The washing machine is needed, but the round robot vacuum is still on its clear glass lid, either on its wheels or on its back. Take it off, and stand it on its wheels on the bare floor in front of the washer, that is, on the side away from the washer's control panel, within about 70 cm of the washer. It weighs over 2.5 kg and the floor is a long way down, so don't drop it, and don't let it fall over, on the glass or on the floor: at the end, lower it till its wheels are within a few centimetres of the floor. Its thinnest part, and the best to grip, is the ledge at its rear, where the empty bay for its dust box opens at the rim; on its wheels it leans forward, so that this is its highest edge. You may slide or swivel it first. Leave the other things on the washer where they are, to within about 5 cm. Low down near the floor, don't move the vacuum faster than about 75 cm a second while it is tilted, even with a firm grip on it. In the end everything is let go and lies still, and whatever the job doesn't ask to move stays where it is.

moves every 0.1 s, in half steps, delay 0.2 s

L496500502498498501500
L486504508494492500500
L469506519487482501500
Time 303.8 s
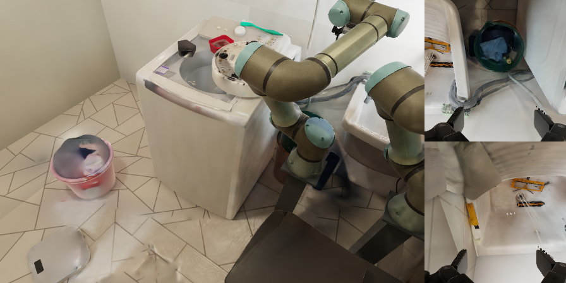C546 R764620446528588538419500559088 L650622524525589539417499556088

L451510529481470501500
L435512536475462502500
L420516542468454500500
L403518544464446497500
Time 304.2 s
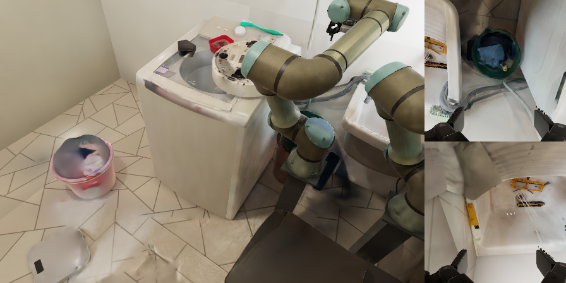C546 R764620446528588538419500559088 L644623527520592534410503544088

L389520546461438494500
L377520542458432493500
L365520540456428488500
L358520533456426483500
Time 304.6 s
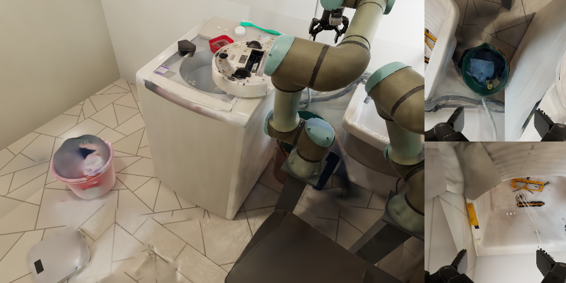C546 R764620446528588538419500559088 L626627535512598518401511510088

L349520527457424481500
L348520519459424478500
L345520512460424477500
L347518502466426475500
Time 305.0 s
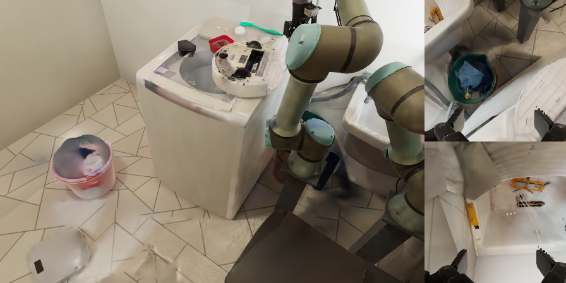C546 R764620446528588538419500559088 L596631541521598495413516454088

L353516495469430476500
L365514488475436476500
L381514484478444479500
L400512483483454481500
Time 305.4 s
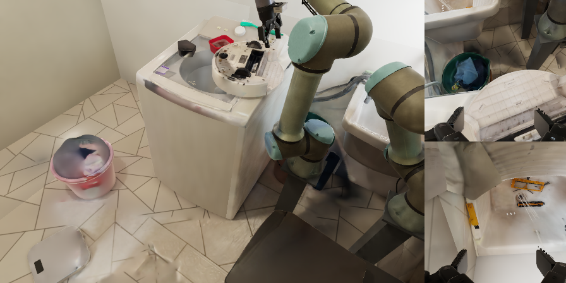C546 R764620446528588538419500559088 L572634541537592489440515421088

L425508485488466486500
L453504491492480490500
L480502498497492497500
L494500500
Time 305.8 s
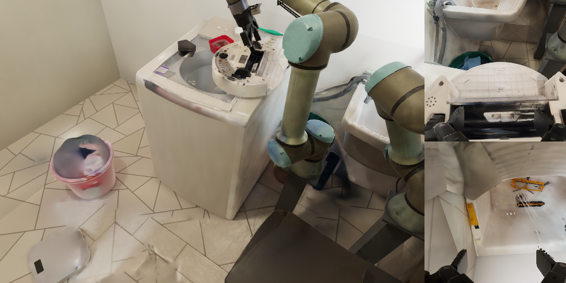C546 R764620446528588538419500559088 L554636538551586492467511406088

hold
hold
hold
L503510497
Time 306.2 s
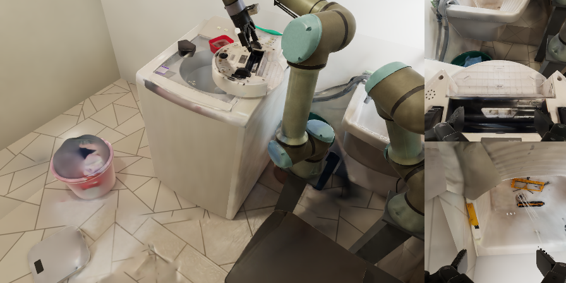C546 R764620446528588538419500559088 L554636538551586492467511406088

L506522493
L507532491
L509530490
L506530489498500501500
L507530491
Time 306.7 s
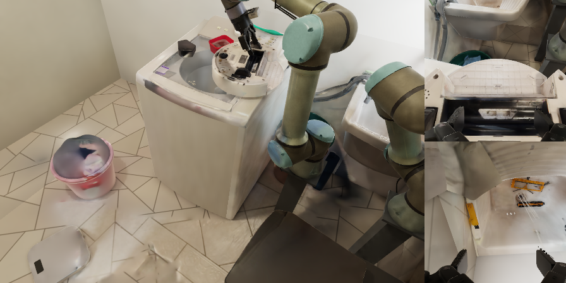C546 R764620446528588538419500559088 L554640537551586492467511406088

L508530494
L510530498
L511530500
L511532500
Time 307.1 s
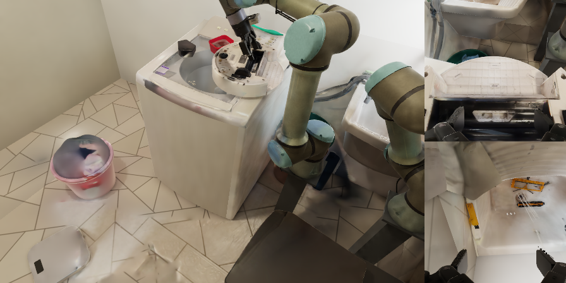C546 R764620446528588538419500559088 L556646535551586491467510406088

L511532500
L511526500
L511526500
L513526499
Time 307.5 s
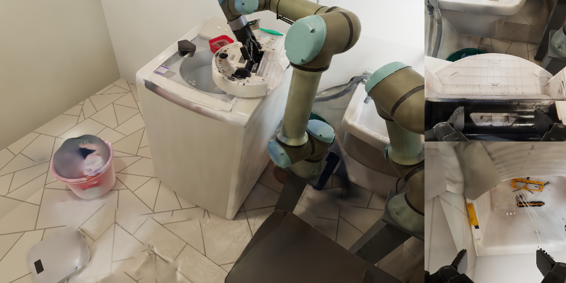C546 R764620446528588538419500559088 L558652535551586491467510406088

L513524499
L510518498
L510516498
L508510499
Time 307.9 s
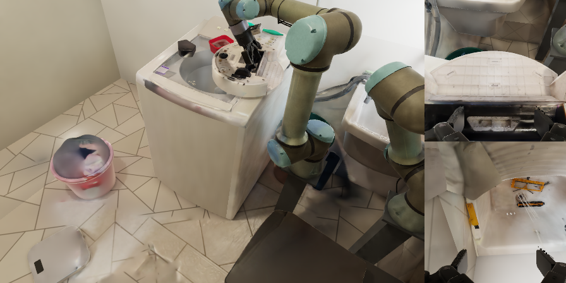C546 R764620446528588538419500559088 L560656535551586491467510406088

L508504499
L506500500
L508500499
L512500497
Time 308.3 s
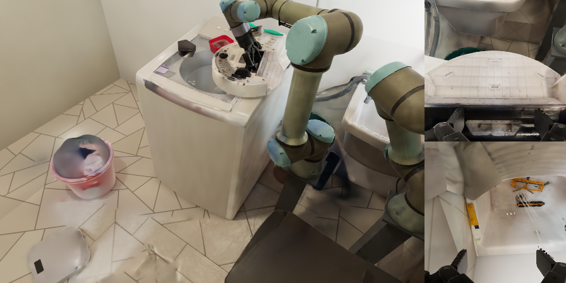C546 R764620446528588538419500559088 L561657535551586491467510406088

L513500495
L513500490
L511500491499498498500
L511500489
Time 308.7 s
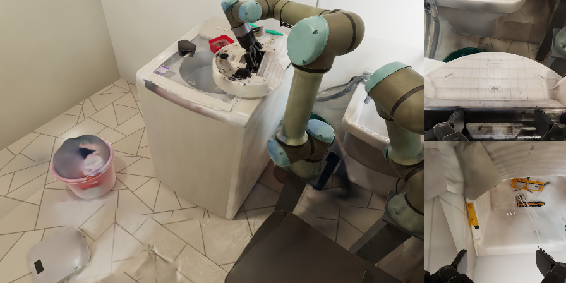C546 R764620446528588538419500559088 L562657534550586491467510406088

L510500487499496498500
L509500485
L507500486500496500500
L507502486
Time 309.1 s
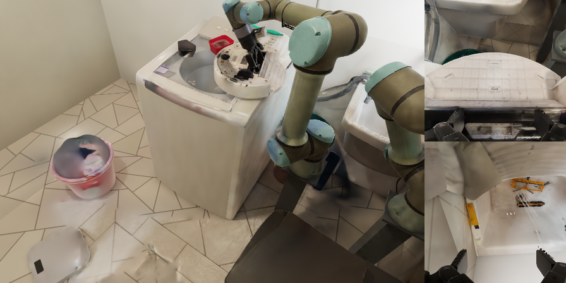C546 R764620446528588538419500559088 L564657532551586492469510405088

L507502486500496500500
L507502486499496498500
L508500488
L507500486499496498500
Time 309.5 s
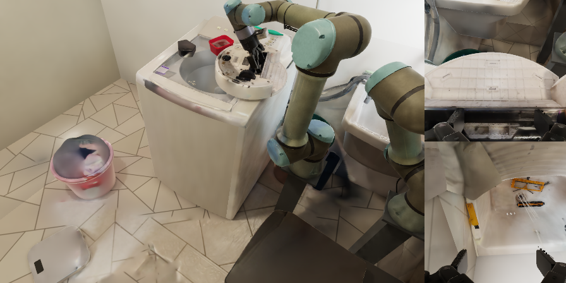C546 R764620446528588538419500559088 L565657530551586493471510405088

L507500486
L507500486500496500500
L508500488502496499500
L507502486
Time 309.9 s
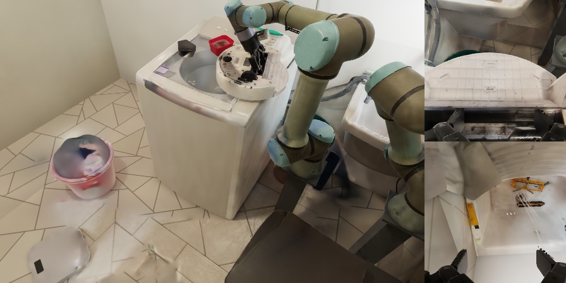C546 R764620446528588538419500559088 L566657528552585494473510404088

L507502486499496498500
L507500486
L507500486499496498500
L507500486502496499500
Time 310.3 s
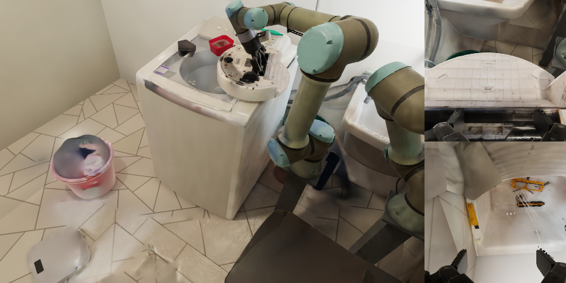C546 R764620446528588538419500559088 L567658525552585495475510404088

L507502486
L508500488500496500500
L508500488
L495496493
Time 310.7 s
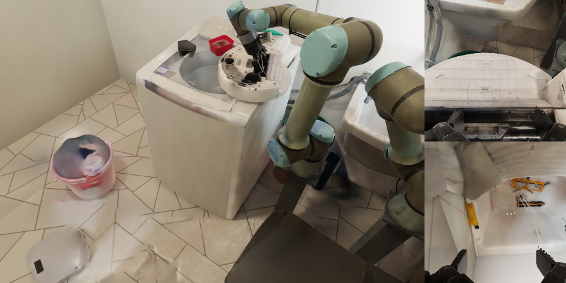C546 R764620446528588538419500559088 L569658523553585497477511403088

L482494499
L477482503
L481476501
L486470502
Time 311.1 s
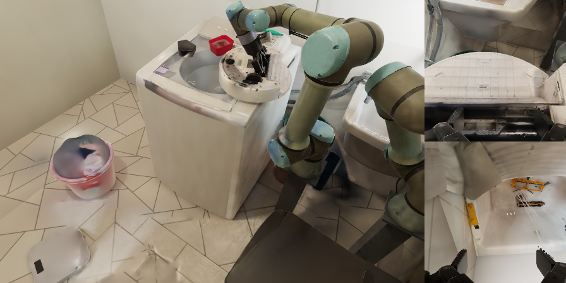C546 R764620446528588538419500559088 L567657522553585497478510403088

L485472500
L486470502
L487474501
L492472501
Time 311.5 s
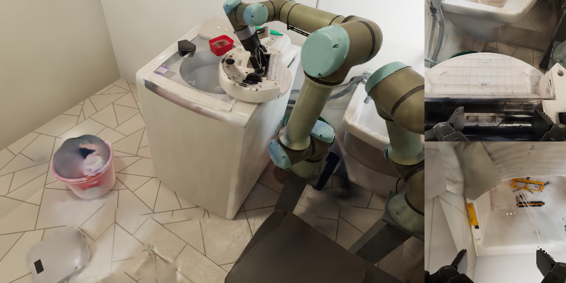C546 R764620446528588538419500559088 L564651522553585497478510403088

L495472498
L497468497
L497466497
L498464496
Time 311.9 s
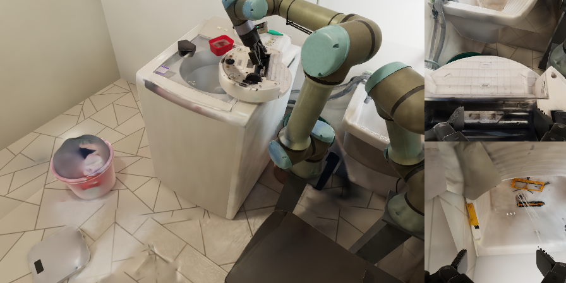C546 R764620446528588538419500559088 L563647522553585497478510403088

L497466497
L497466497
L497472499
L500484500
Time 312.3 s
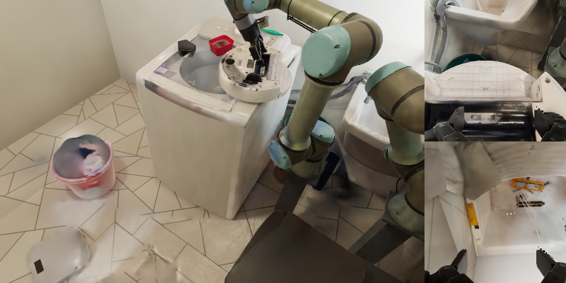C546 R764620446528588538419500559088 L563641521553585497478510403088

L500496500
hold
hold
L505500502500504500500
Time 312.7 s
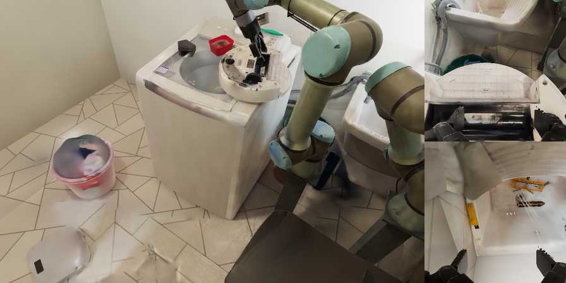C546 R764620446528588538419500559088 L563638521553585497478510403088

L521502504499520503500
L546506507498544505500
L571510510497568508500
L588510509497588508500
L599508505497604508500
L604504500494618507500
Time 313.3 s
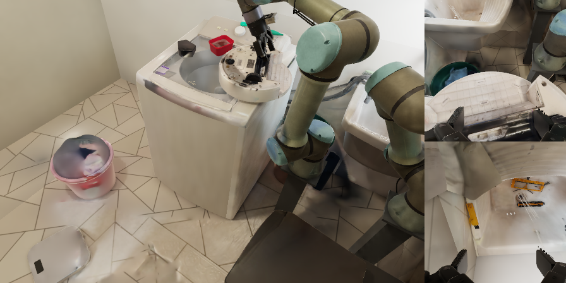C546 R764620446528588538419500559088 L574639522544587477444507418088

L603498499492626506500
L601490499488632503500
L595484500486630502500
L591480500483626501500
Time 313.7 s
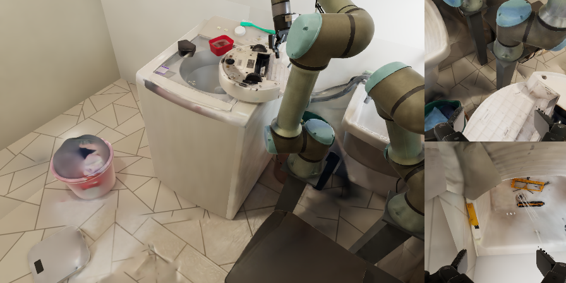C546 R764620446528588538419500559088 L593639522512586450402502481088

L581476501481618501500
L575476504481606501500
L563476506482588503500
L550482505486566502500
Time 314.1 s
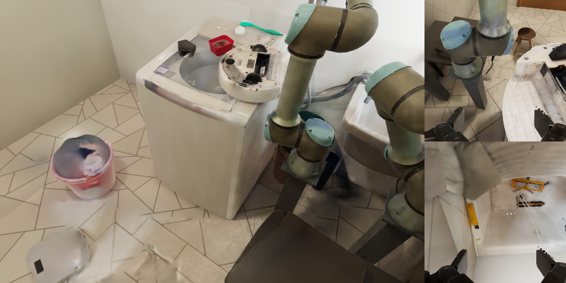C546 R764620446528588538419500559088 L608635522470580448416504554088

L529488503490540502500
L513496501496518500500
hold
hold
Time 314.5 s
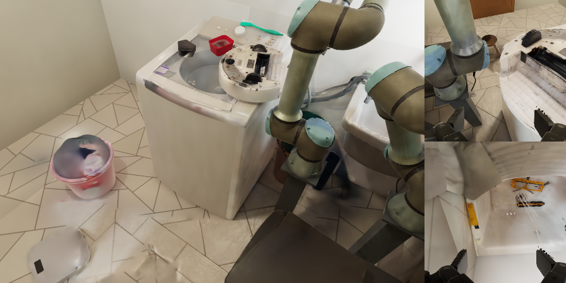C546 R764620446528588538419500559088 L614632523454576454436508576088

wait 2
L500504500498504501500
L501514497493512503500
L500528496483526505500
L500544494473540507500
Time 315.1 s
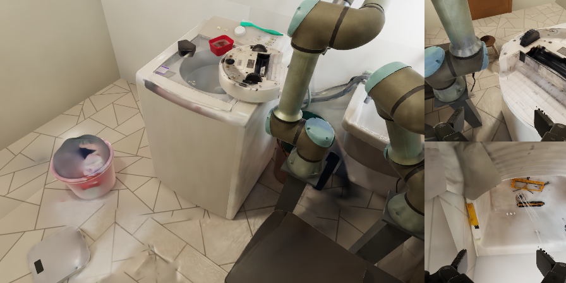C546 R764620446528588538419500559088 L615633523454576454437508577088

L499556492464554508500
L497564488456564509500
L495568489449570512500
L494568490441574515500
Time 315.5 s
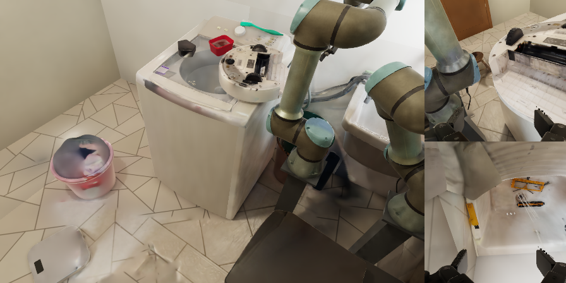C546 R764620446528588538419500559088 L615642521436564458464523590088

L492566492436576518500
L492562492430576520500
L491558495428574525500
L490552497427570528500
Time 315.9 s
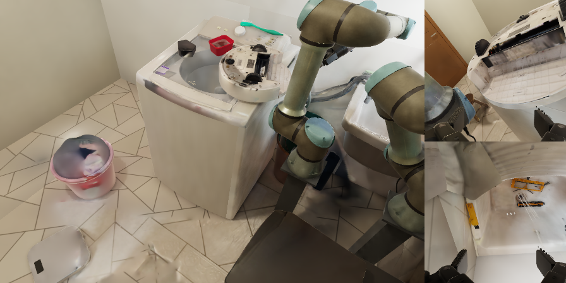C546 R764620446528588538419500559088 L614653520416545470498552585088

L492544501429564532500
L493538505433558532500
L496532506438550532500
L497526508445542529500
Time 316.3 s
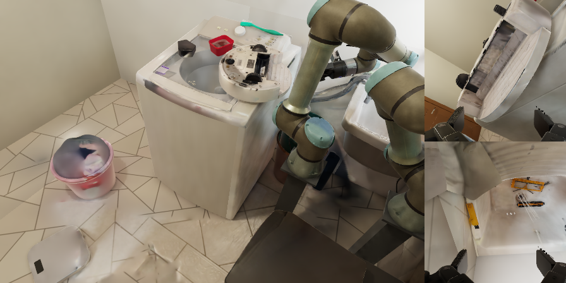C546 R764620446528588538419500559088 L612662520402521496516585550088

L499520507455534527500
L498512505468526522500
L497508503480514515500
L498504501490506506500
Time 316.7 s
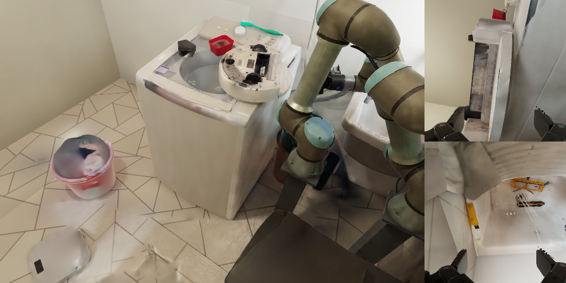C546 R764620446528588538419500559088 L612666521402504519507599514088

hold
hold
hold
hold
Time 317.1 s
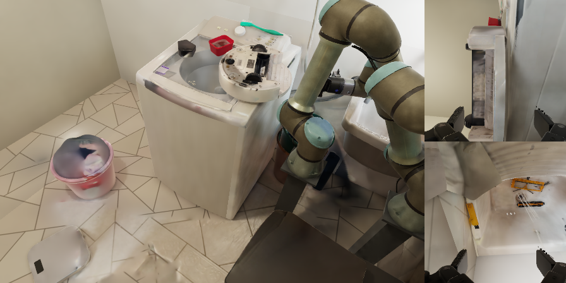C546 R764620446528588538419500559088 L612667521402502522504599509088

L488500503500500500483
L476502504500500500483
L466504506500500500484
L466504506
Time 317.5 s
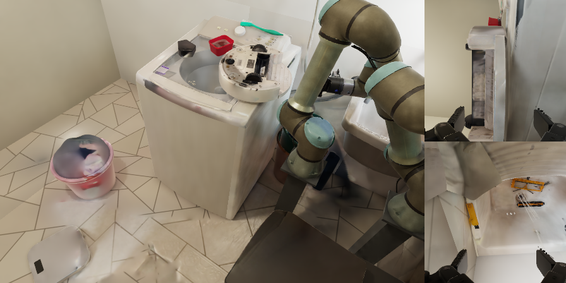C546 R764620446528588538419500559088 L610667521402502522504599509072

L467504505
L467504505
L479502502
L479502502498500501484
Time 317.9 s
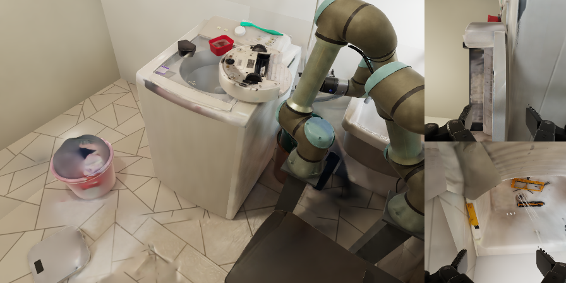C546 R764620446528588538419500559088 L604668522402502522504599509071

L479502502498500501484
L472502505500500500484
L476502505
L478502505
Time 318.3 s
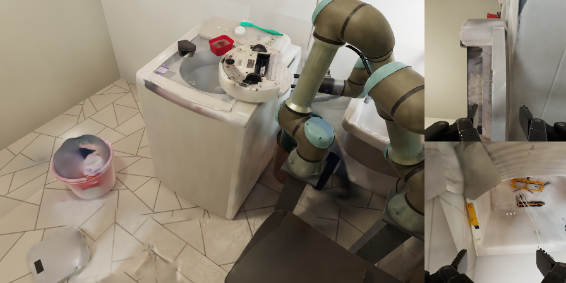C546 R764620446528588538419500559088 L600668523402502522504600508055

L480502504
L482500503
L484500502
L486500502
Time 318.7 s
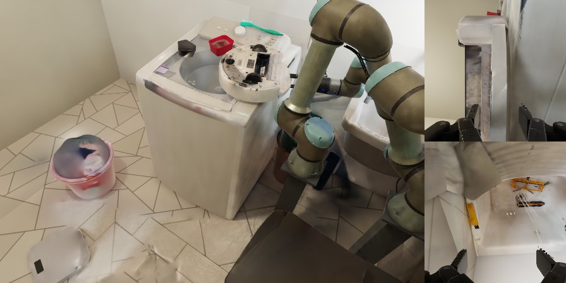C546 R764620446528588538419500559088 L596668524402502522504600509054

L486502502
L490502502
L492502501498500501492
L492500501498500501492
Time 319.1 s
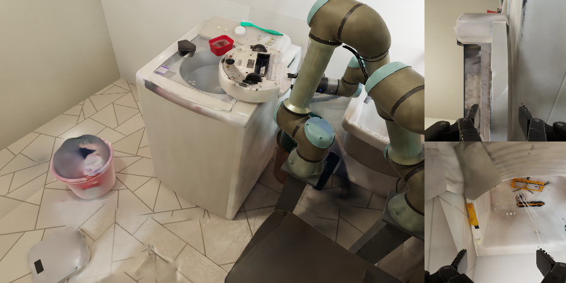C546 R764620446528588538419500559088 L594669524402502522504600509054

L490500502498500501492
L490500502
L492500501
L494500500
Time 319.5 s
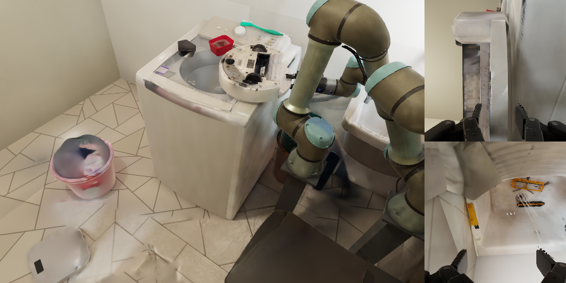C546 R764620446528588538419500559088 L593669524403502522504600508046

L494500500
L494500500
L494500500
L494500500
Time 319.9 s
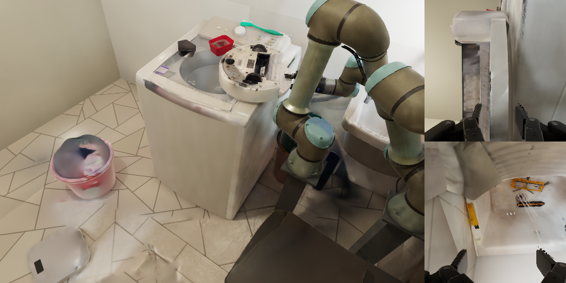C546 R764620446528588538419500559088 L592669525403502522504600508046

L494500500
L494500500
L494500502
L494500502
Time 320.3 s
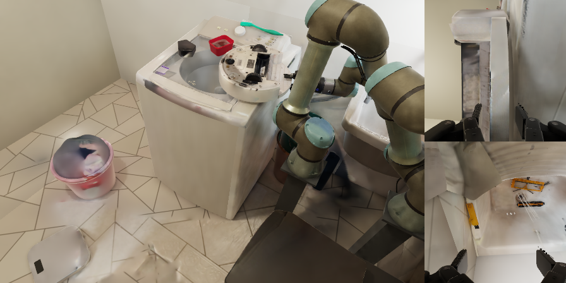C546 R764620446528588538419500559088 L591669525403502522504600508046

L494500502
L494500500
L496500500500500500460
L497500499500500500460
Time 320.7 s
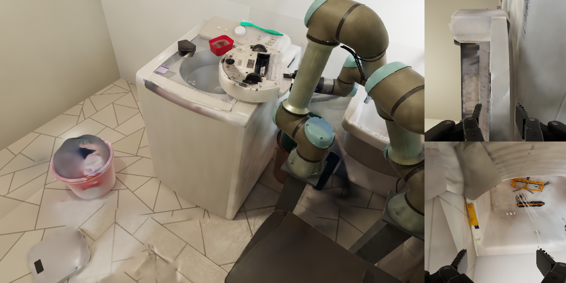C546 R764620446528588538419500559088 L590669525403502522504600508046

L500500500500500500460
L500500500500500500471
L500500500500500500473
L500500500500500500473
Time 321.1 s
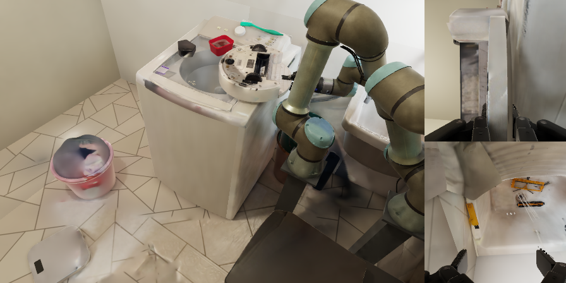C546 R764620446528588538419500559088 L590669525403502522504600508027

L500500500500500500473
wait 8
L500496500
L500490500498500496490
L500480500499500492490
L500476500498500490490
L500472500497500488490
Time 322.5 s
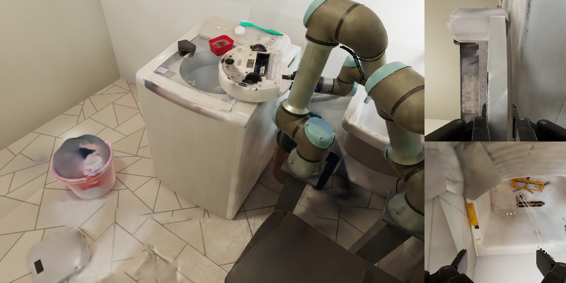C546 R764620446528588538419500559088 L589667525403504522506600507027

L502470499495500489490
L502466499495500487490
L502470499495500489490
L502470499497500488490
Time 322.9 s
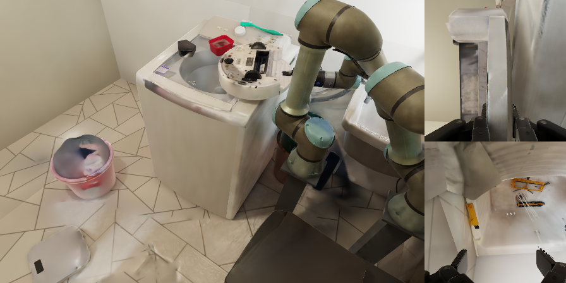C546 R764620446528588538419500559088 L589663525403510522512599506027

L504470498497500488490
L504466498497500488490
L504470498495500489490
L504470498495500489490
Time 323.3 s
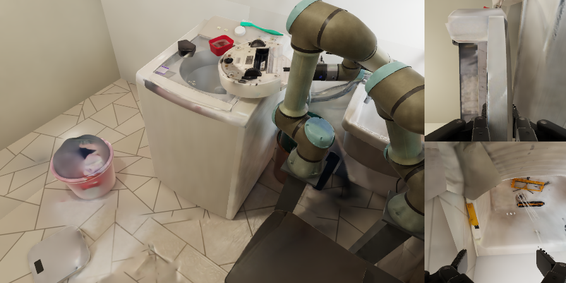C546 R764620446528588538419500559088 L590657524404519522520598503027

L504470498495500489490
L504466498497500486490
L504468498497500488490
L504468500497498488490
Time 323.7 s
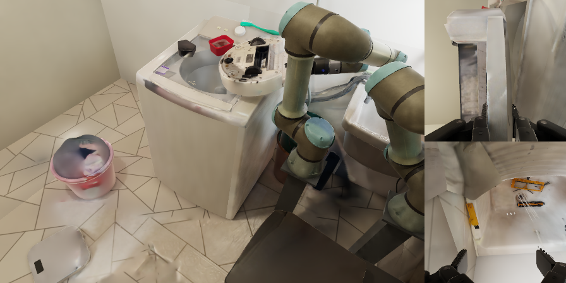C546 R764620446528588538419500559088 L590652524406525521526597501027

L504470505497498488490
L505468507495496487490
L504472505497498488490
L506472508497496488490
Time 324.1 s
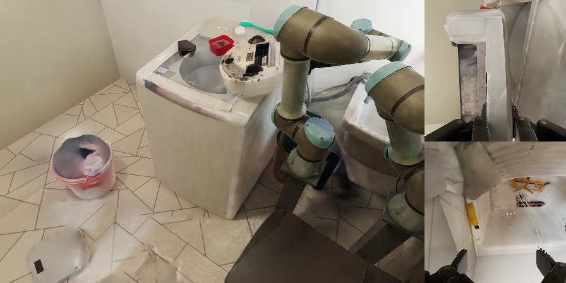C546 R764620446528588538419500559088 L591646524408534519534594499027

L503472512497496488490
L504468516497494488490
L505472513498494490490
L504474516498492490490
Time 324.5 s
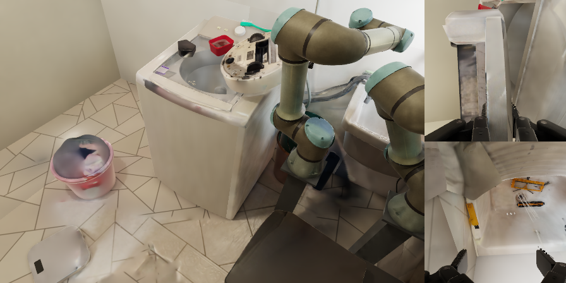C546 R764620446528588538419500559088 L591641526410541516541591498027

L503474518497492488490
L502474521497492488490
L503476518498492490490
L502476521498492490490
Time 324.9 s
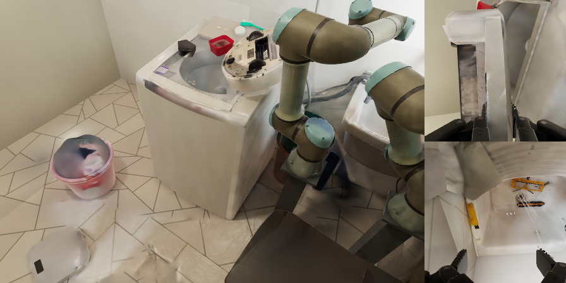C546 R764620446528588538419500559088 L592636529412547511547588499027

L500476522498490490490
L499474524498490490490
L498478522498492490490
L496478521498492490490
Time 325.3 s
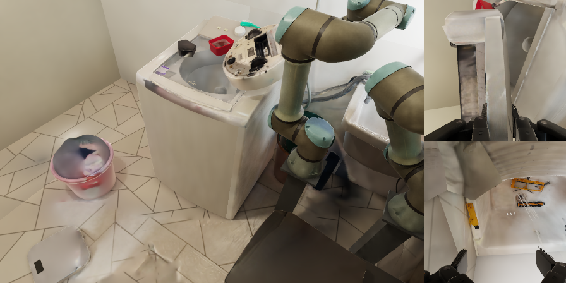C546 R764620446528588538419500559088 L592632532415552505552585501027

L494478522500490489490
L495478524500488489490
L497480523501490491490
L495480524501490491490
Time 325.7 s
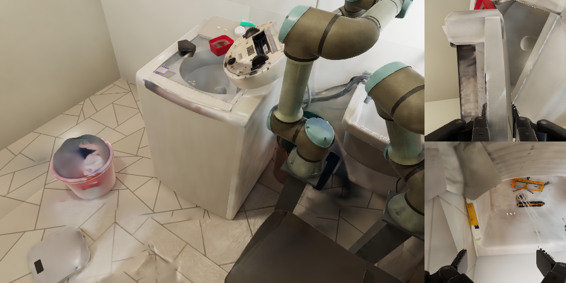C546 R764620446528588538419500559088 L591628535418557500557582503027

L492480523501490491490
L488478524500490489490
L489482522501490491490
L488482522501490491490
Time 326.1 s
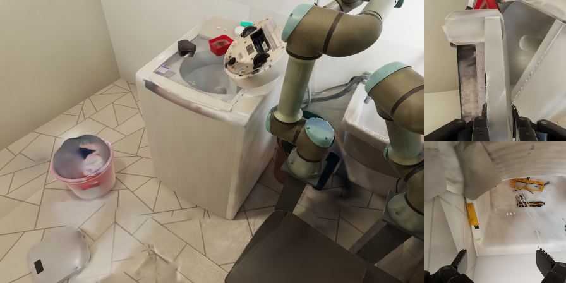C546 R764620446528588538419500559088 L589625539421562495561579507027

L488482522501488491490
L486480523500488489490
L487482521501490491490
L484484519501490491490
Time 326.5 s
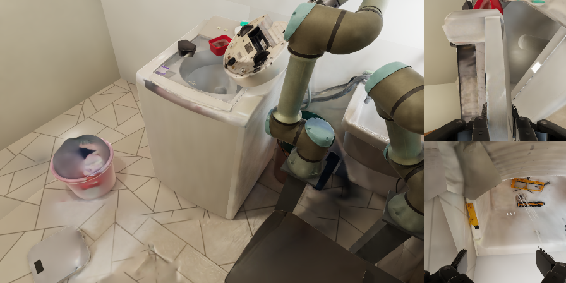C546 R764620446528588538419500559088 L587622543426566489565575511027

L482484520503490492490
L479482522503488490490
L482484518503490492490
L479484517501490491490
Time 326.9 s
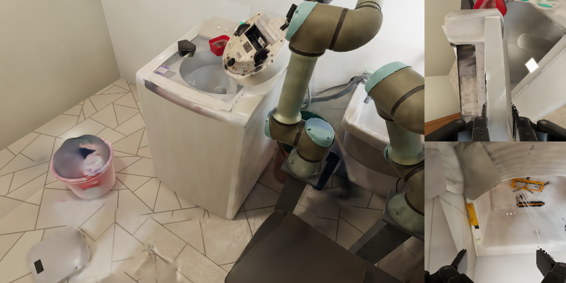C546 R764620446528588538419500559088 L584619546430570485568571516027

L478484515501490493490
L475484519503488490490
L478486515503490492490
L477486514503490490490
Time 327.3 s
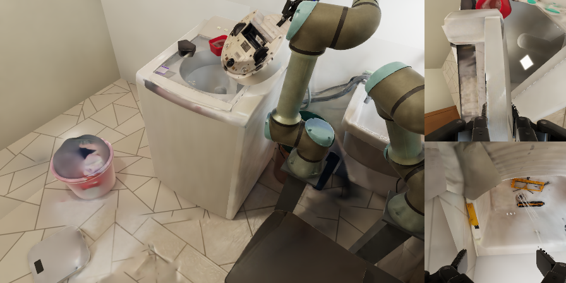C546 R764620446528588538419500559088 L580616549435574481571567521027

L477484512503488492490
L473484513503486490490
L475486512503488492490
L474486511503490492490
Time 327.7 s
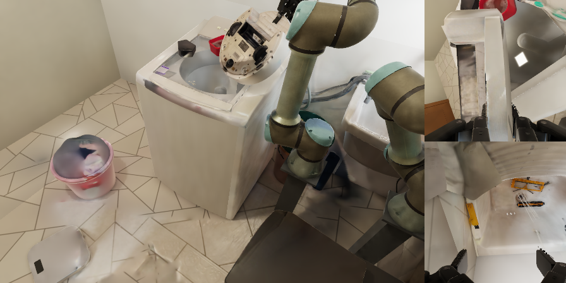C546 R764620446528588538419500559088 L576613551441578478573563527027

L475486508505490491490
L471484510505488491490
L473486509505488491490
L475486508505488491490
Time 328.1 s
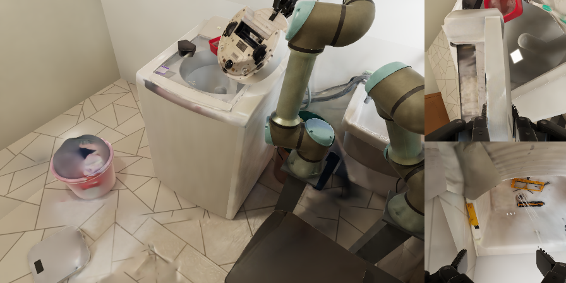C546 R764620446528588538419500559088 L571611553448582475574558535027

L474486504505490491490
L471486503505490491490
L474486504505490491490
L473486502505490491490
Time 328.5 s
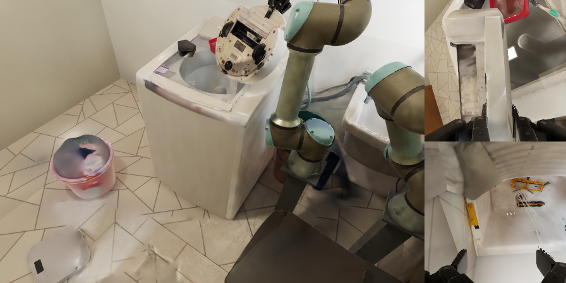C546 R764620446528588538419500559088 L566608553454585474574553542027

L472486501507490491490
L471486497507490491490
L471488499507490491490
L472488496505492491490
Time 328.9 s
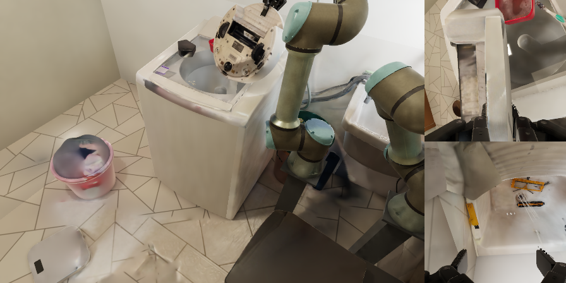C546 R764620446528588538419500559088 L561606553461588475574547548027

L472488494507492491490
L471488492507492491490
L474488494507492491490
L475488491508494492490
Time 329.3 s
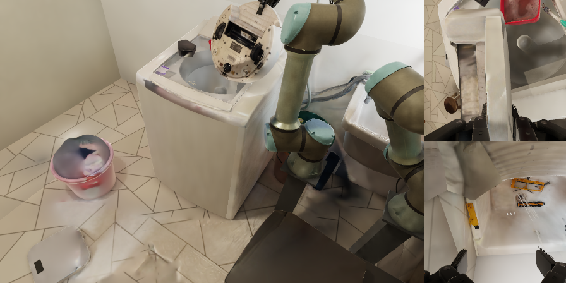C546 R764620446528588538419500559088 L557604552466591476574541553027

L474490489508494492490
L473490487510494492490
L475490486507494491490
L477490486507496491490
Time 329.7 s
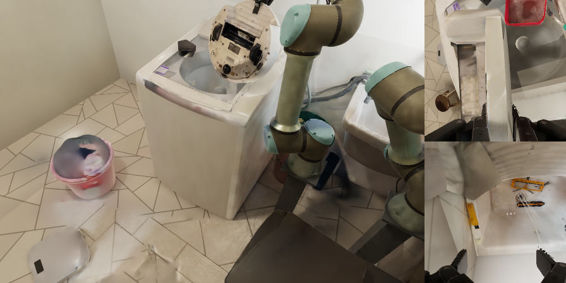C546 R764620446528588538419500559088 L552602550473594479574534558027

L477490486507498491490
L476490484510500492490
L476492484510500492490
L477492481510500492490
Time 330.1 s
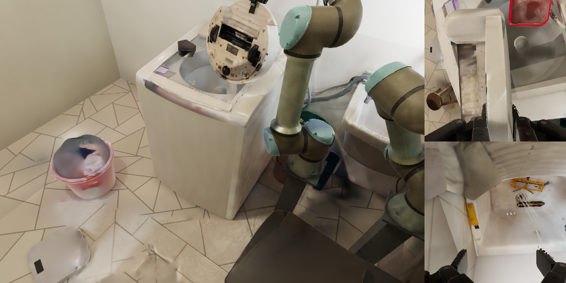C546 R764620446528588538419500559088 L548601547478596482574528561027

L478492483507498491490
L477492481507500491490
L476492484507500491490
L476494484510500492490
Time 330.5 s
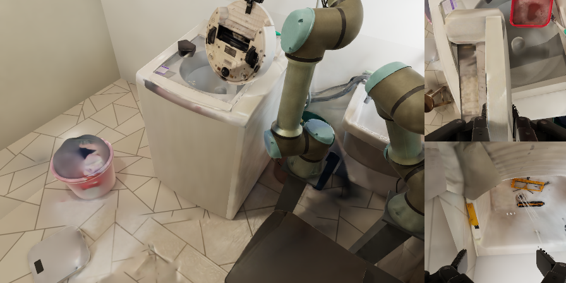C546 R764620446528588538419500559088 L544600544484598486575521562027

L476494484510500492490
L477494481510500492490
L475496482508500492490
L477496481508500492490
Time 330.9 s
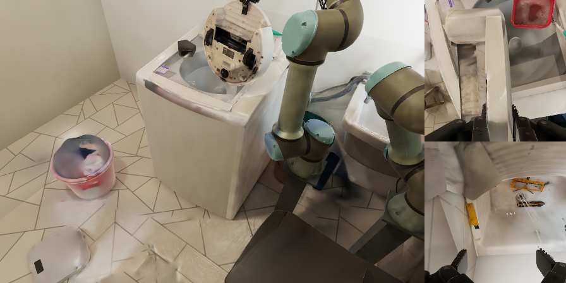C546 R764620446528588538419500559088 L539599540490599491577513563027

L477496481510500492490
L475496482510500492490
L475498482510500492490
L476498484507500491490
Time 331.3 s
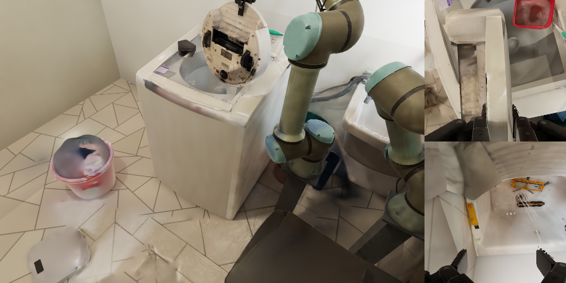C546 R764620446528588538419500559088 L536599537495600495577507563027

L477498481507500491490
L478498483507500491490
L476498484510500492490
L476498484510500492490
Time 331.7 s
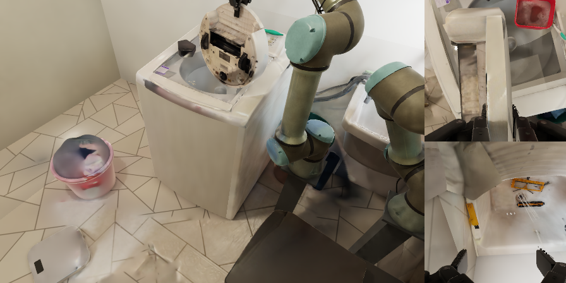C546 R764620446528588538419500559088 L531599533501600499577500564027

L479498485510500492490
L481498486508500494490
L480498489507500495490
L488496492
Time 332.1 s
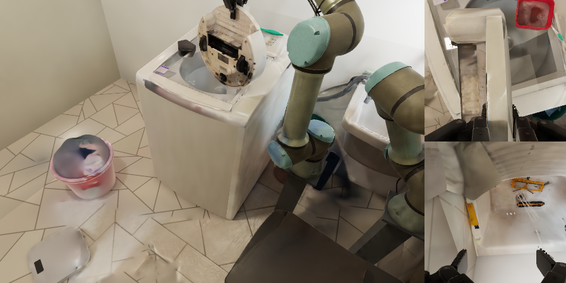C546 R764620446528588538419500559088 L528599530506600504577492563027

L488496492505500496490
L488496492505500496490
L489496494
L490496496504500498490
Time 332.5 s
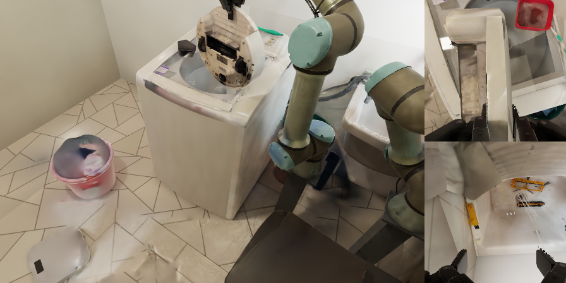C546 R764620446528588538419500559088 L525599528510599507577488563027

L490496496504500498490
L490496496
L494492500
L496488502504500498490
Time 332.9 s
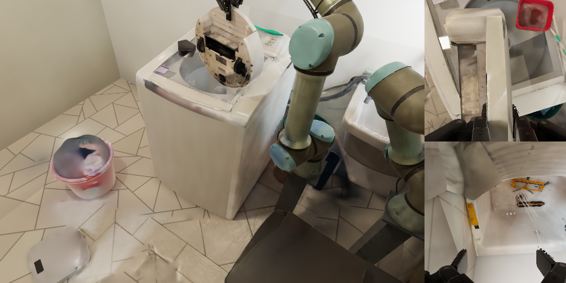C546 R764620446528588538419500559088 L524599527511599508576486563027

L496484502
L498480501
L499480503
L499480503
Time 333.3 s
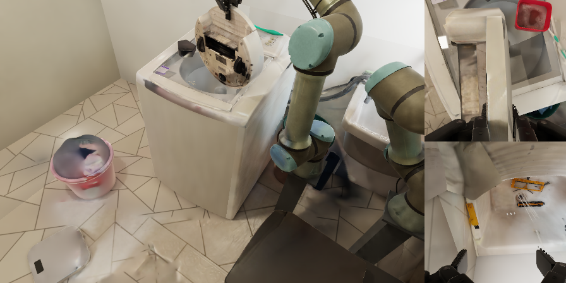C546 R764620446528588538419500559088 L523597526512599509576485563027

L499482503
L499482503
L499482503
L499484503
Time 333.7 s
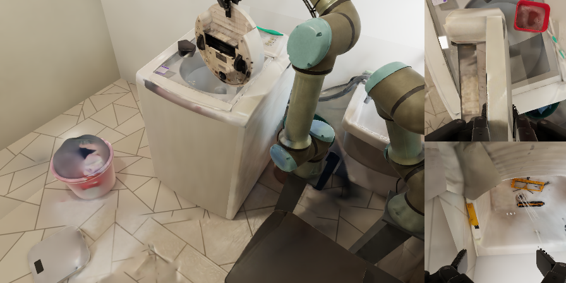C546 R764620446528588538419500559088 L523595526512599509576485563027

L499486503
L499488503
L499490503
L499494503
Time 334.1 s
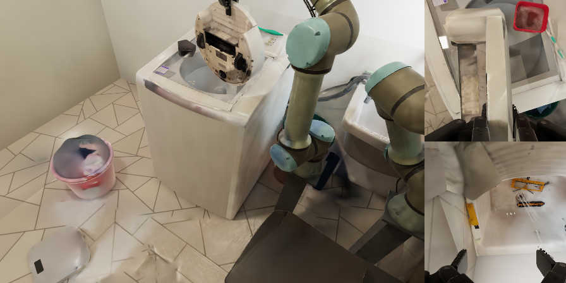C546 R764620446528588538419500559088 L523593526512599509576485563027

L499494503
L499494503
L499494503
L499494503
L499494503
L499494503
L499494503
L499494503
L499494503
L499494503
L499494503
L498494501
L496494502501498502490
L495494498501496502490
L493494499501494502490
L492494497503492501490
L490494497503492501490
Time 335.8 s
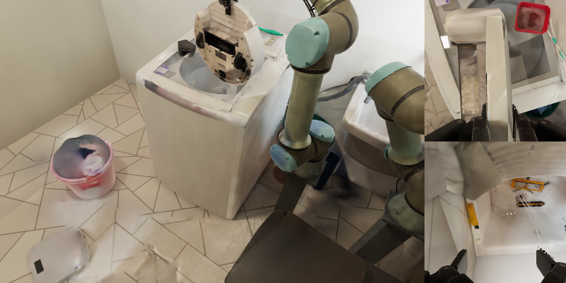C546 R764620446528588538419500559088 L522593526512599509575485564027

L489494494503490501490
L489494494502490499490
L486494493503488501490
L486494493503486501490
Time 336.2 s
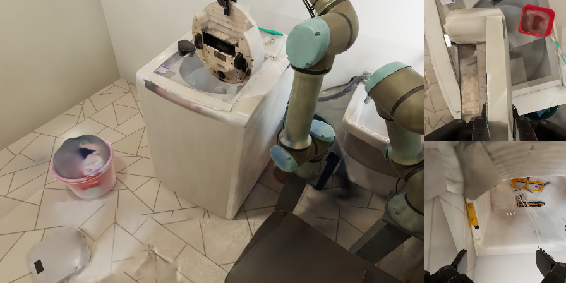C546 R764620446528588538419500559088 L521593525511599510571485568027

L484494492503486501490
L485494489503486501490
L484494492503486501490
L484494493503486501490
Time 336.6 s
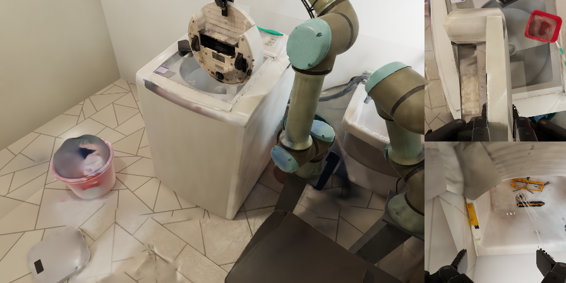C546 R764620446528588538419500559088 L518593523511599510566485573027

L483492490503486501490
L484492492503486501490
L484492492503486501490
L484494492501486502490
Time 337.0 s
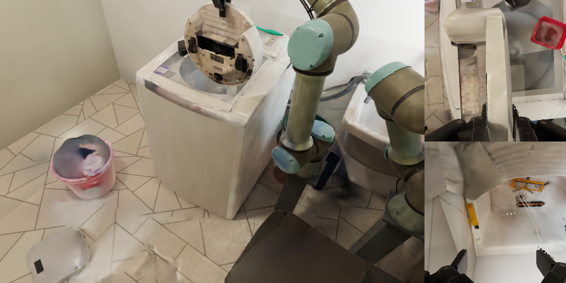C546 R764620446528588538419500559088 L515593521510599512559485579027

L484494492501486502490
L482494494503486501490
L484494492503486501490
L482494492503486501490
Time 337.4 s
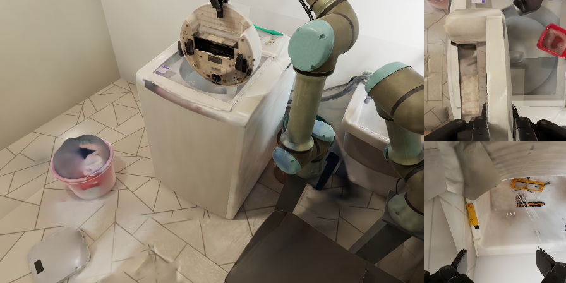C546 R764620446528588538419500559088 L513593519509599512552485584027

L484494492501484502490
L484494492503484501490
L482494494503486501490
L482494492503486501490
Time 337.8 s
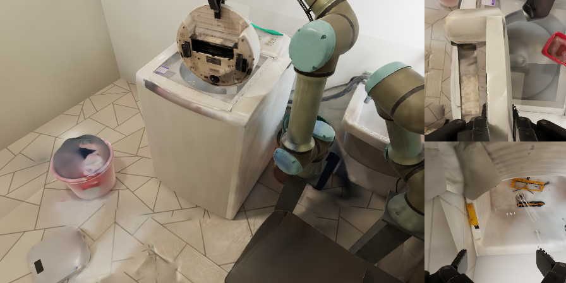C546 R764620446528588538419500559088 L510593517508599513543485589027

L484494492503486501490
L484492492503486501490
L484494492501486502490
L485494491501486502490
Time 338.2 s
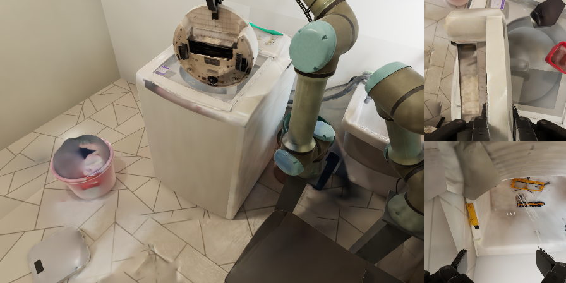C546 R764620446528588538419500559088 L507593516506599514536485592027

L484494492501486502490
L482494492503486501490
L483494490503486501490
L483492490503486501490
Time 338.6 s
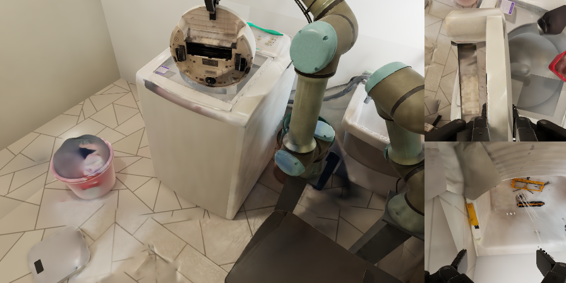C546 R764620446528588538419500559088 L505593514505599514529485595027

L484494492503486501490
L484494492501486502490
L482494492501486502490
L482494492501486502490
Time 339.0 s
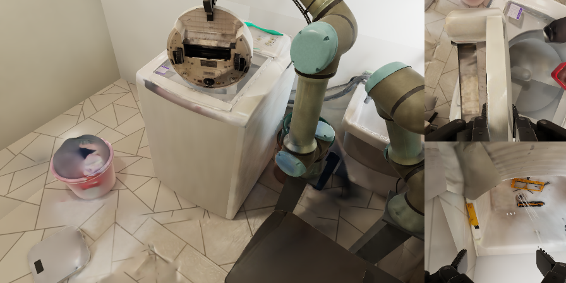C546 R764620446528588538419500559088 L502593512504599514519485597027

L484492492503486501490
L484494492503486503490
L482494492503486503490
L482494492503486501490
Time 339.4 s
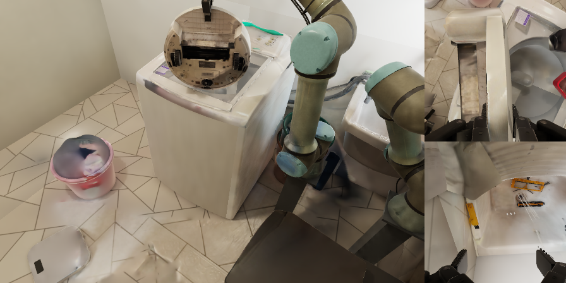C546 R764620446528588538419500559088 L499593510503599515511485598027

L485492489503486501490
L483492490501486502490
L484494492501486502490
L484492492501486502490
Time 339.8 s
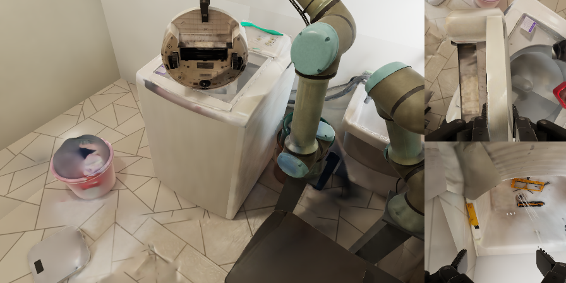C546 R764620446528588538419500559088 L496594508501599515502485599027

L484494492503486501490
L484492492503486501490
L481492491503484503490
L482492492501484502490
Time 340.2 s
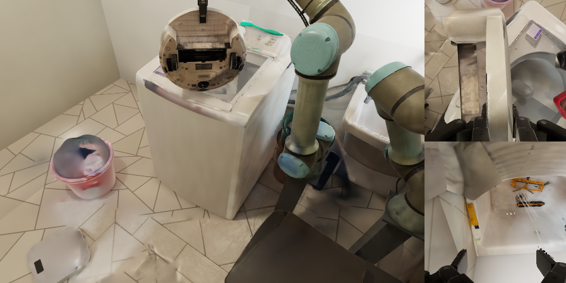C546 R764620446528588538419500559088 L494594506500599515495485599027

L481494491501486502490
L483492490501486502490
L484494492503486501490
L482492492503486503490
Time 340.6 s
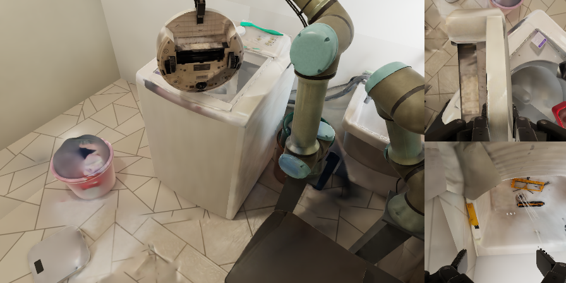C546 R764620446528588538419500559088 L491594504499599514485486598027

L484494492503486501490
L484492492502486504490
L483494490501486502490
L481492491501486502490
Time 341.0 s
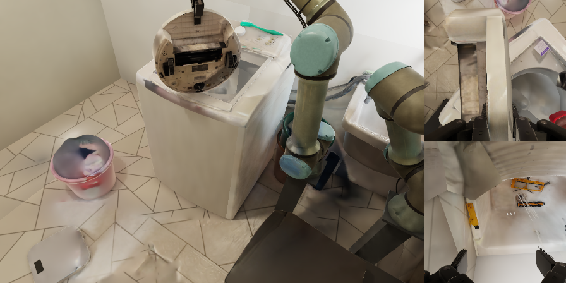C546 R764620446528588538419500559088 L488594502498599515476485596027

L481492491503486501490
L484494492503486501490
L483494490503486501490
L484494492501486502490
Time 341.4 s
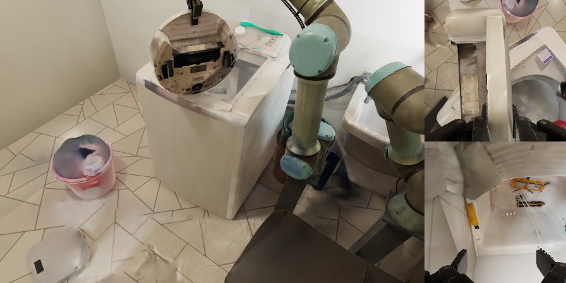C546 R764620446528588538419500559088 L486593501496599514469485594027

L482492492501486502490
L482492492502486504490
L481494491503486501490
L484494492501486502490
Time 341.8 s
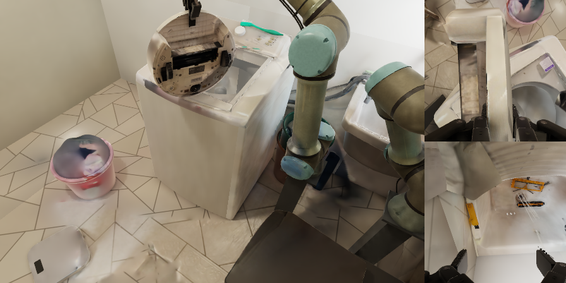C546 R764620446528588538419500559088 L483593499495599514461486591027

L489492494501490502490
L490492496502492504490
L490492496503492503490
L489492494503490501490
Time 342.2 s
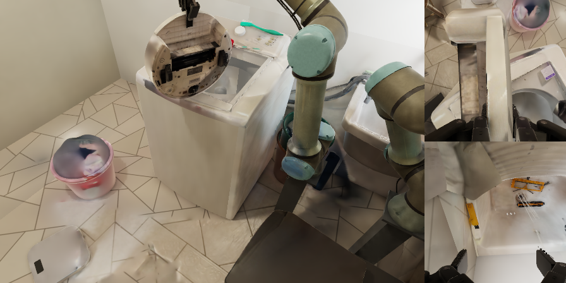C546 R764620446528588538419500559088 L481594497494599513454486587027

L489492494503492501490
L490492496501492502490
L490494496501492502490
L490494497501492502490
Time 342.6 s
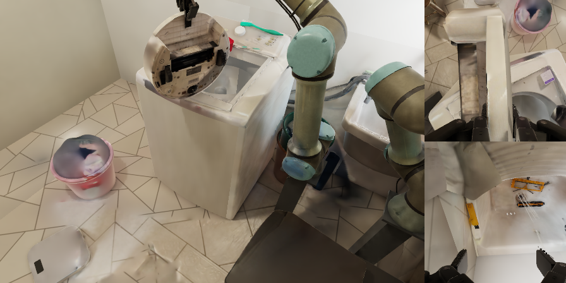C546 R764620446528588538419500559088 L479593496494599513450485585027

L493492499503494501490
L492492497503496503490
L492492497502496504490
L491494499502496504490
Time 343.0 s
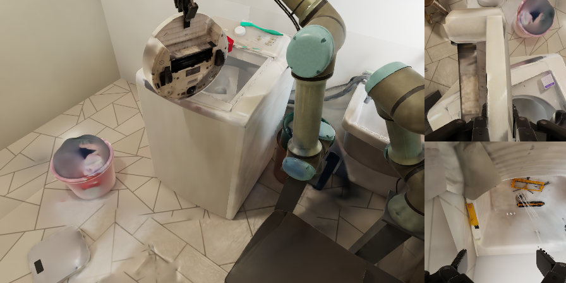C546 R764620446528588538419500559088 L478594495493599513446486583027

L495492498
L496490500503496501490
L493492499
L493492499501494502490
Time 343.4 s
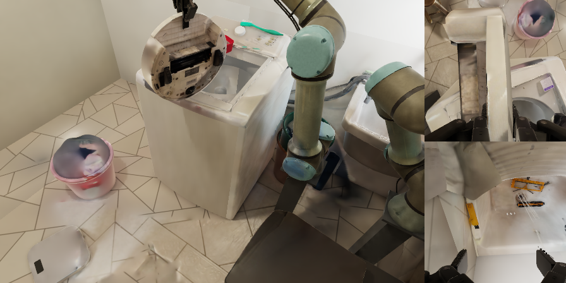C546 R764620446528588538419500559088 L477594495492599512444485582027

L493494499
L493492499501494502490
L493492499
L495492498503496501490
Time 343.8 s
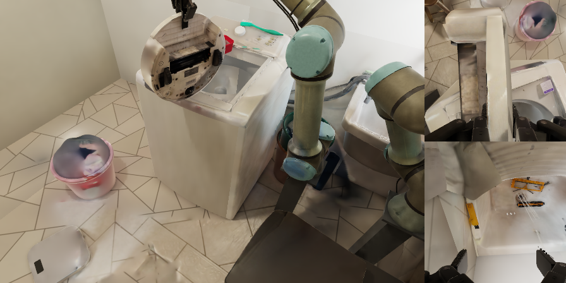C546 R764620446528588538419500559088 L476594494492599512442486580027

L495492498503496503490
L496492500
L496492500
L497492499
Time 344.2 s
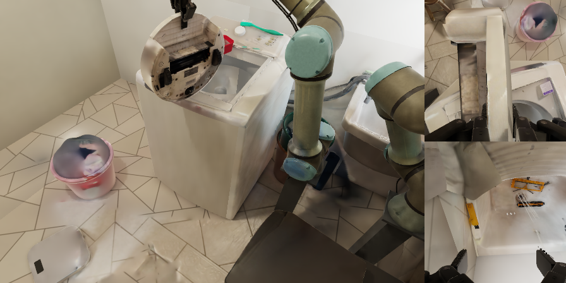C546 R764620446528588538419500559088 L476594494492599512440485578027

L498492501
L498492501
L500492500
L500492500
L500490500
L498490501
L498490501
L498490501
L498490501
L498490501
L498492501
L498492501
L497492499
L495492498
L491492495
L487492495
L484492493
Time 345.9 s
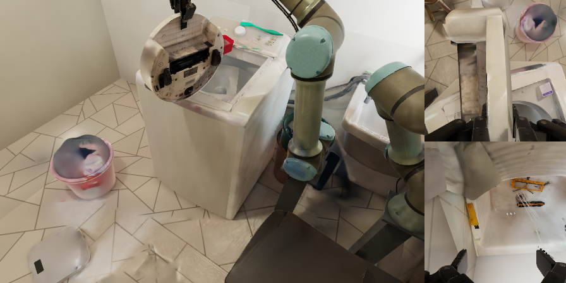C546 R764620446528588538419500559088 L475594493492599512440485578027

L482492492
L478492489
L475492486
L474494485
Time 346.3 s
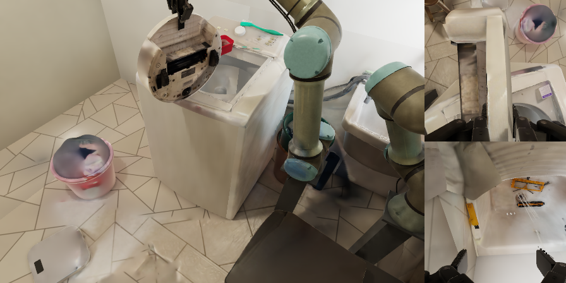C546 R764620446528588538419500559088 L472594492492599512440485578027

L475496482
L475498482
L476500479
L479502481
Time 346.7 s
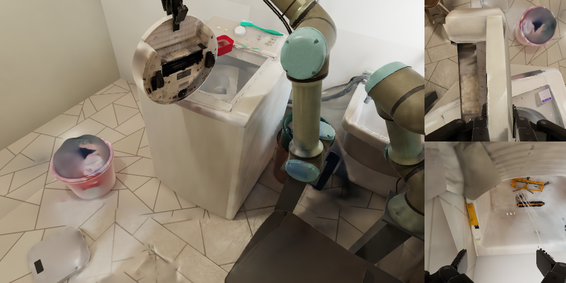C546 R764620446528588538419500559088 L468594488492599512440485578027

L480502478
L479504481
L478504479
L477504481
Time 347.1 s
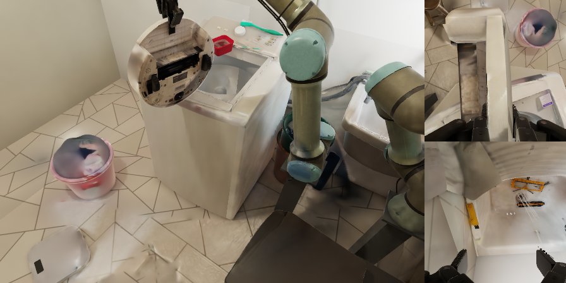C546 R764620446528588538419500559088 L465595485492599513440485578027

L478504479
L479502481
L478500479
L479502481
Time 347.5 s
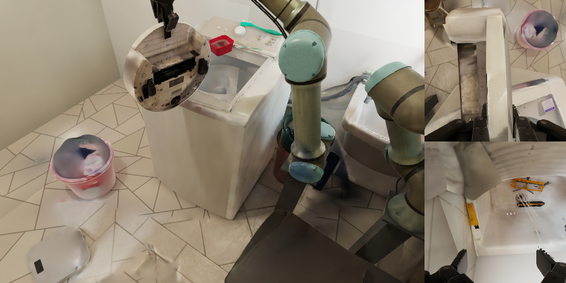C546 R764620446528588538419500559088 L461598480492599512440485578027

L478502479
L481504480
L480506478
L480506478
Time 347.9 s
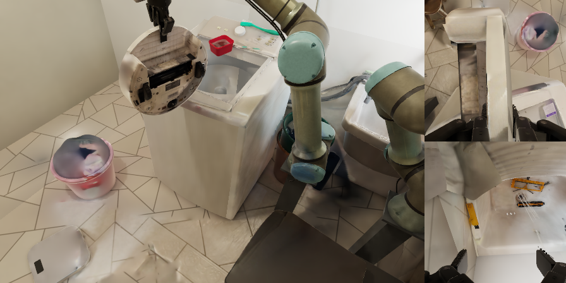C546 R764620446528588538419500559088 L458599476492599513440485578027

L480506478
L483508479
L483508479
L483510479
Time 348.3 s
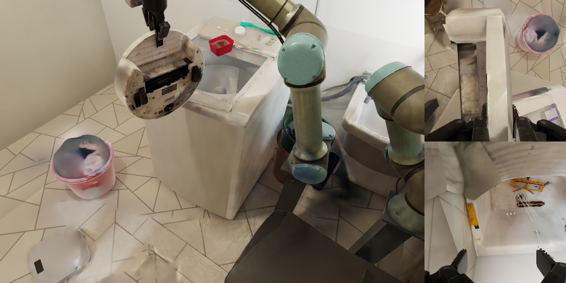C546 R764620446528588538419500559088 L455601472492599513440485578027

L483508479
L483512481
L483512481
L483514481
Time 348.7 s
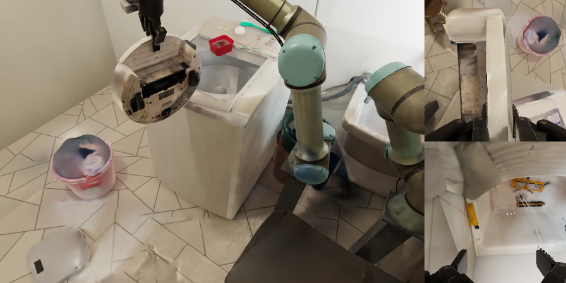C546 R764620446528588538419500559088 L453604469492599513440485578027

L483512481
L483514481
L482514483
L484516483
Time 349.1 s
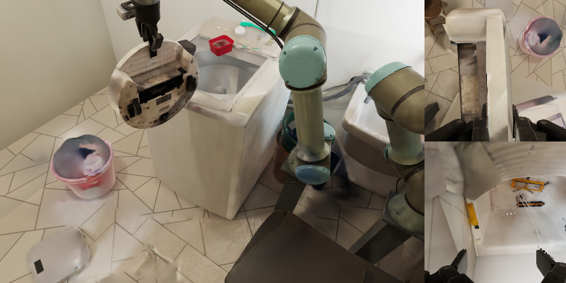C546 R764620446528588538419500559088 L450607465492599513440485578027

L484516483
L486516482
L485516485
L486518486
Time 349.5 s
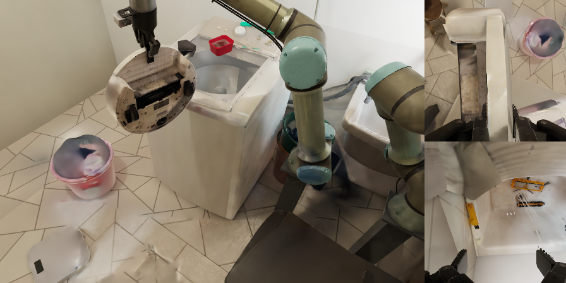C546 R764620446528588538419500559088 L448611461492599513440485578027

L486518486
L486520486
L486518486
L487520488
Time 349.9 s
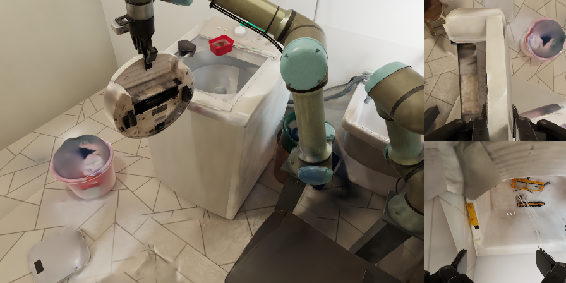C546 R764620446528588538419500559088 L446615459492599513440485578027

L488520487
L488520487
L488520487
L487520490
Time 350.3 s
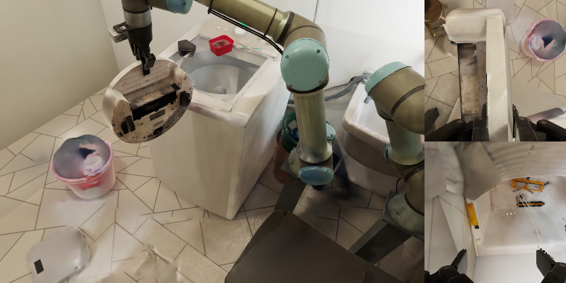C546 R764620446528588538419500559088 L444620456492599513440485578027

L488522492
L490522491
L490522491
L490522491
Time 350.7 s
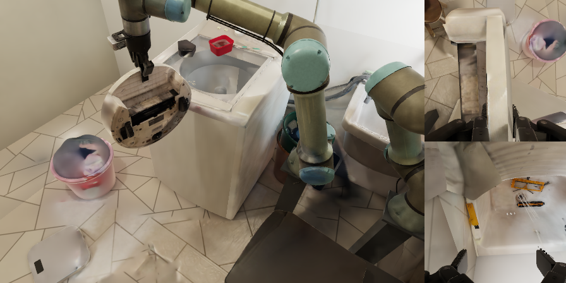C546 R764620446528588538419500559088 L443625454492599513440485578027

L491520493
L491522493
L491524493
L491522493
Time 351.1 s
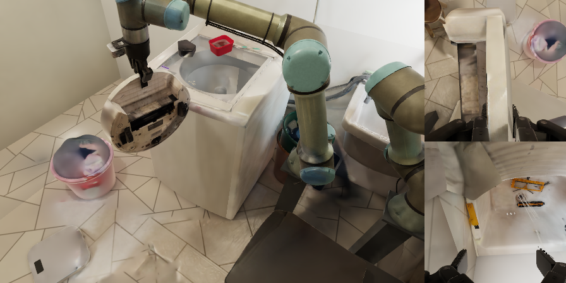C546 R764620446528588538419500559088 L442630453492599513440485578027

L491524493
L491522495
L491522495
L495512498
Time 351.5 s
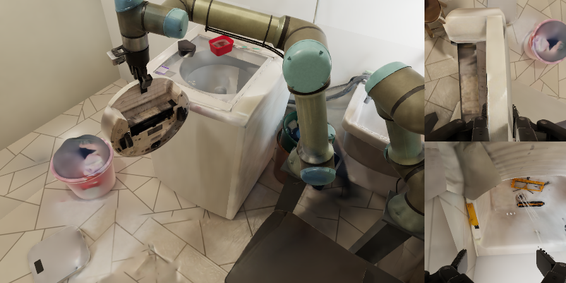C546 R764620446528588538419500559088 L441636451492599513440485578027

L493512499
L493512499
L492514497
L495510498
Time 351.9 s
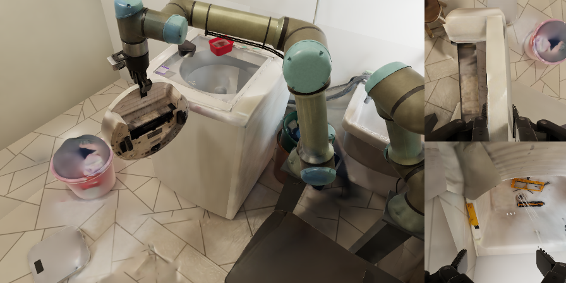C546 R764620446528588538419500559088 L440639451492599513440485578027

L495510498
L496510500
L495506498
L496504500
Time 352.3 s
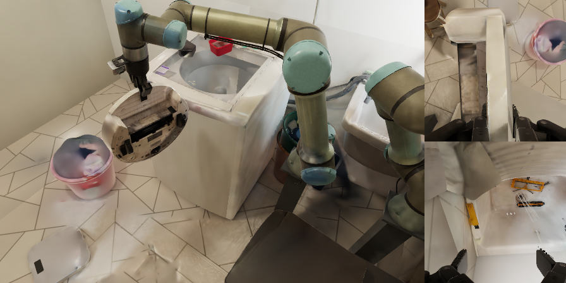C546 R764620446528588538419500559088 L440643450492599513440485578027

L496506500
L496506500
L494502500
L496502500
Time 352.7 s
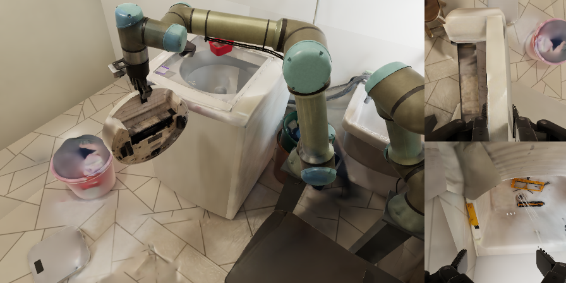C546 R764620446528588538419500559088 L440645450492599513440485578027

L494502500
L496500500
L496498500
L496498500
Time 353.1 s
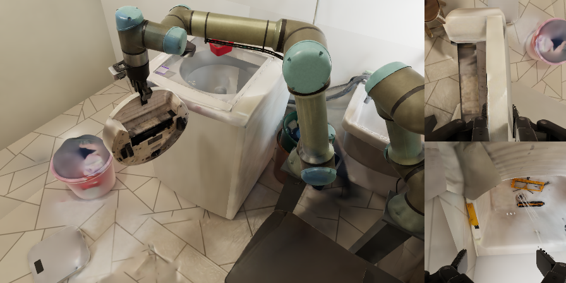C546 R764620446528588538419500559088 L440646450492599513440485578027

L496500500
L494496500
L496498502
L496500502
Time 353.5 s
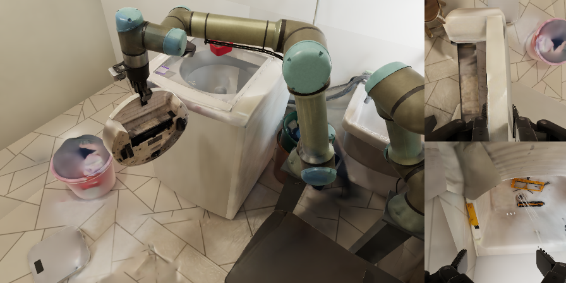C546 R764620446528588538419500559088 L440647450492599513440485578027

hold
L494496500
L496498500
L496500500
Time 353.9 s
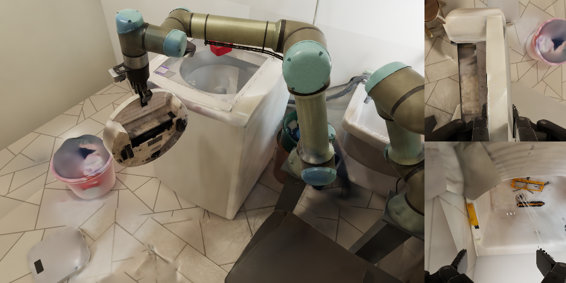C546 R764620446528588538419500559088 L439648450492599513440485578027

L496500502
L496496502
L496496502
L496494502
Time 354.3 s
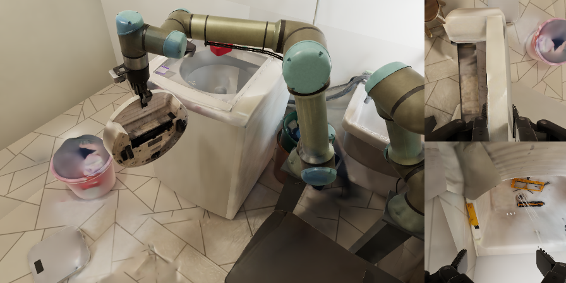C546 R764620446528588538419500559088 L439649450492599513440485578027

L494492502
L496492502
L496492502
L496492502
L496492502
L496492502
L496492502
L496492502
L496492502
L496492502
L496494502
L496496502
L496500502
L494504500
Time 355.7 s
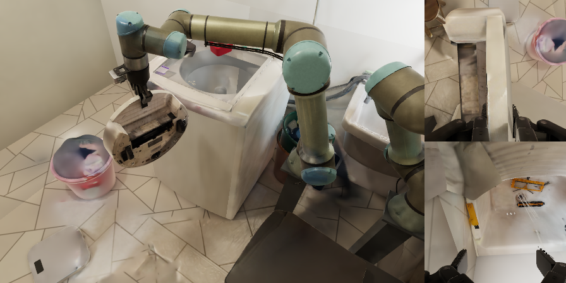C546 R764620446528588538419500559088 L439649450492599513440485578027

L494508500
L494512500
L496518502
L496520502
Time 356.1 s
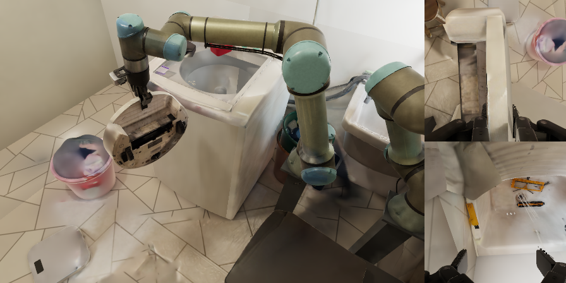C546 R764620446528588538419500559088 L439652450492599513440485578027

L496522502
L496524502
L494526502
L494526500
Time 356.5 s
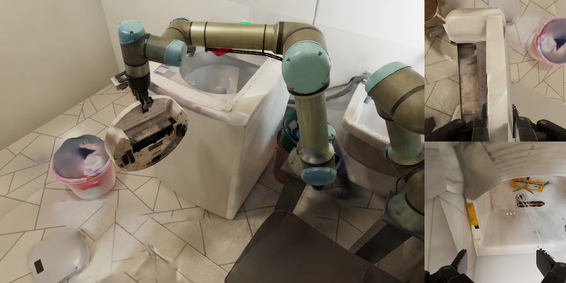C546 R764620446528588538419500559088 L439657450492599513440485578027

L494524500
L496524502
L496524502
L496524502
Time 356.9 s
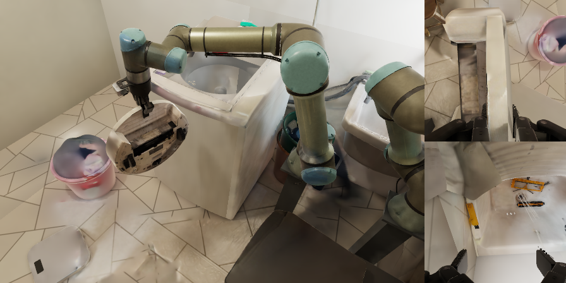C546 R764620446528588538419500559088 L439662450492599513440485578027

L494524502
L494524502
L494524502
L494524502
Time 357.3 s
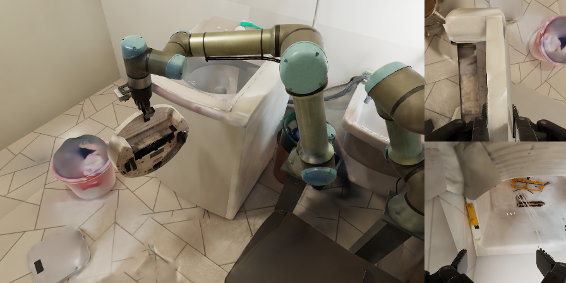C546 R764620446528588538419500559088 L439667450492599513440485578027

L494524502
L494526502
L496526502
L494526502
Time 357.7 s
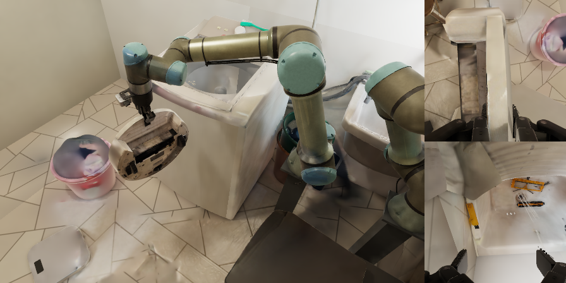C546 R764620446528588538419500559088 L439673450492599513440485578027

L494524502
L494524502
L496524502
L494524502
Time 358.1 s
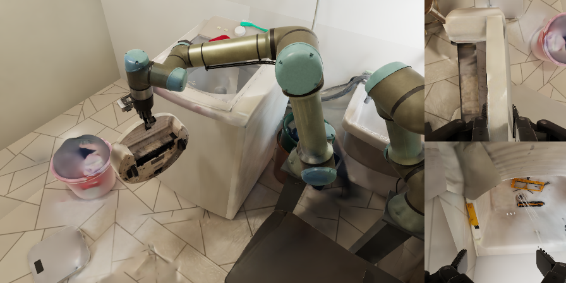C546 R764620446528588538419500559088 L439679450492599513440485578027

L494524500
L494524502
L494526502
L494526502
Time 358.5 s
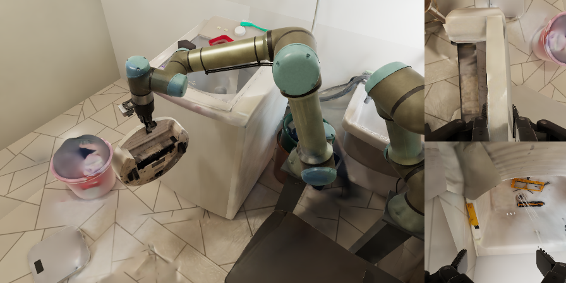C546 R764620446528588538419500559088 L439683450492599513440485578027

L494524500
L494524502
L494524502
L494526502
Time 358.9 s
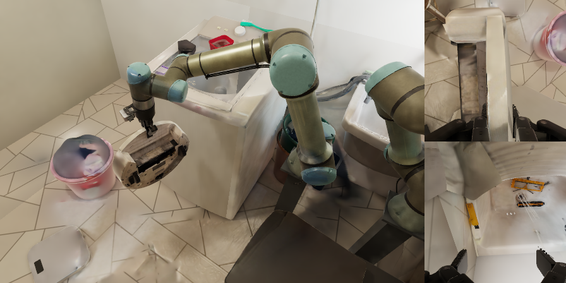C546 R764620446528588538419500559088 L439690450492599513440485578027

L494524502
L494524502
L494524502
L494526502
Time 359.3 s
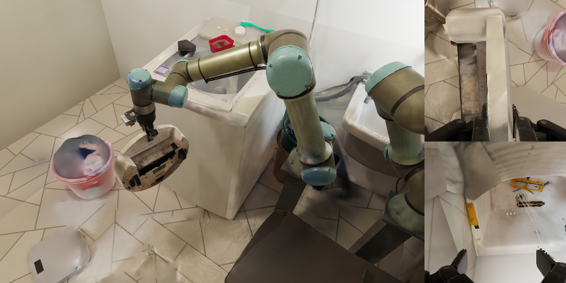C546 R764620446528588538419500559088 L439694450492599513440485578027

L494526500
L494526502
L494524502
L494524502
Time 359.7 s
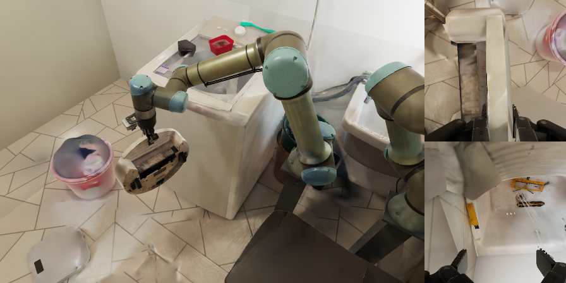C546 R764620446528588538419500559088 L439701450492599513440485578027

L494524500
L494526502
L494526502
L494526502
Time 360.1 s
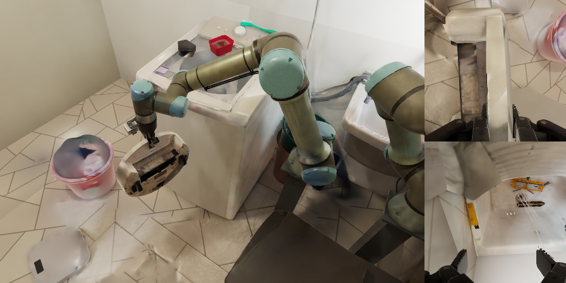C546 R764620446528588538419500559088 L439706450492599513440485578027

L494524500
L494524502
L494524502
L494526502
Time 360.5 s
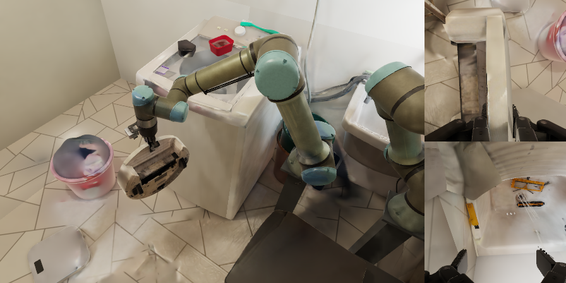C546 R764620446528588538419500559088 L439712450492599513440485578027

L494526500
L494526502
L494526502
L494526502
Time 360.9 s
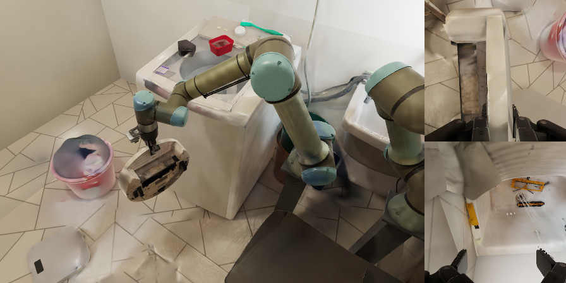C546 R764620446528588538419500559088 L439717450492599513440485578027

L494526500
L494524500
L494524502
L494524502
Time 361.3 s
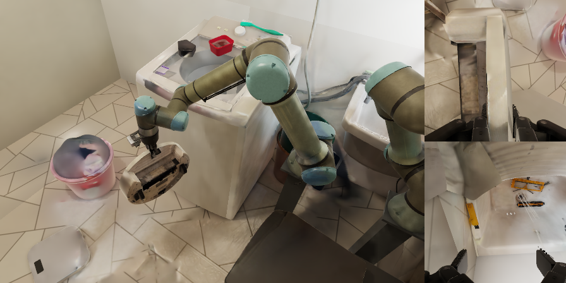C546 R764620446528588538419500559088 L438723450492599513440485578027

L494514502
L494512502
L493512503
L493516503
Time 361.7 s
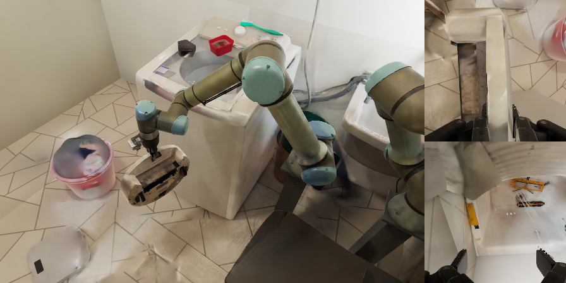C546 R764620446528588538419500559088 L438726449492599513440485578027

L494514502
L494510502
L494512502
L494510502
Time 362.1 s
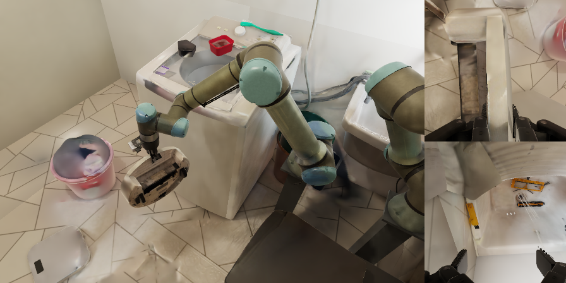C546 R764620446528588538419500559088 L438730449492599513440485578027

L494508502
L494506502
L493506503
L494506502
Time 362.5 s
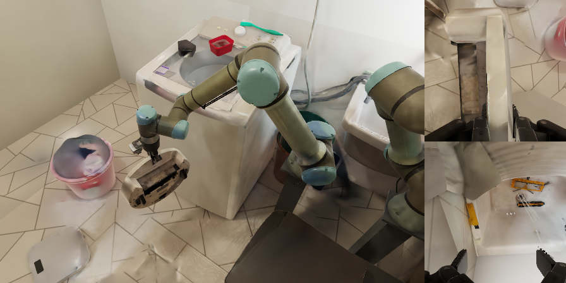C546 R764620446528588538419500559088 L438733450492599513440485578027

L494504502
L494502502
L494502502
L494500502
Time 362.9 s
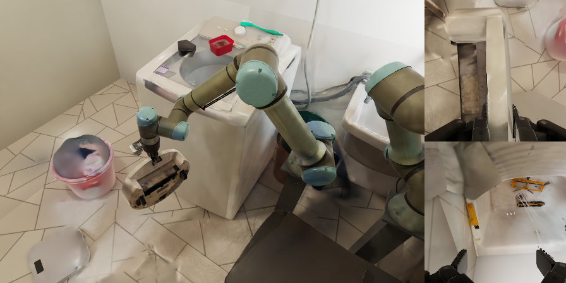C546 R764620446528588538419500559088 L438734450492599513440485578027

L494500502
L494500502
L494502502
L494502502
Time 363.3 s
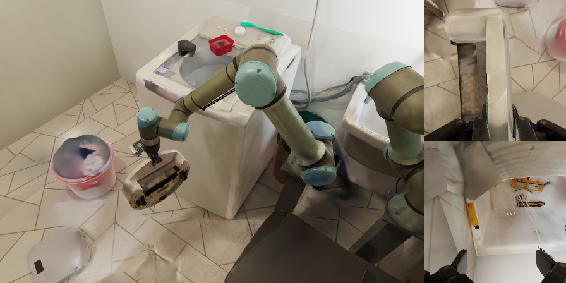C546 R764620446528588538419500559088 L438735450492599513440485578027

L494502502
L494500502
L494500502
L494500502
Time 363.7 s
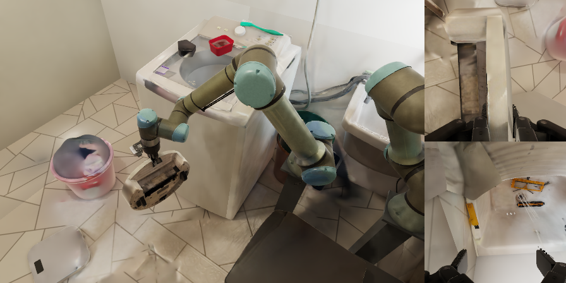C546 R764620446528588538419500559088 L438736450492599513440485578027

L494502502
L494502502
L493498503
L494496502
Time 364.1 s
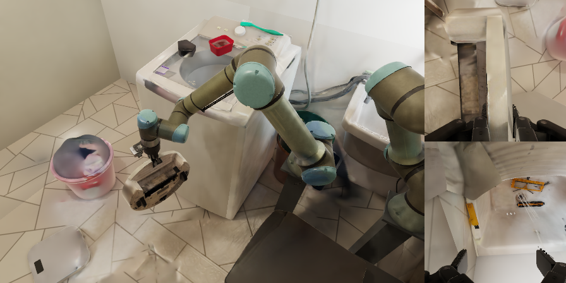C546 R764620446528588538419500559088 L438737450492599513440485578027

L494494502
L493494503
L493494503
L493494503
L493494503
L493494503
L493494503
L493494503
L493494503
L493494503
L493494503
L493496503
L493498503
L493502503
L493504503
L493510503
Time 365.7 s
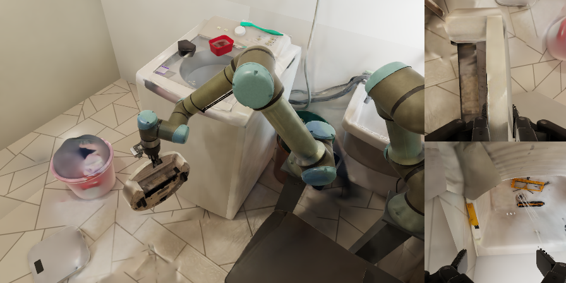C546 R764620446528588538419500559088 L438738449492599513440485578027

L494514502
L494520502
L494522502
L494524502
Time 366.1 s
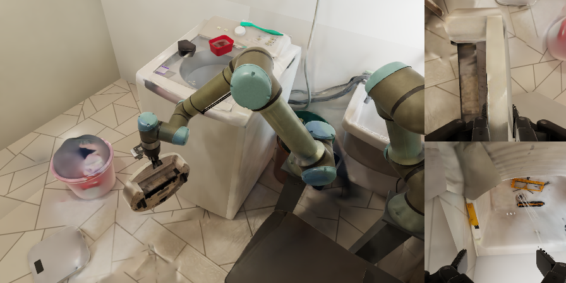C546 R764620446528588538419500559088 L438741450492599513440485578027

L494524502
L494526502
L493526503
L493526503
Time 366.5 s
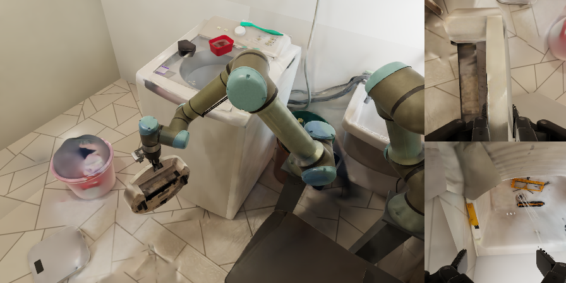C546 R764620446528588538419500559088 L438747449492599513440485578027

L493524503
L491524504
L491524504
L491524504
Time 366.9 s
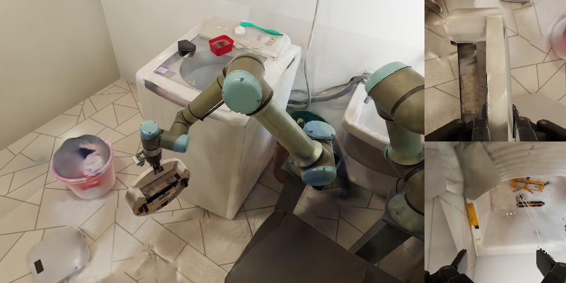C546 R764620446528588538419500559088 L439752449492599513440485578027

L491524504
L491524504
L491524504
L491522504
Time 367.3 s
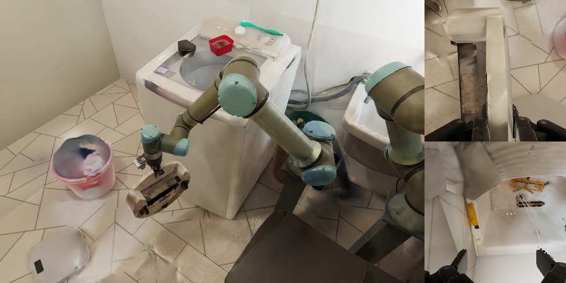C546 R764620446528588538419500559088 L438758449492599513440485578027

L491522504
L491524504
L491524504
L491524504
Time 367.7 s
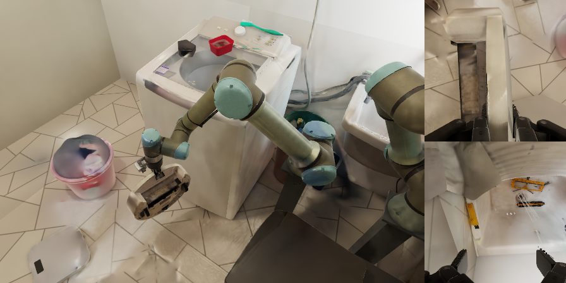C546 R764620446528588538419500559088 L438763449492599513440485578027

L491524504
L491526504
L491524504
L491524504
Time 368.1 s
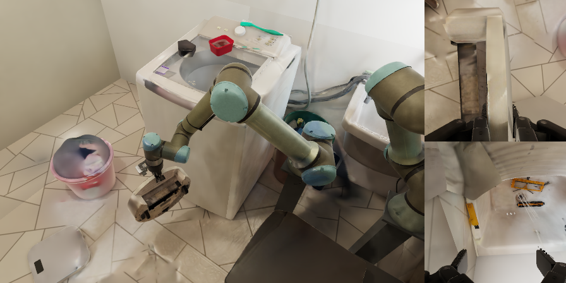C546 R764620446528588538419500559088 L438769449492599513440485578027

L491524504
L491524504
L491524504
L491524504
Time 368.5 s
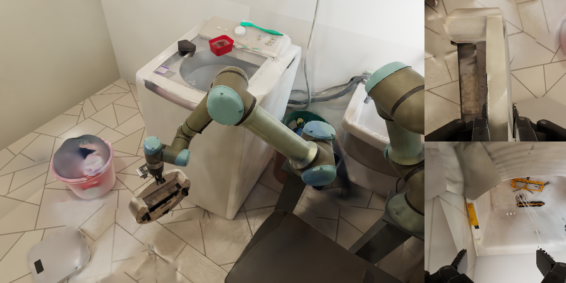C546 R764620446528588538419500559088 L438774449492599513440485578027

L491524504
L491524504
L491524504
L491526504
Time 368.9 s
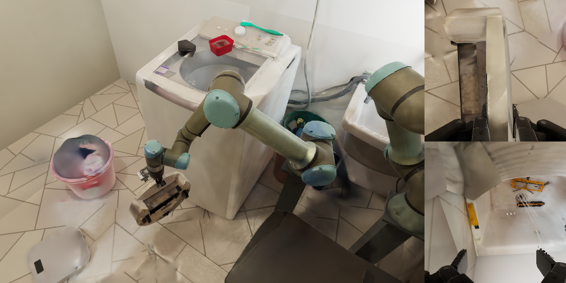C546 R764620446528588538419500559088 L438779449492599513440485578027

L491526504
L491524504
L491524504
L492524506
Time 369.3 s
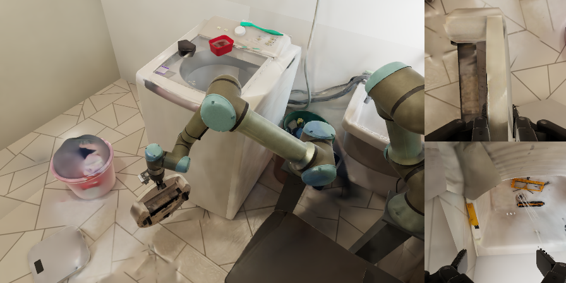C546 R764620446528588538419500559088 L438785449492599513440485578027

L492526506
L491524504
L489524505
L491524504
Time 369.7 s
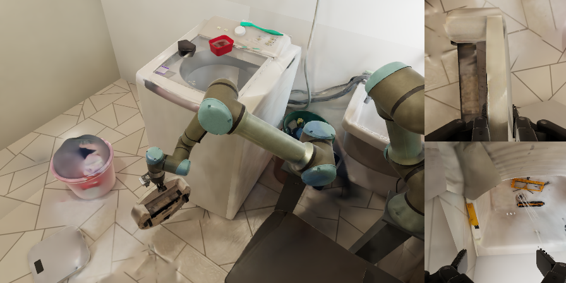C546 R764620446528588538419500559088 L438791450492599513440485578027

L491526504
L491526504
L491524504
L491524504
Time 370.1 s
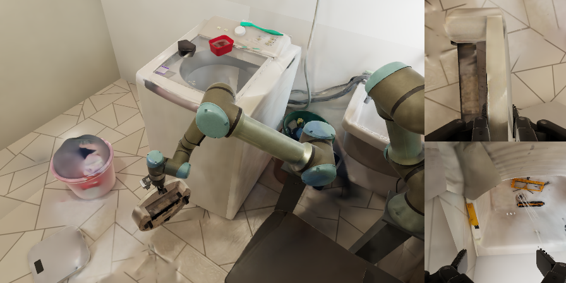C546 R764620446528588538419500559088 L438796450492599513440485578027

L491524504
L491526504
L491526504
L493526503
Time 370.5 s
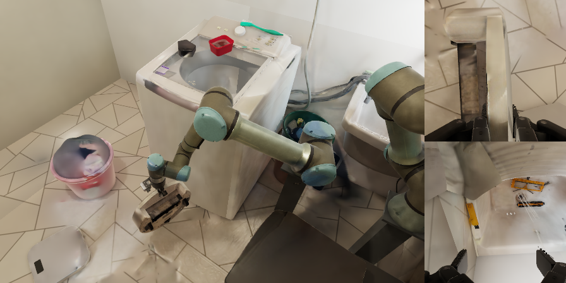C546 R764620446528588538419500559088 L438802450492599513440485578027

L491524504
L491524504
L491526504
L491526504
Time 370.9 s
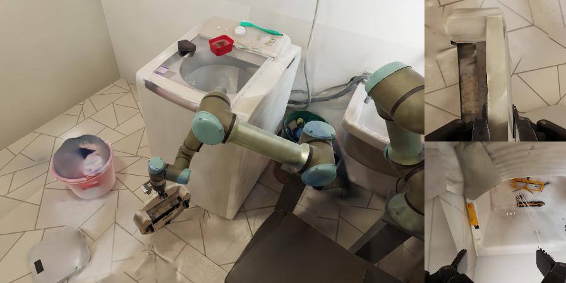C546 R764620446528588538419500559088 L438807450492599513440485578027

L491526504
L491524504
L491524504
L491514504
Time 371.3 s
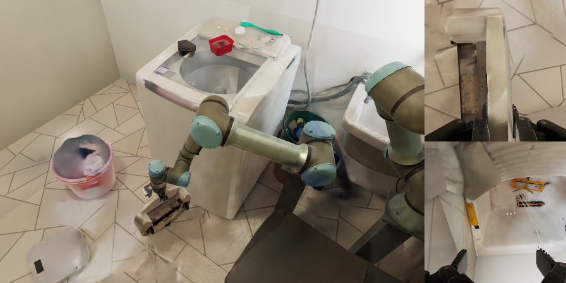C546 R764620446528588538419500559088 L438812450492599513440485578027

L491512504
L491512504
L493514505
L492514506
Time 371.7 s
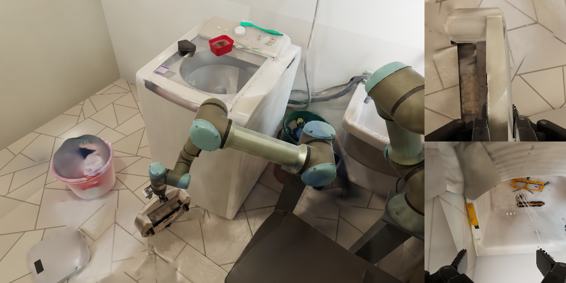C546 R764620446528588538419500559088 L438817450492599513440485578027

L491510504
L489512505
L493508503
L491508504
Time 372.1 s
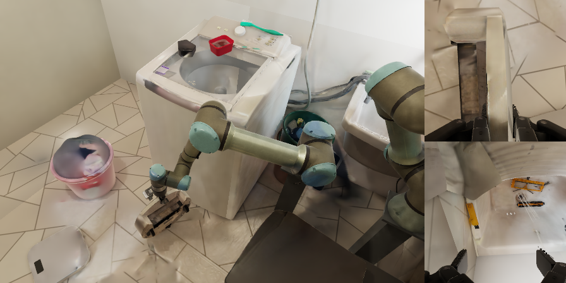C546 R764620446528588538419500559088 L438819450492599513440485578027

L491506504
L491506504
L491504504
L493504503
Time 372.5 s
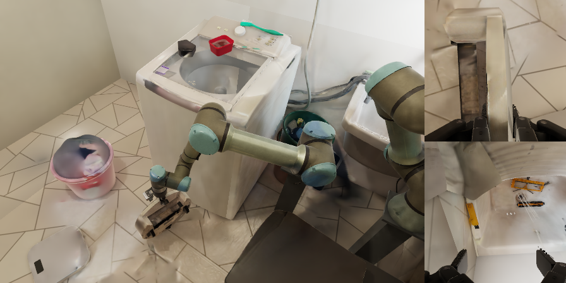C546 R764620446528588538419500559088 L438822450492599513440485578027

L491504504
L493502503
L491500504
L491500504
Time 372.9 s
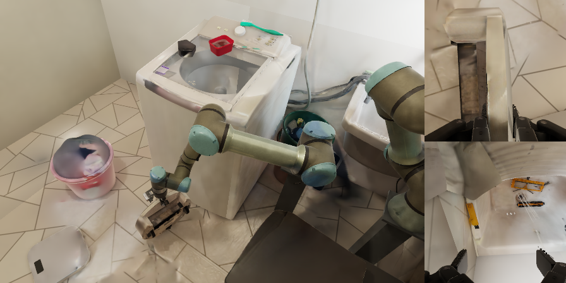C546 R764620446528588538419500559088 L438823450492599513440485578027

L491502504
L491502504
L491500504
L491500504
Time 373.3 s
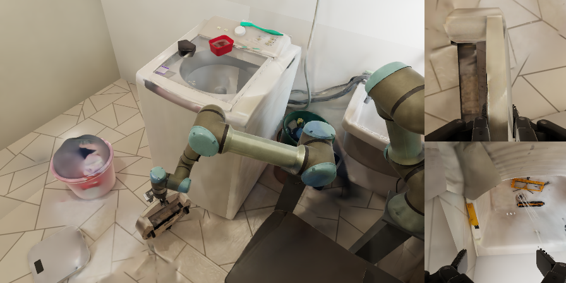C546 R764620446528588538419500559088 L438824450492599513440485578027

L491500504
L493500503
L491500504
L493500503
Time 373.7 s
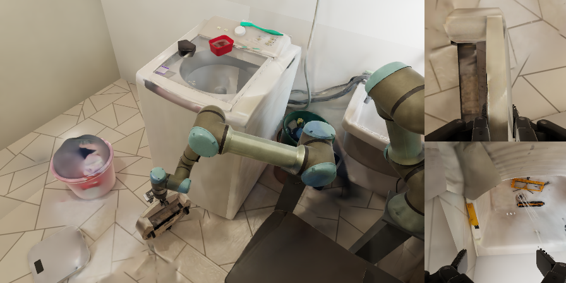C546 R764620446528588538419500559088 L438825450492599513440485578027

L493502503
L493498503
L491498504
L491494504
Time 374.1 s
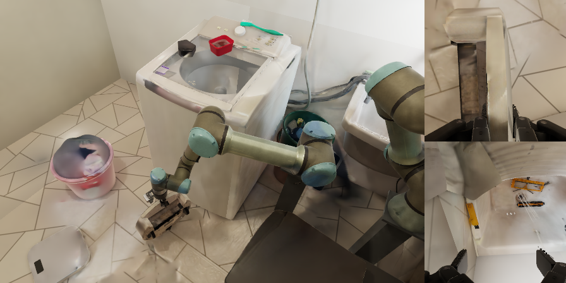C546 R764620446528588538419500559088 L438826450492599513440485578027

L491494504
L493496503
L493496503
L493496503
L493494503
L493494503
L493494503
L493494503
L493494503
L493494503
L493496503
L494498502
L496502502
L496504500
L497506499
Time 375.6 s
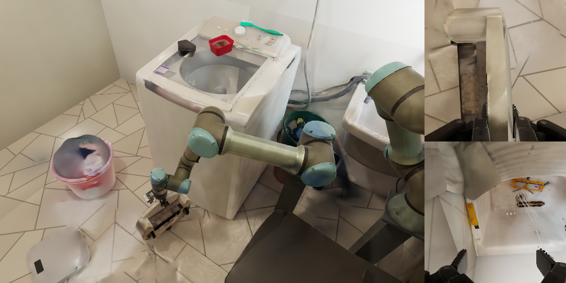C546 R764620446528588538419500559088 L438827450492599513440485578027

L497506499500500504490
L498506496
L501506493502500506490
L505502491504500505490
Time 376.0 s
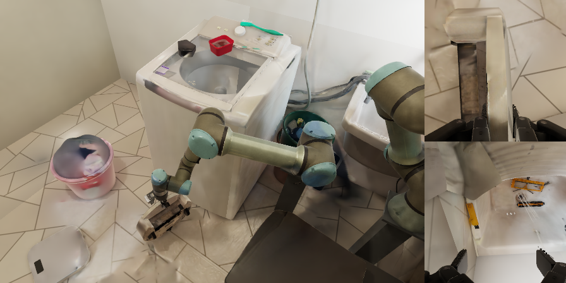C546 R764620446528588538419500559088 L439828449491599512440484578027

L507498486505500507490
L512498482507500506490
L513498479507500506490
L514498477507500506490
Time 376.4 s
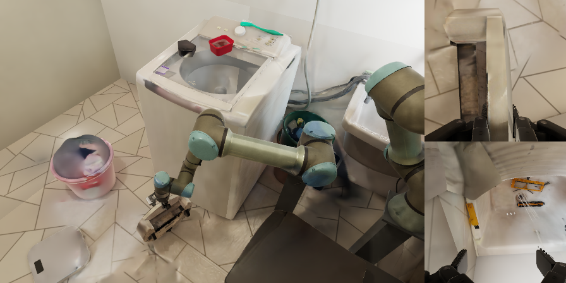C546 R764620446528588538419500559088 L440829448488598515440481578027

L514500477508500508490
L516500476509500507490
L516500476509500507490
L519500477507500506490
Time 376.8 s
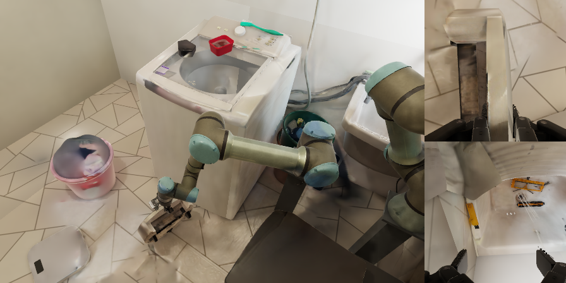C546 R764620446528588538419500559088 L443829443485597519441476577027

L518502475507500506490
L518502475508500508490
L516502476509500507490
L518504475509500507490
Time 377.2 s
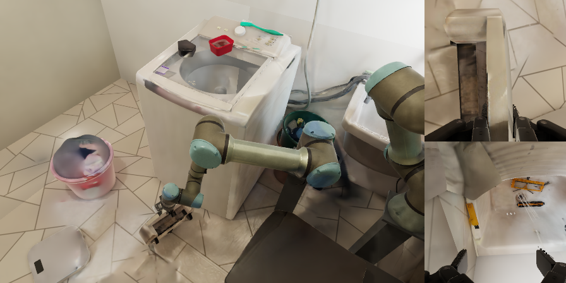C546 R764620446528588538419500559088 L446829439481595524442470576027

L516504476509500505490
L518504475508500508490
L519504477507500506490
L520504475508500508490
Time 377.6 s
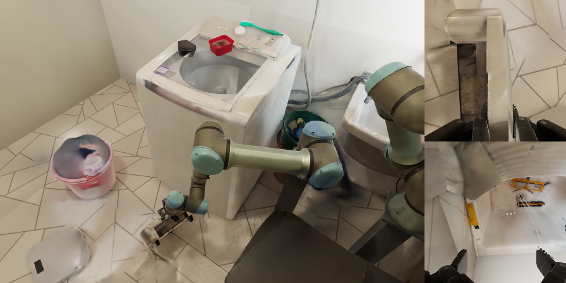C546 R764620446528588538419500559088 L450830434477593529444463574027

L518504475507500506490
L518506475508500508490
L516506476509500505490
L518506475509500507490
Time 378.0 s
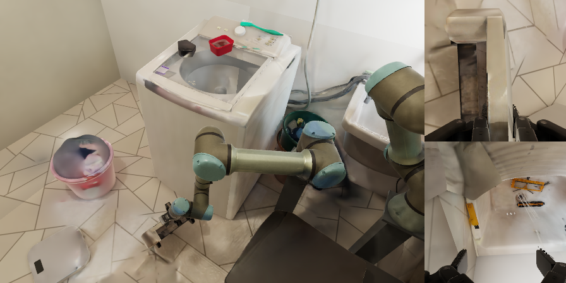C546 R764620446528588538419500559088 L453830430474591533445458572027

L519506477509500505490
L516508476508500508490
L516508476508500508490
L516508476508500508490
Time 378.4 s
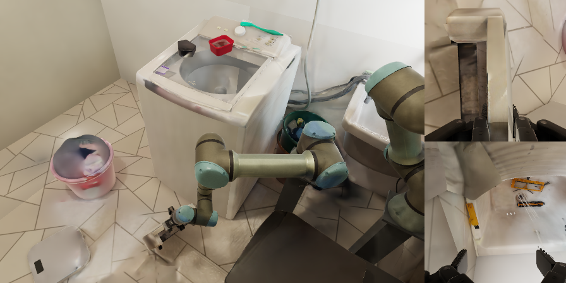C546 R764620446528588538419500559088 L457832426471588538447452570027

L517508478508500508490
L516508476509500507490
L516510476509500507490
L514510477509500507490
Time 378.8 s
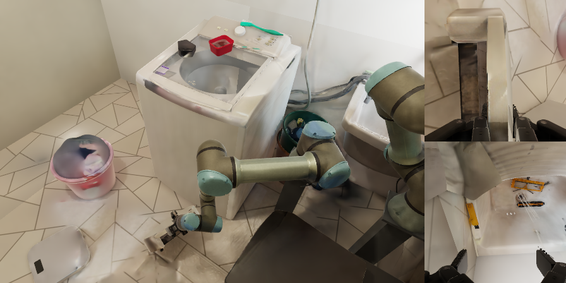C546 R764620446528588538419500559088 L460833422467584542449446567027

L514510477508500508490
L514510477508500508490
L517510478508500508490
L515510479509500507490
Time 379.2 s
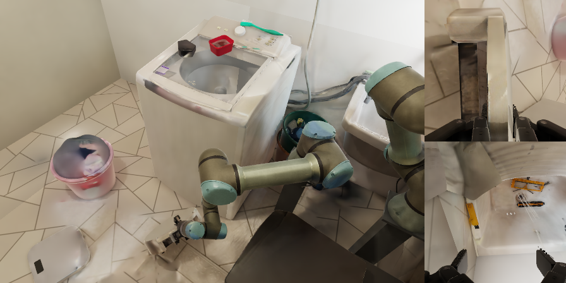C546 R764620446528588538419500559088 L463835418464581546451441564027

L515510479509500507490
L514512477509500507490
L515512479508500508490
L514512477508500508490
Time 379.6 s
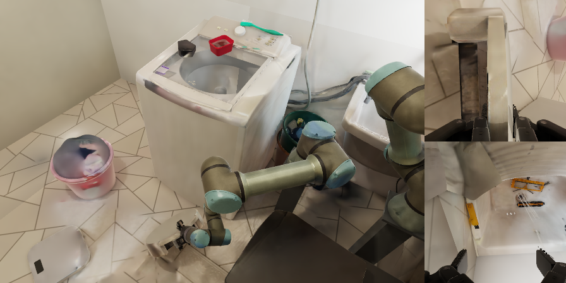C546 R764620446528588538419500559088 L466837414461577551453436561027

L515512479508500508490
L514514477509500507490
L515514479510500509490
L513514479510502509490
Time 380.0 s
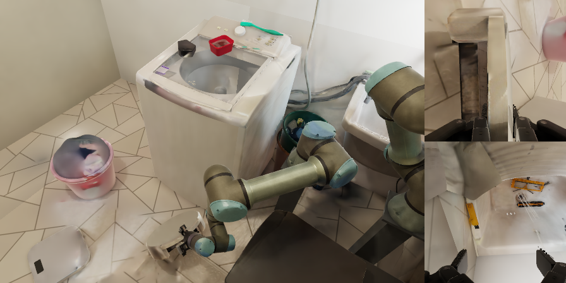C546 R764620446528588538419500559088 L469840410458573554456432558027

L514514481508504508490
L513514479508506508490
L516514481509506507490
L515516479509506507490
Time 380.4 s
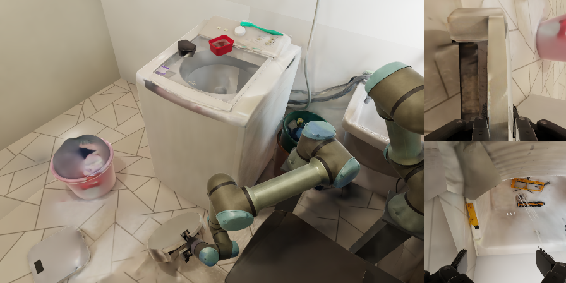C546 R764620446528588538419500559088 L472843406456567559460426555027

L514516481509506507490
L514516481508506508490
L514518481509504507490
L514518481509504507490
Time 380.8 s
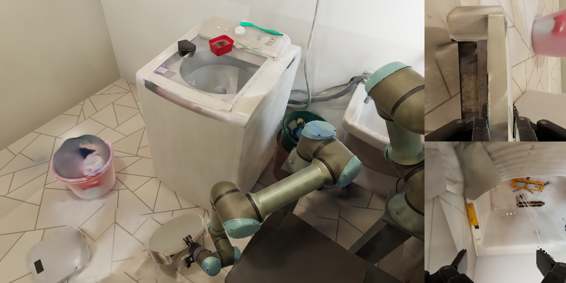C546 R764620446528588538419500559088 L475845403456563564465422552027

L514518481509506505490
L515518483507506506490
L515518483507506506490
L514520481507504506490
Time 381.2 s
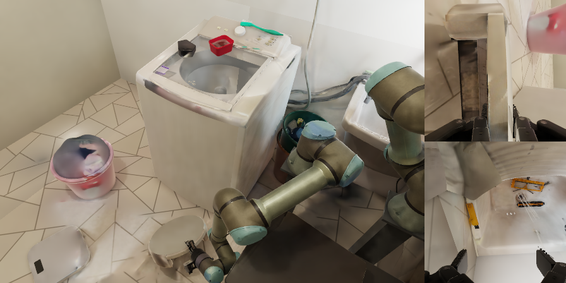C546 R764620446528588538419500559088 L478849399456557569469418549027

L514520481506506504490
L514520481505506502490
L512520482503506503490
L513522484504504505490
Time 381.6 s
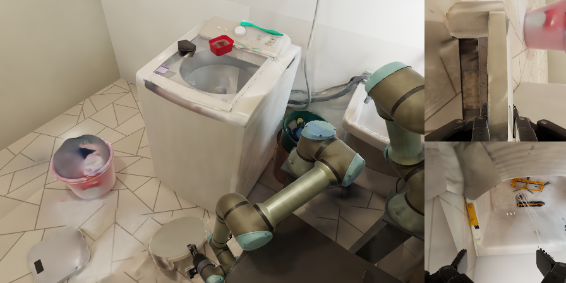C546 R764620446528588538419500559088 L480853396457553573473415546027

L513524484504504505490
L515526483506506504490
L515524483505506502490
L511518489
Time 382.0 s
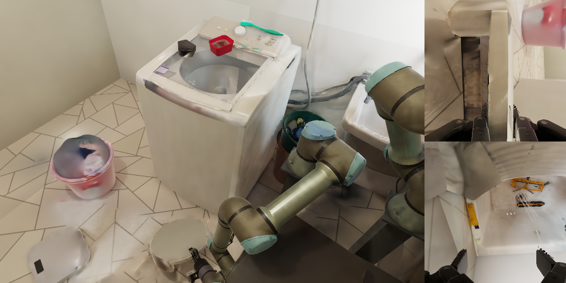C546 R764620446528588538419500559088 L482856394458551575476414545028

L510516492503502501490
L508516492503502501490
L510518492503504501490
L510518492503504501490
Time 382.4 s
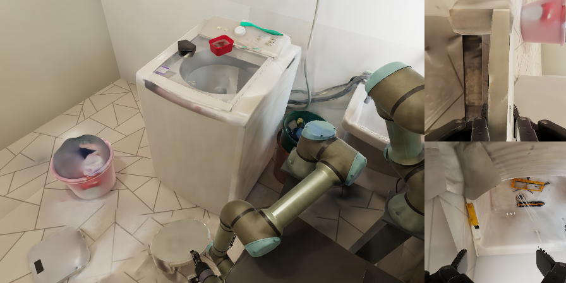C546 R764620446528588538419500559088 L483859391459548578478412543029

L510518492
L508516492503502503490
L507514495
L507512495503502501490
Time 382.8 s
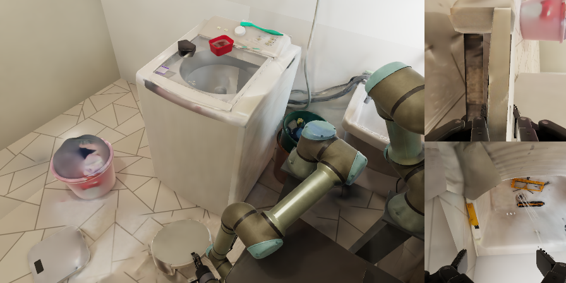C546 R764620446528588538419500559088 L485862390461546579480411542030

L507512495503502501490
L507512495
L505510496501502502490
L505510496
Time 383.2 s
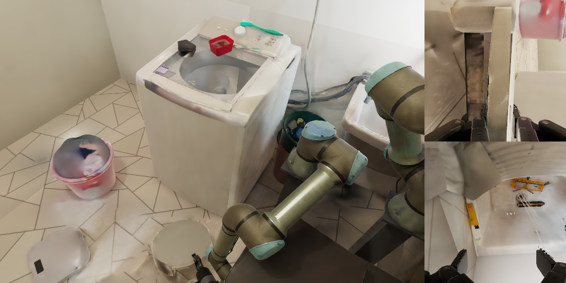C546 R764620446528588538419500559088 L486864389461545581481410541030

L505510496502502499490
L505508496
L504506498
L504506498501502502490
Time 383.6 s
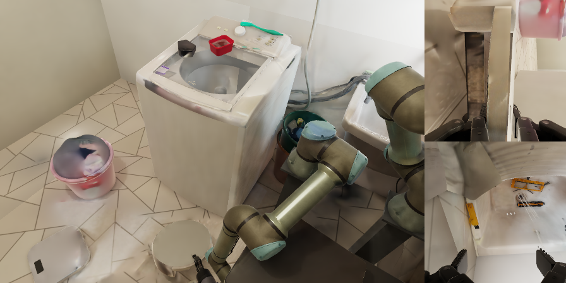C546 R764620446528588538419500559088 L486865388462544581482410540031

L504508498
L504508498
L504508498
L504508498
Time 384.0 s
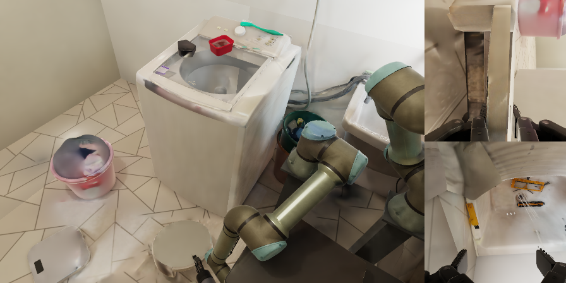C546 R764620446528588538419500559088 L486866388463543582483410539031

L506508498
L506508498500502500490
L506508498
L504508498503502501490
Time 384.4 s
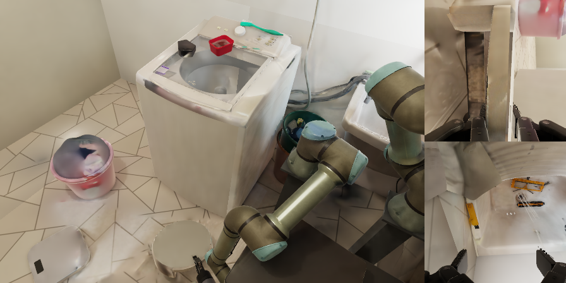C546 R764620446528588538419500559088 L487866387463543582483410539031

L504508498
L502506499
hold
hold
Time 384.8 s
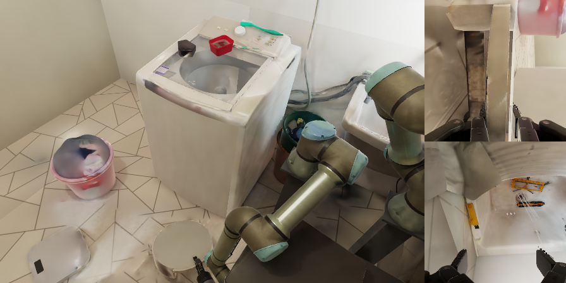C546 R764620446528588538419500559088 L487868387463542583484409538031

hold
hold
L503508501495504498540
L502516499490506496540
L502522499487508495540
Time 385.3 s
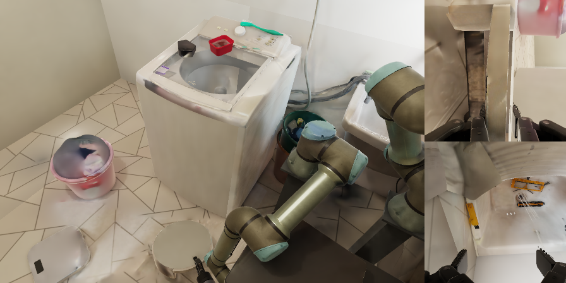C546 R764620446528588538419500559088 L487868387463542583484409539032

L495516498488508496540
L495514498488508496539
L495516498487508495527
L501504487492504497515
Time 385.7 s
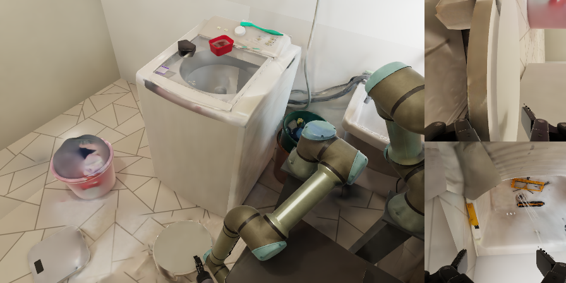C546 R764620446528588538419500559088 L488872387470550581483413547072

L506496478
L514488471498498501500
L516490472
L516488472
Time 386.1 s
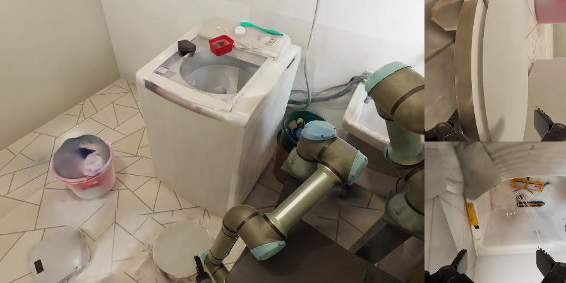C546 R764620446528588538419500559088 L490873385472553580482415550087

L513490473497498499500
L512490476
L510490477
L509492481
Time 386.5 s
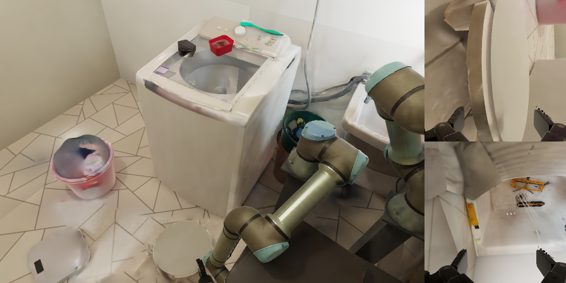C546 R764620446528588538419500559088 L493872380471555579481416551087

L508494484
L507494484498498501500
L507492484
L507492484
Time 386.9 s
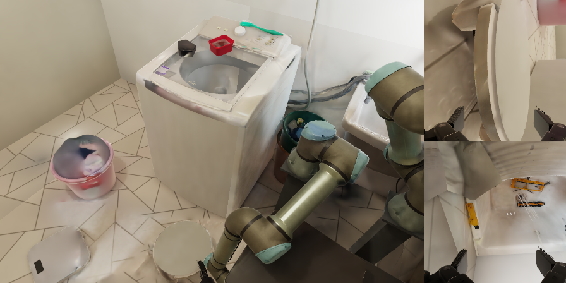C546 R764620446528588538419500559088 L495871377471555578481416551087

L505494485
L505494487
L504494488
L502494488497500499500
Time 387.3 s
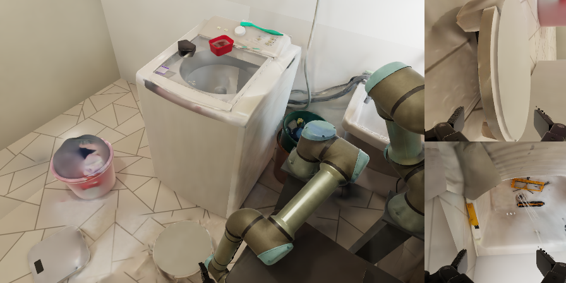C546 R764620446528588538419500559088 L496870375471555578480417552087

L503496490
L503496490
L503494490
L503494490
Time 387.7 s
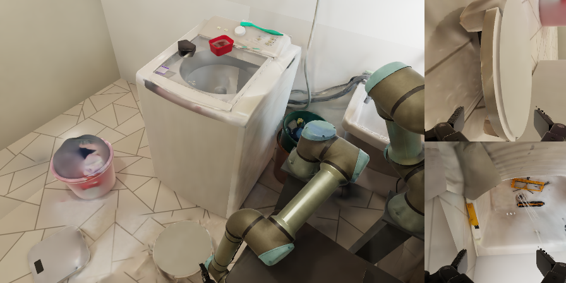C546 R764620446528588538419500559088 L497870374471556577480417553087

L501494493
L501496493
L501496493
L501496491
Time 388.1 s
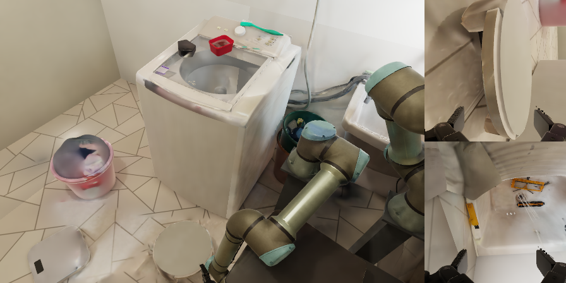C546 R764620446528588538419500559088 L497869373471556577480417553087

L499496492498498501500
L499496492
L501496491
L501496493
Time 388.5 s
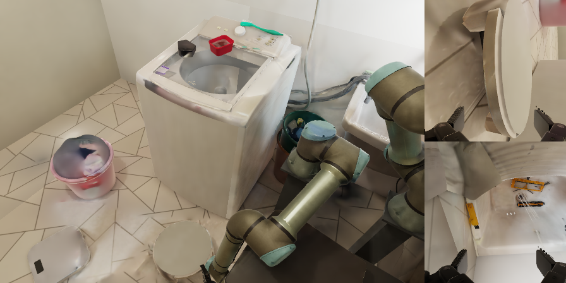C546 R764620446528588538419500559088 L498869372471557577480418553087

L501496493
L500494494
L500496494
L498496496
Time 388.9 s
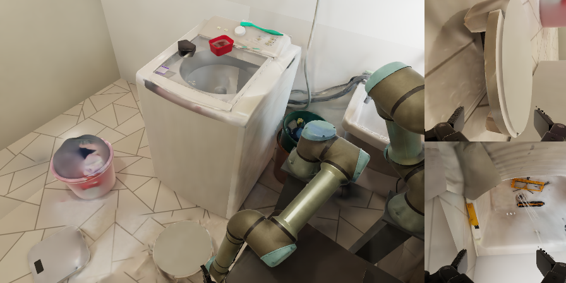C546 R764620446528588538419500559088 L498869372470557577480418553087

hold
hold
hold
hold
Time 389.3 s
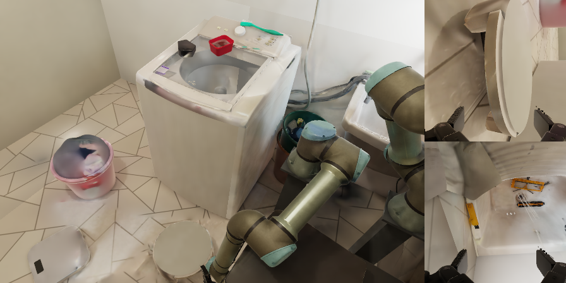C546 R764620446528588538419500559088 L498869371470557577480418553087

hold
hold
hold
hold
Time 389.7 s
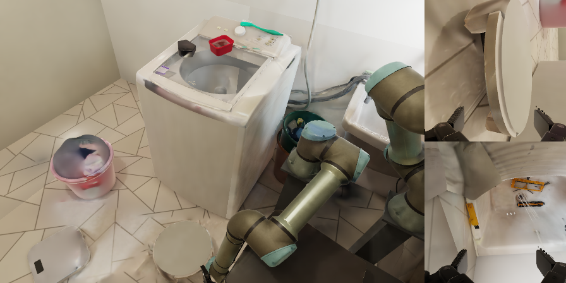C546 R764620446528588538419500559088 L498868371470557577480418553087

hold
hold
hold
hold
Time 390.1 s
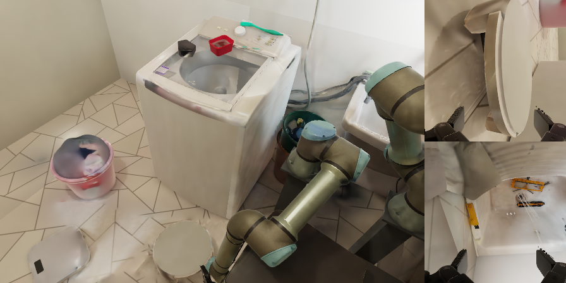C546 R764620446528588538419500559088 L498868371470557577480418553087

done
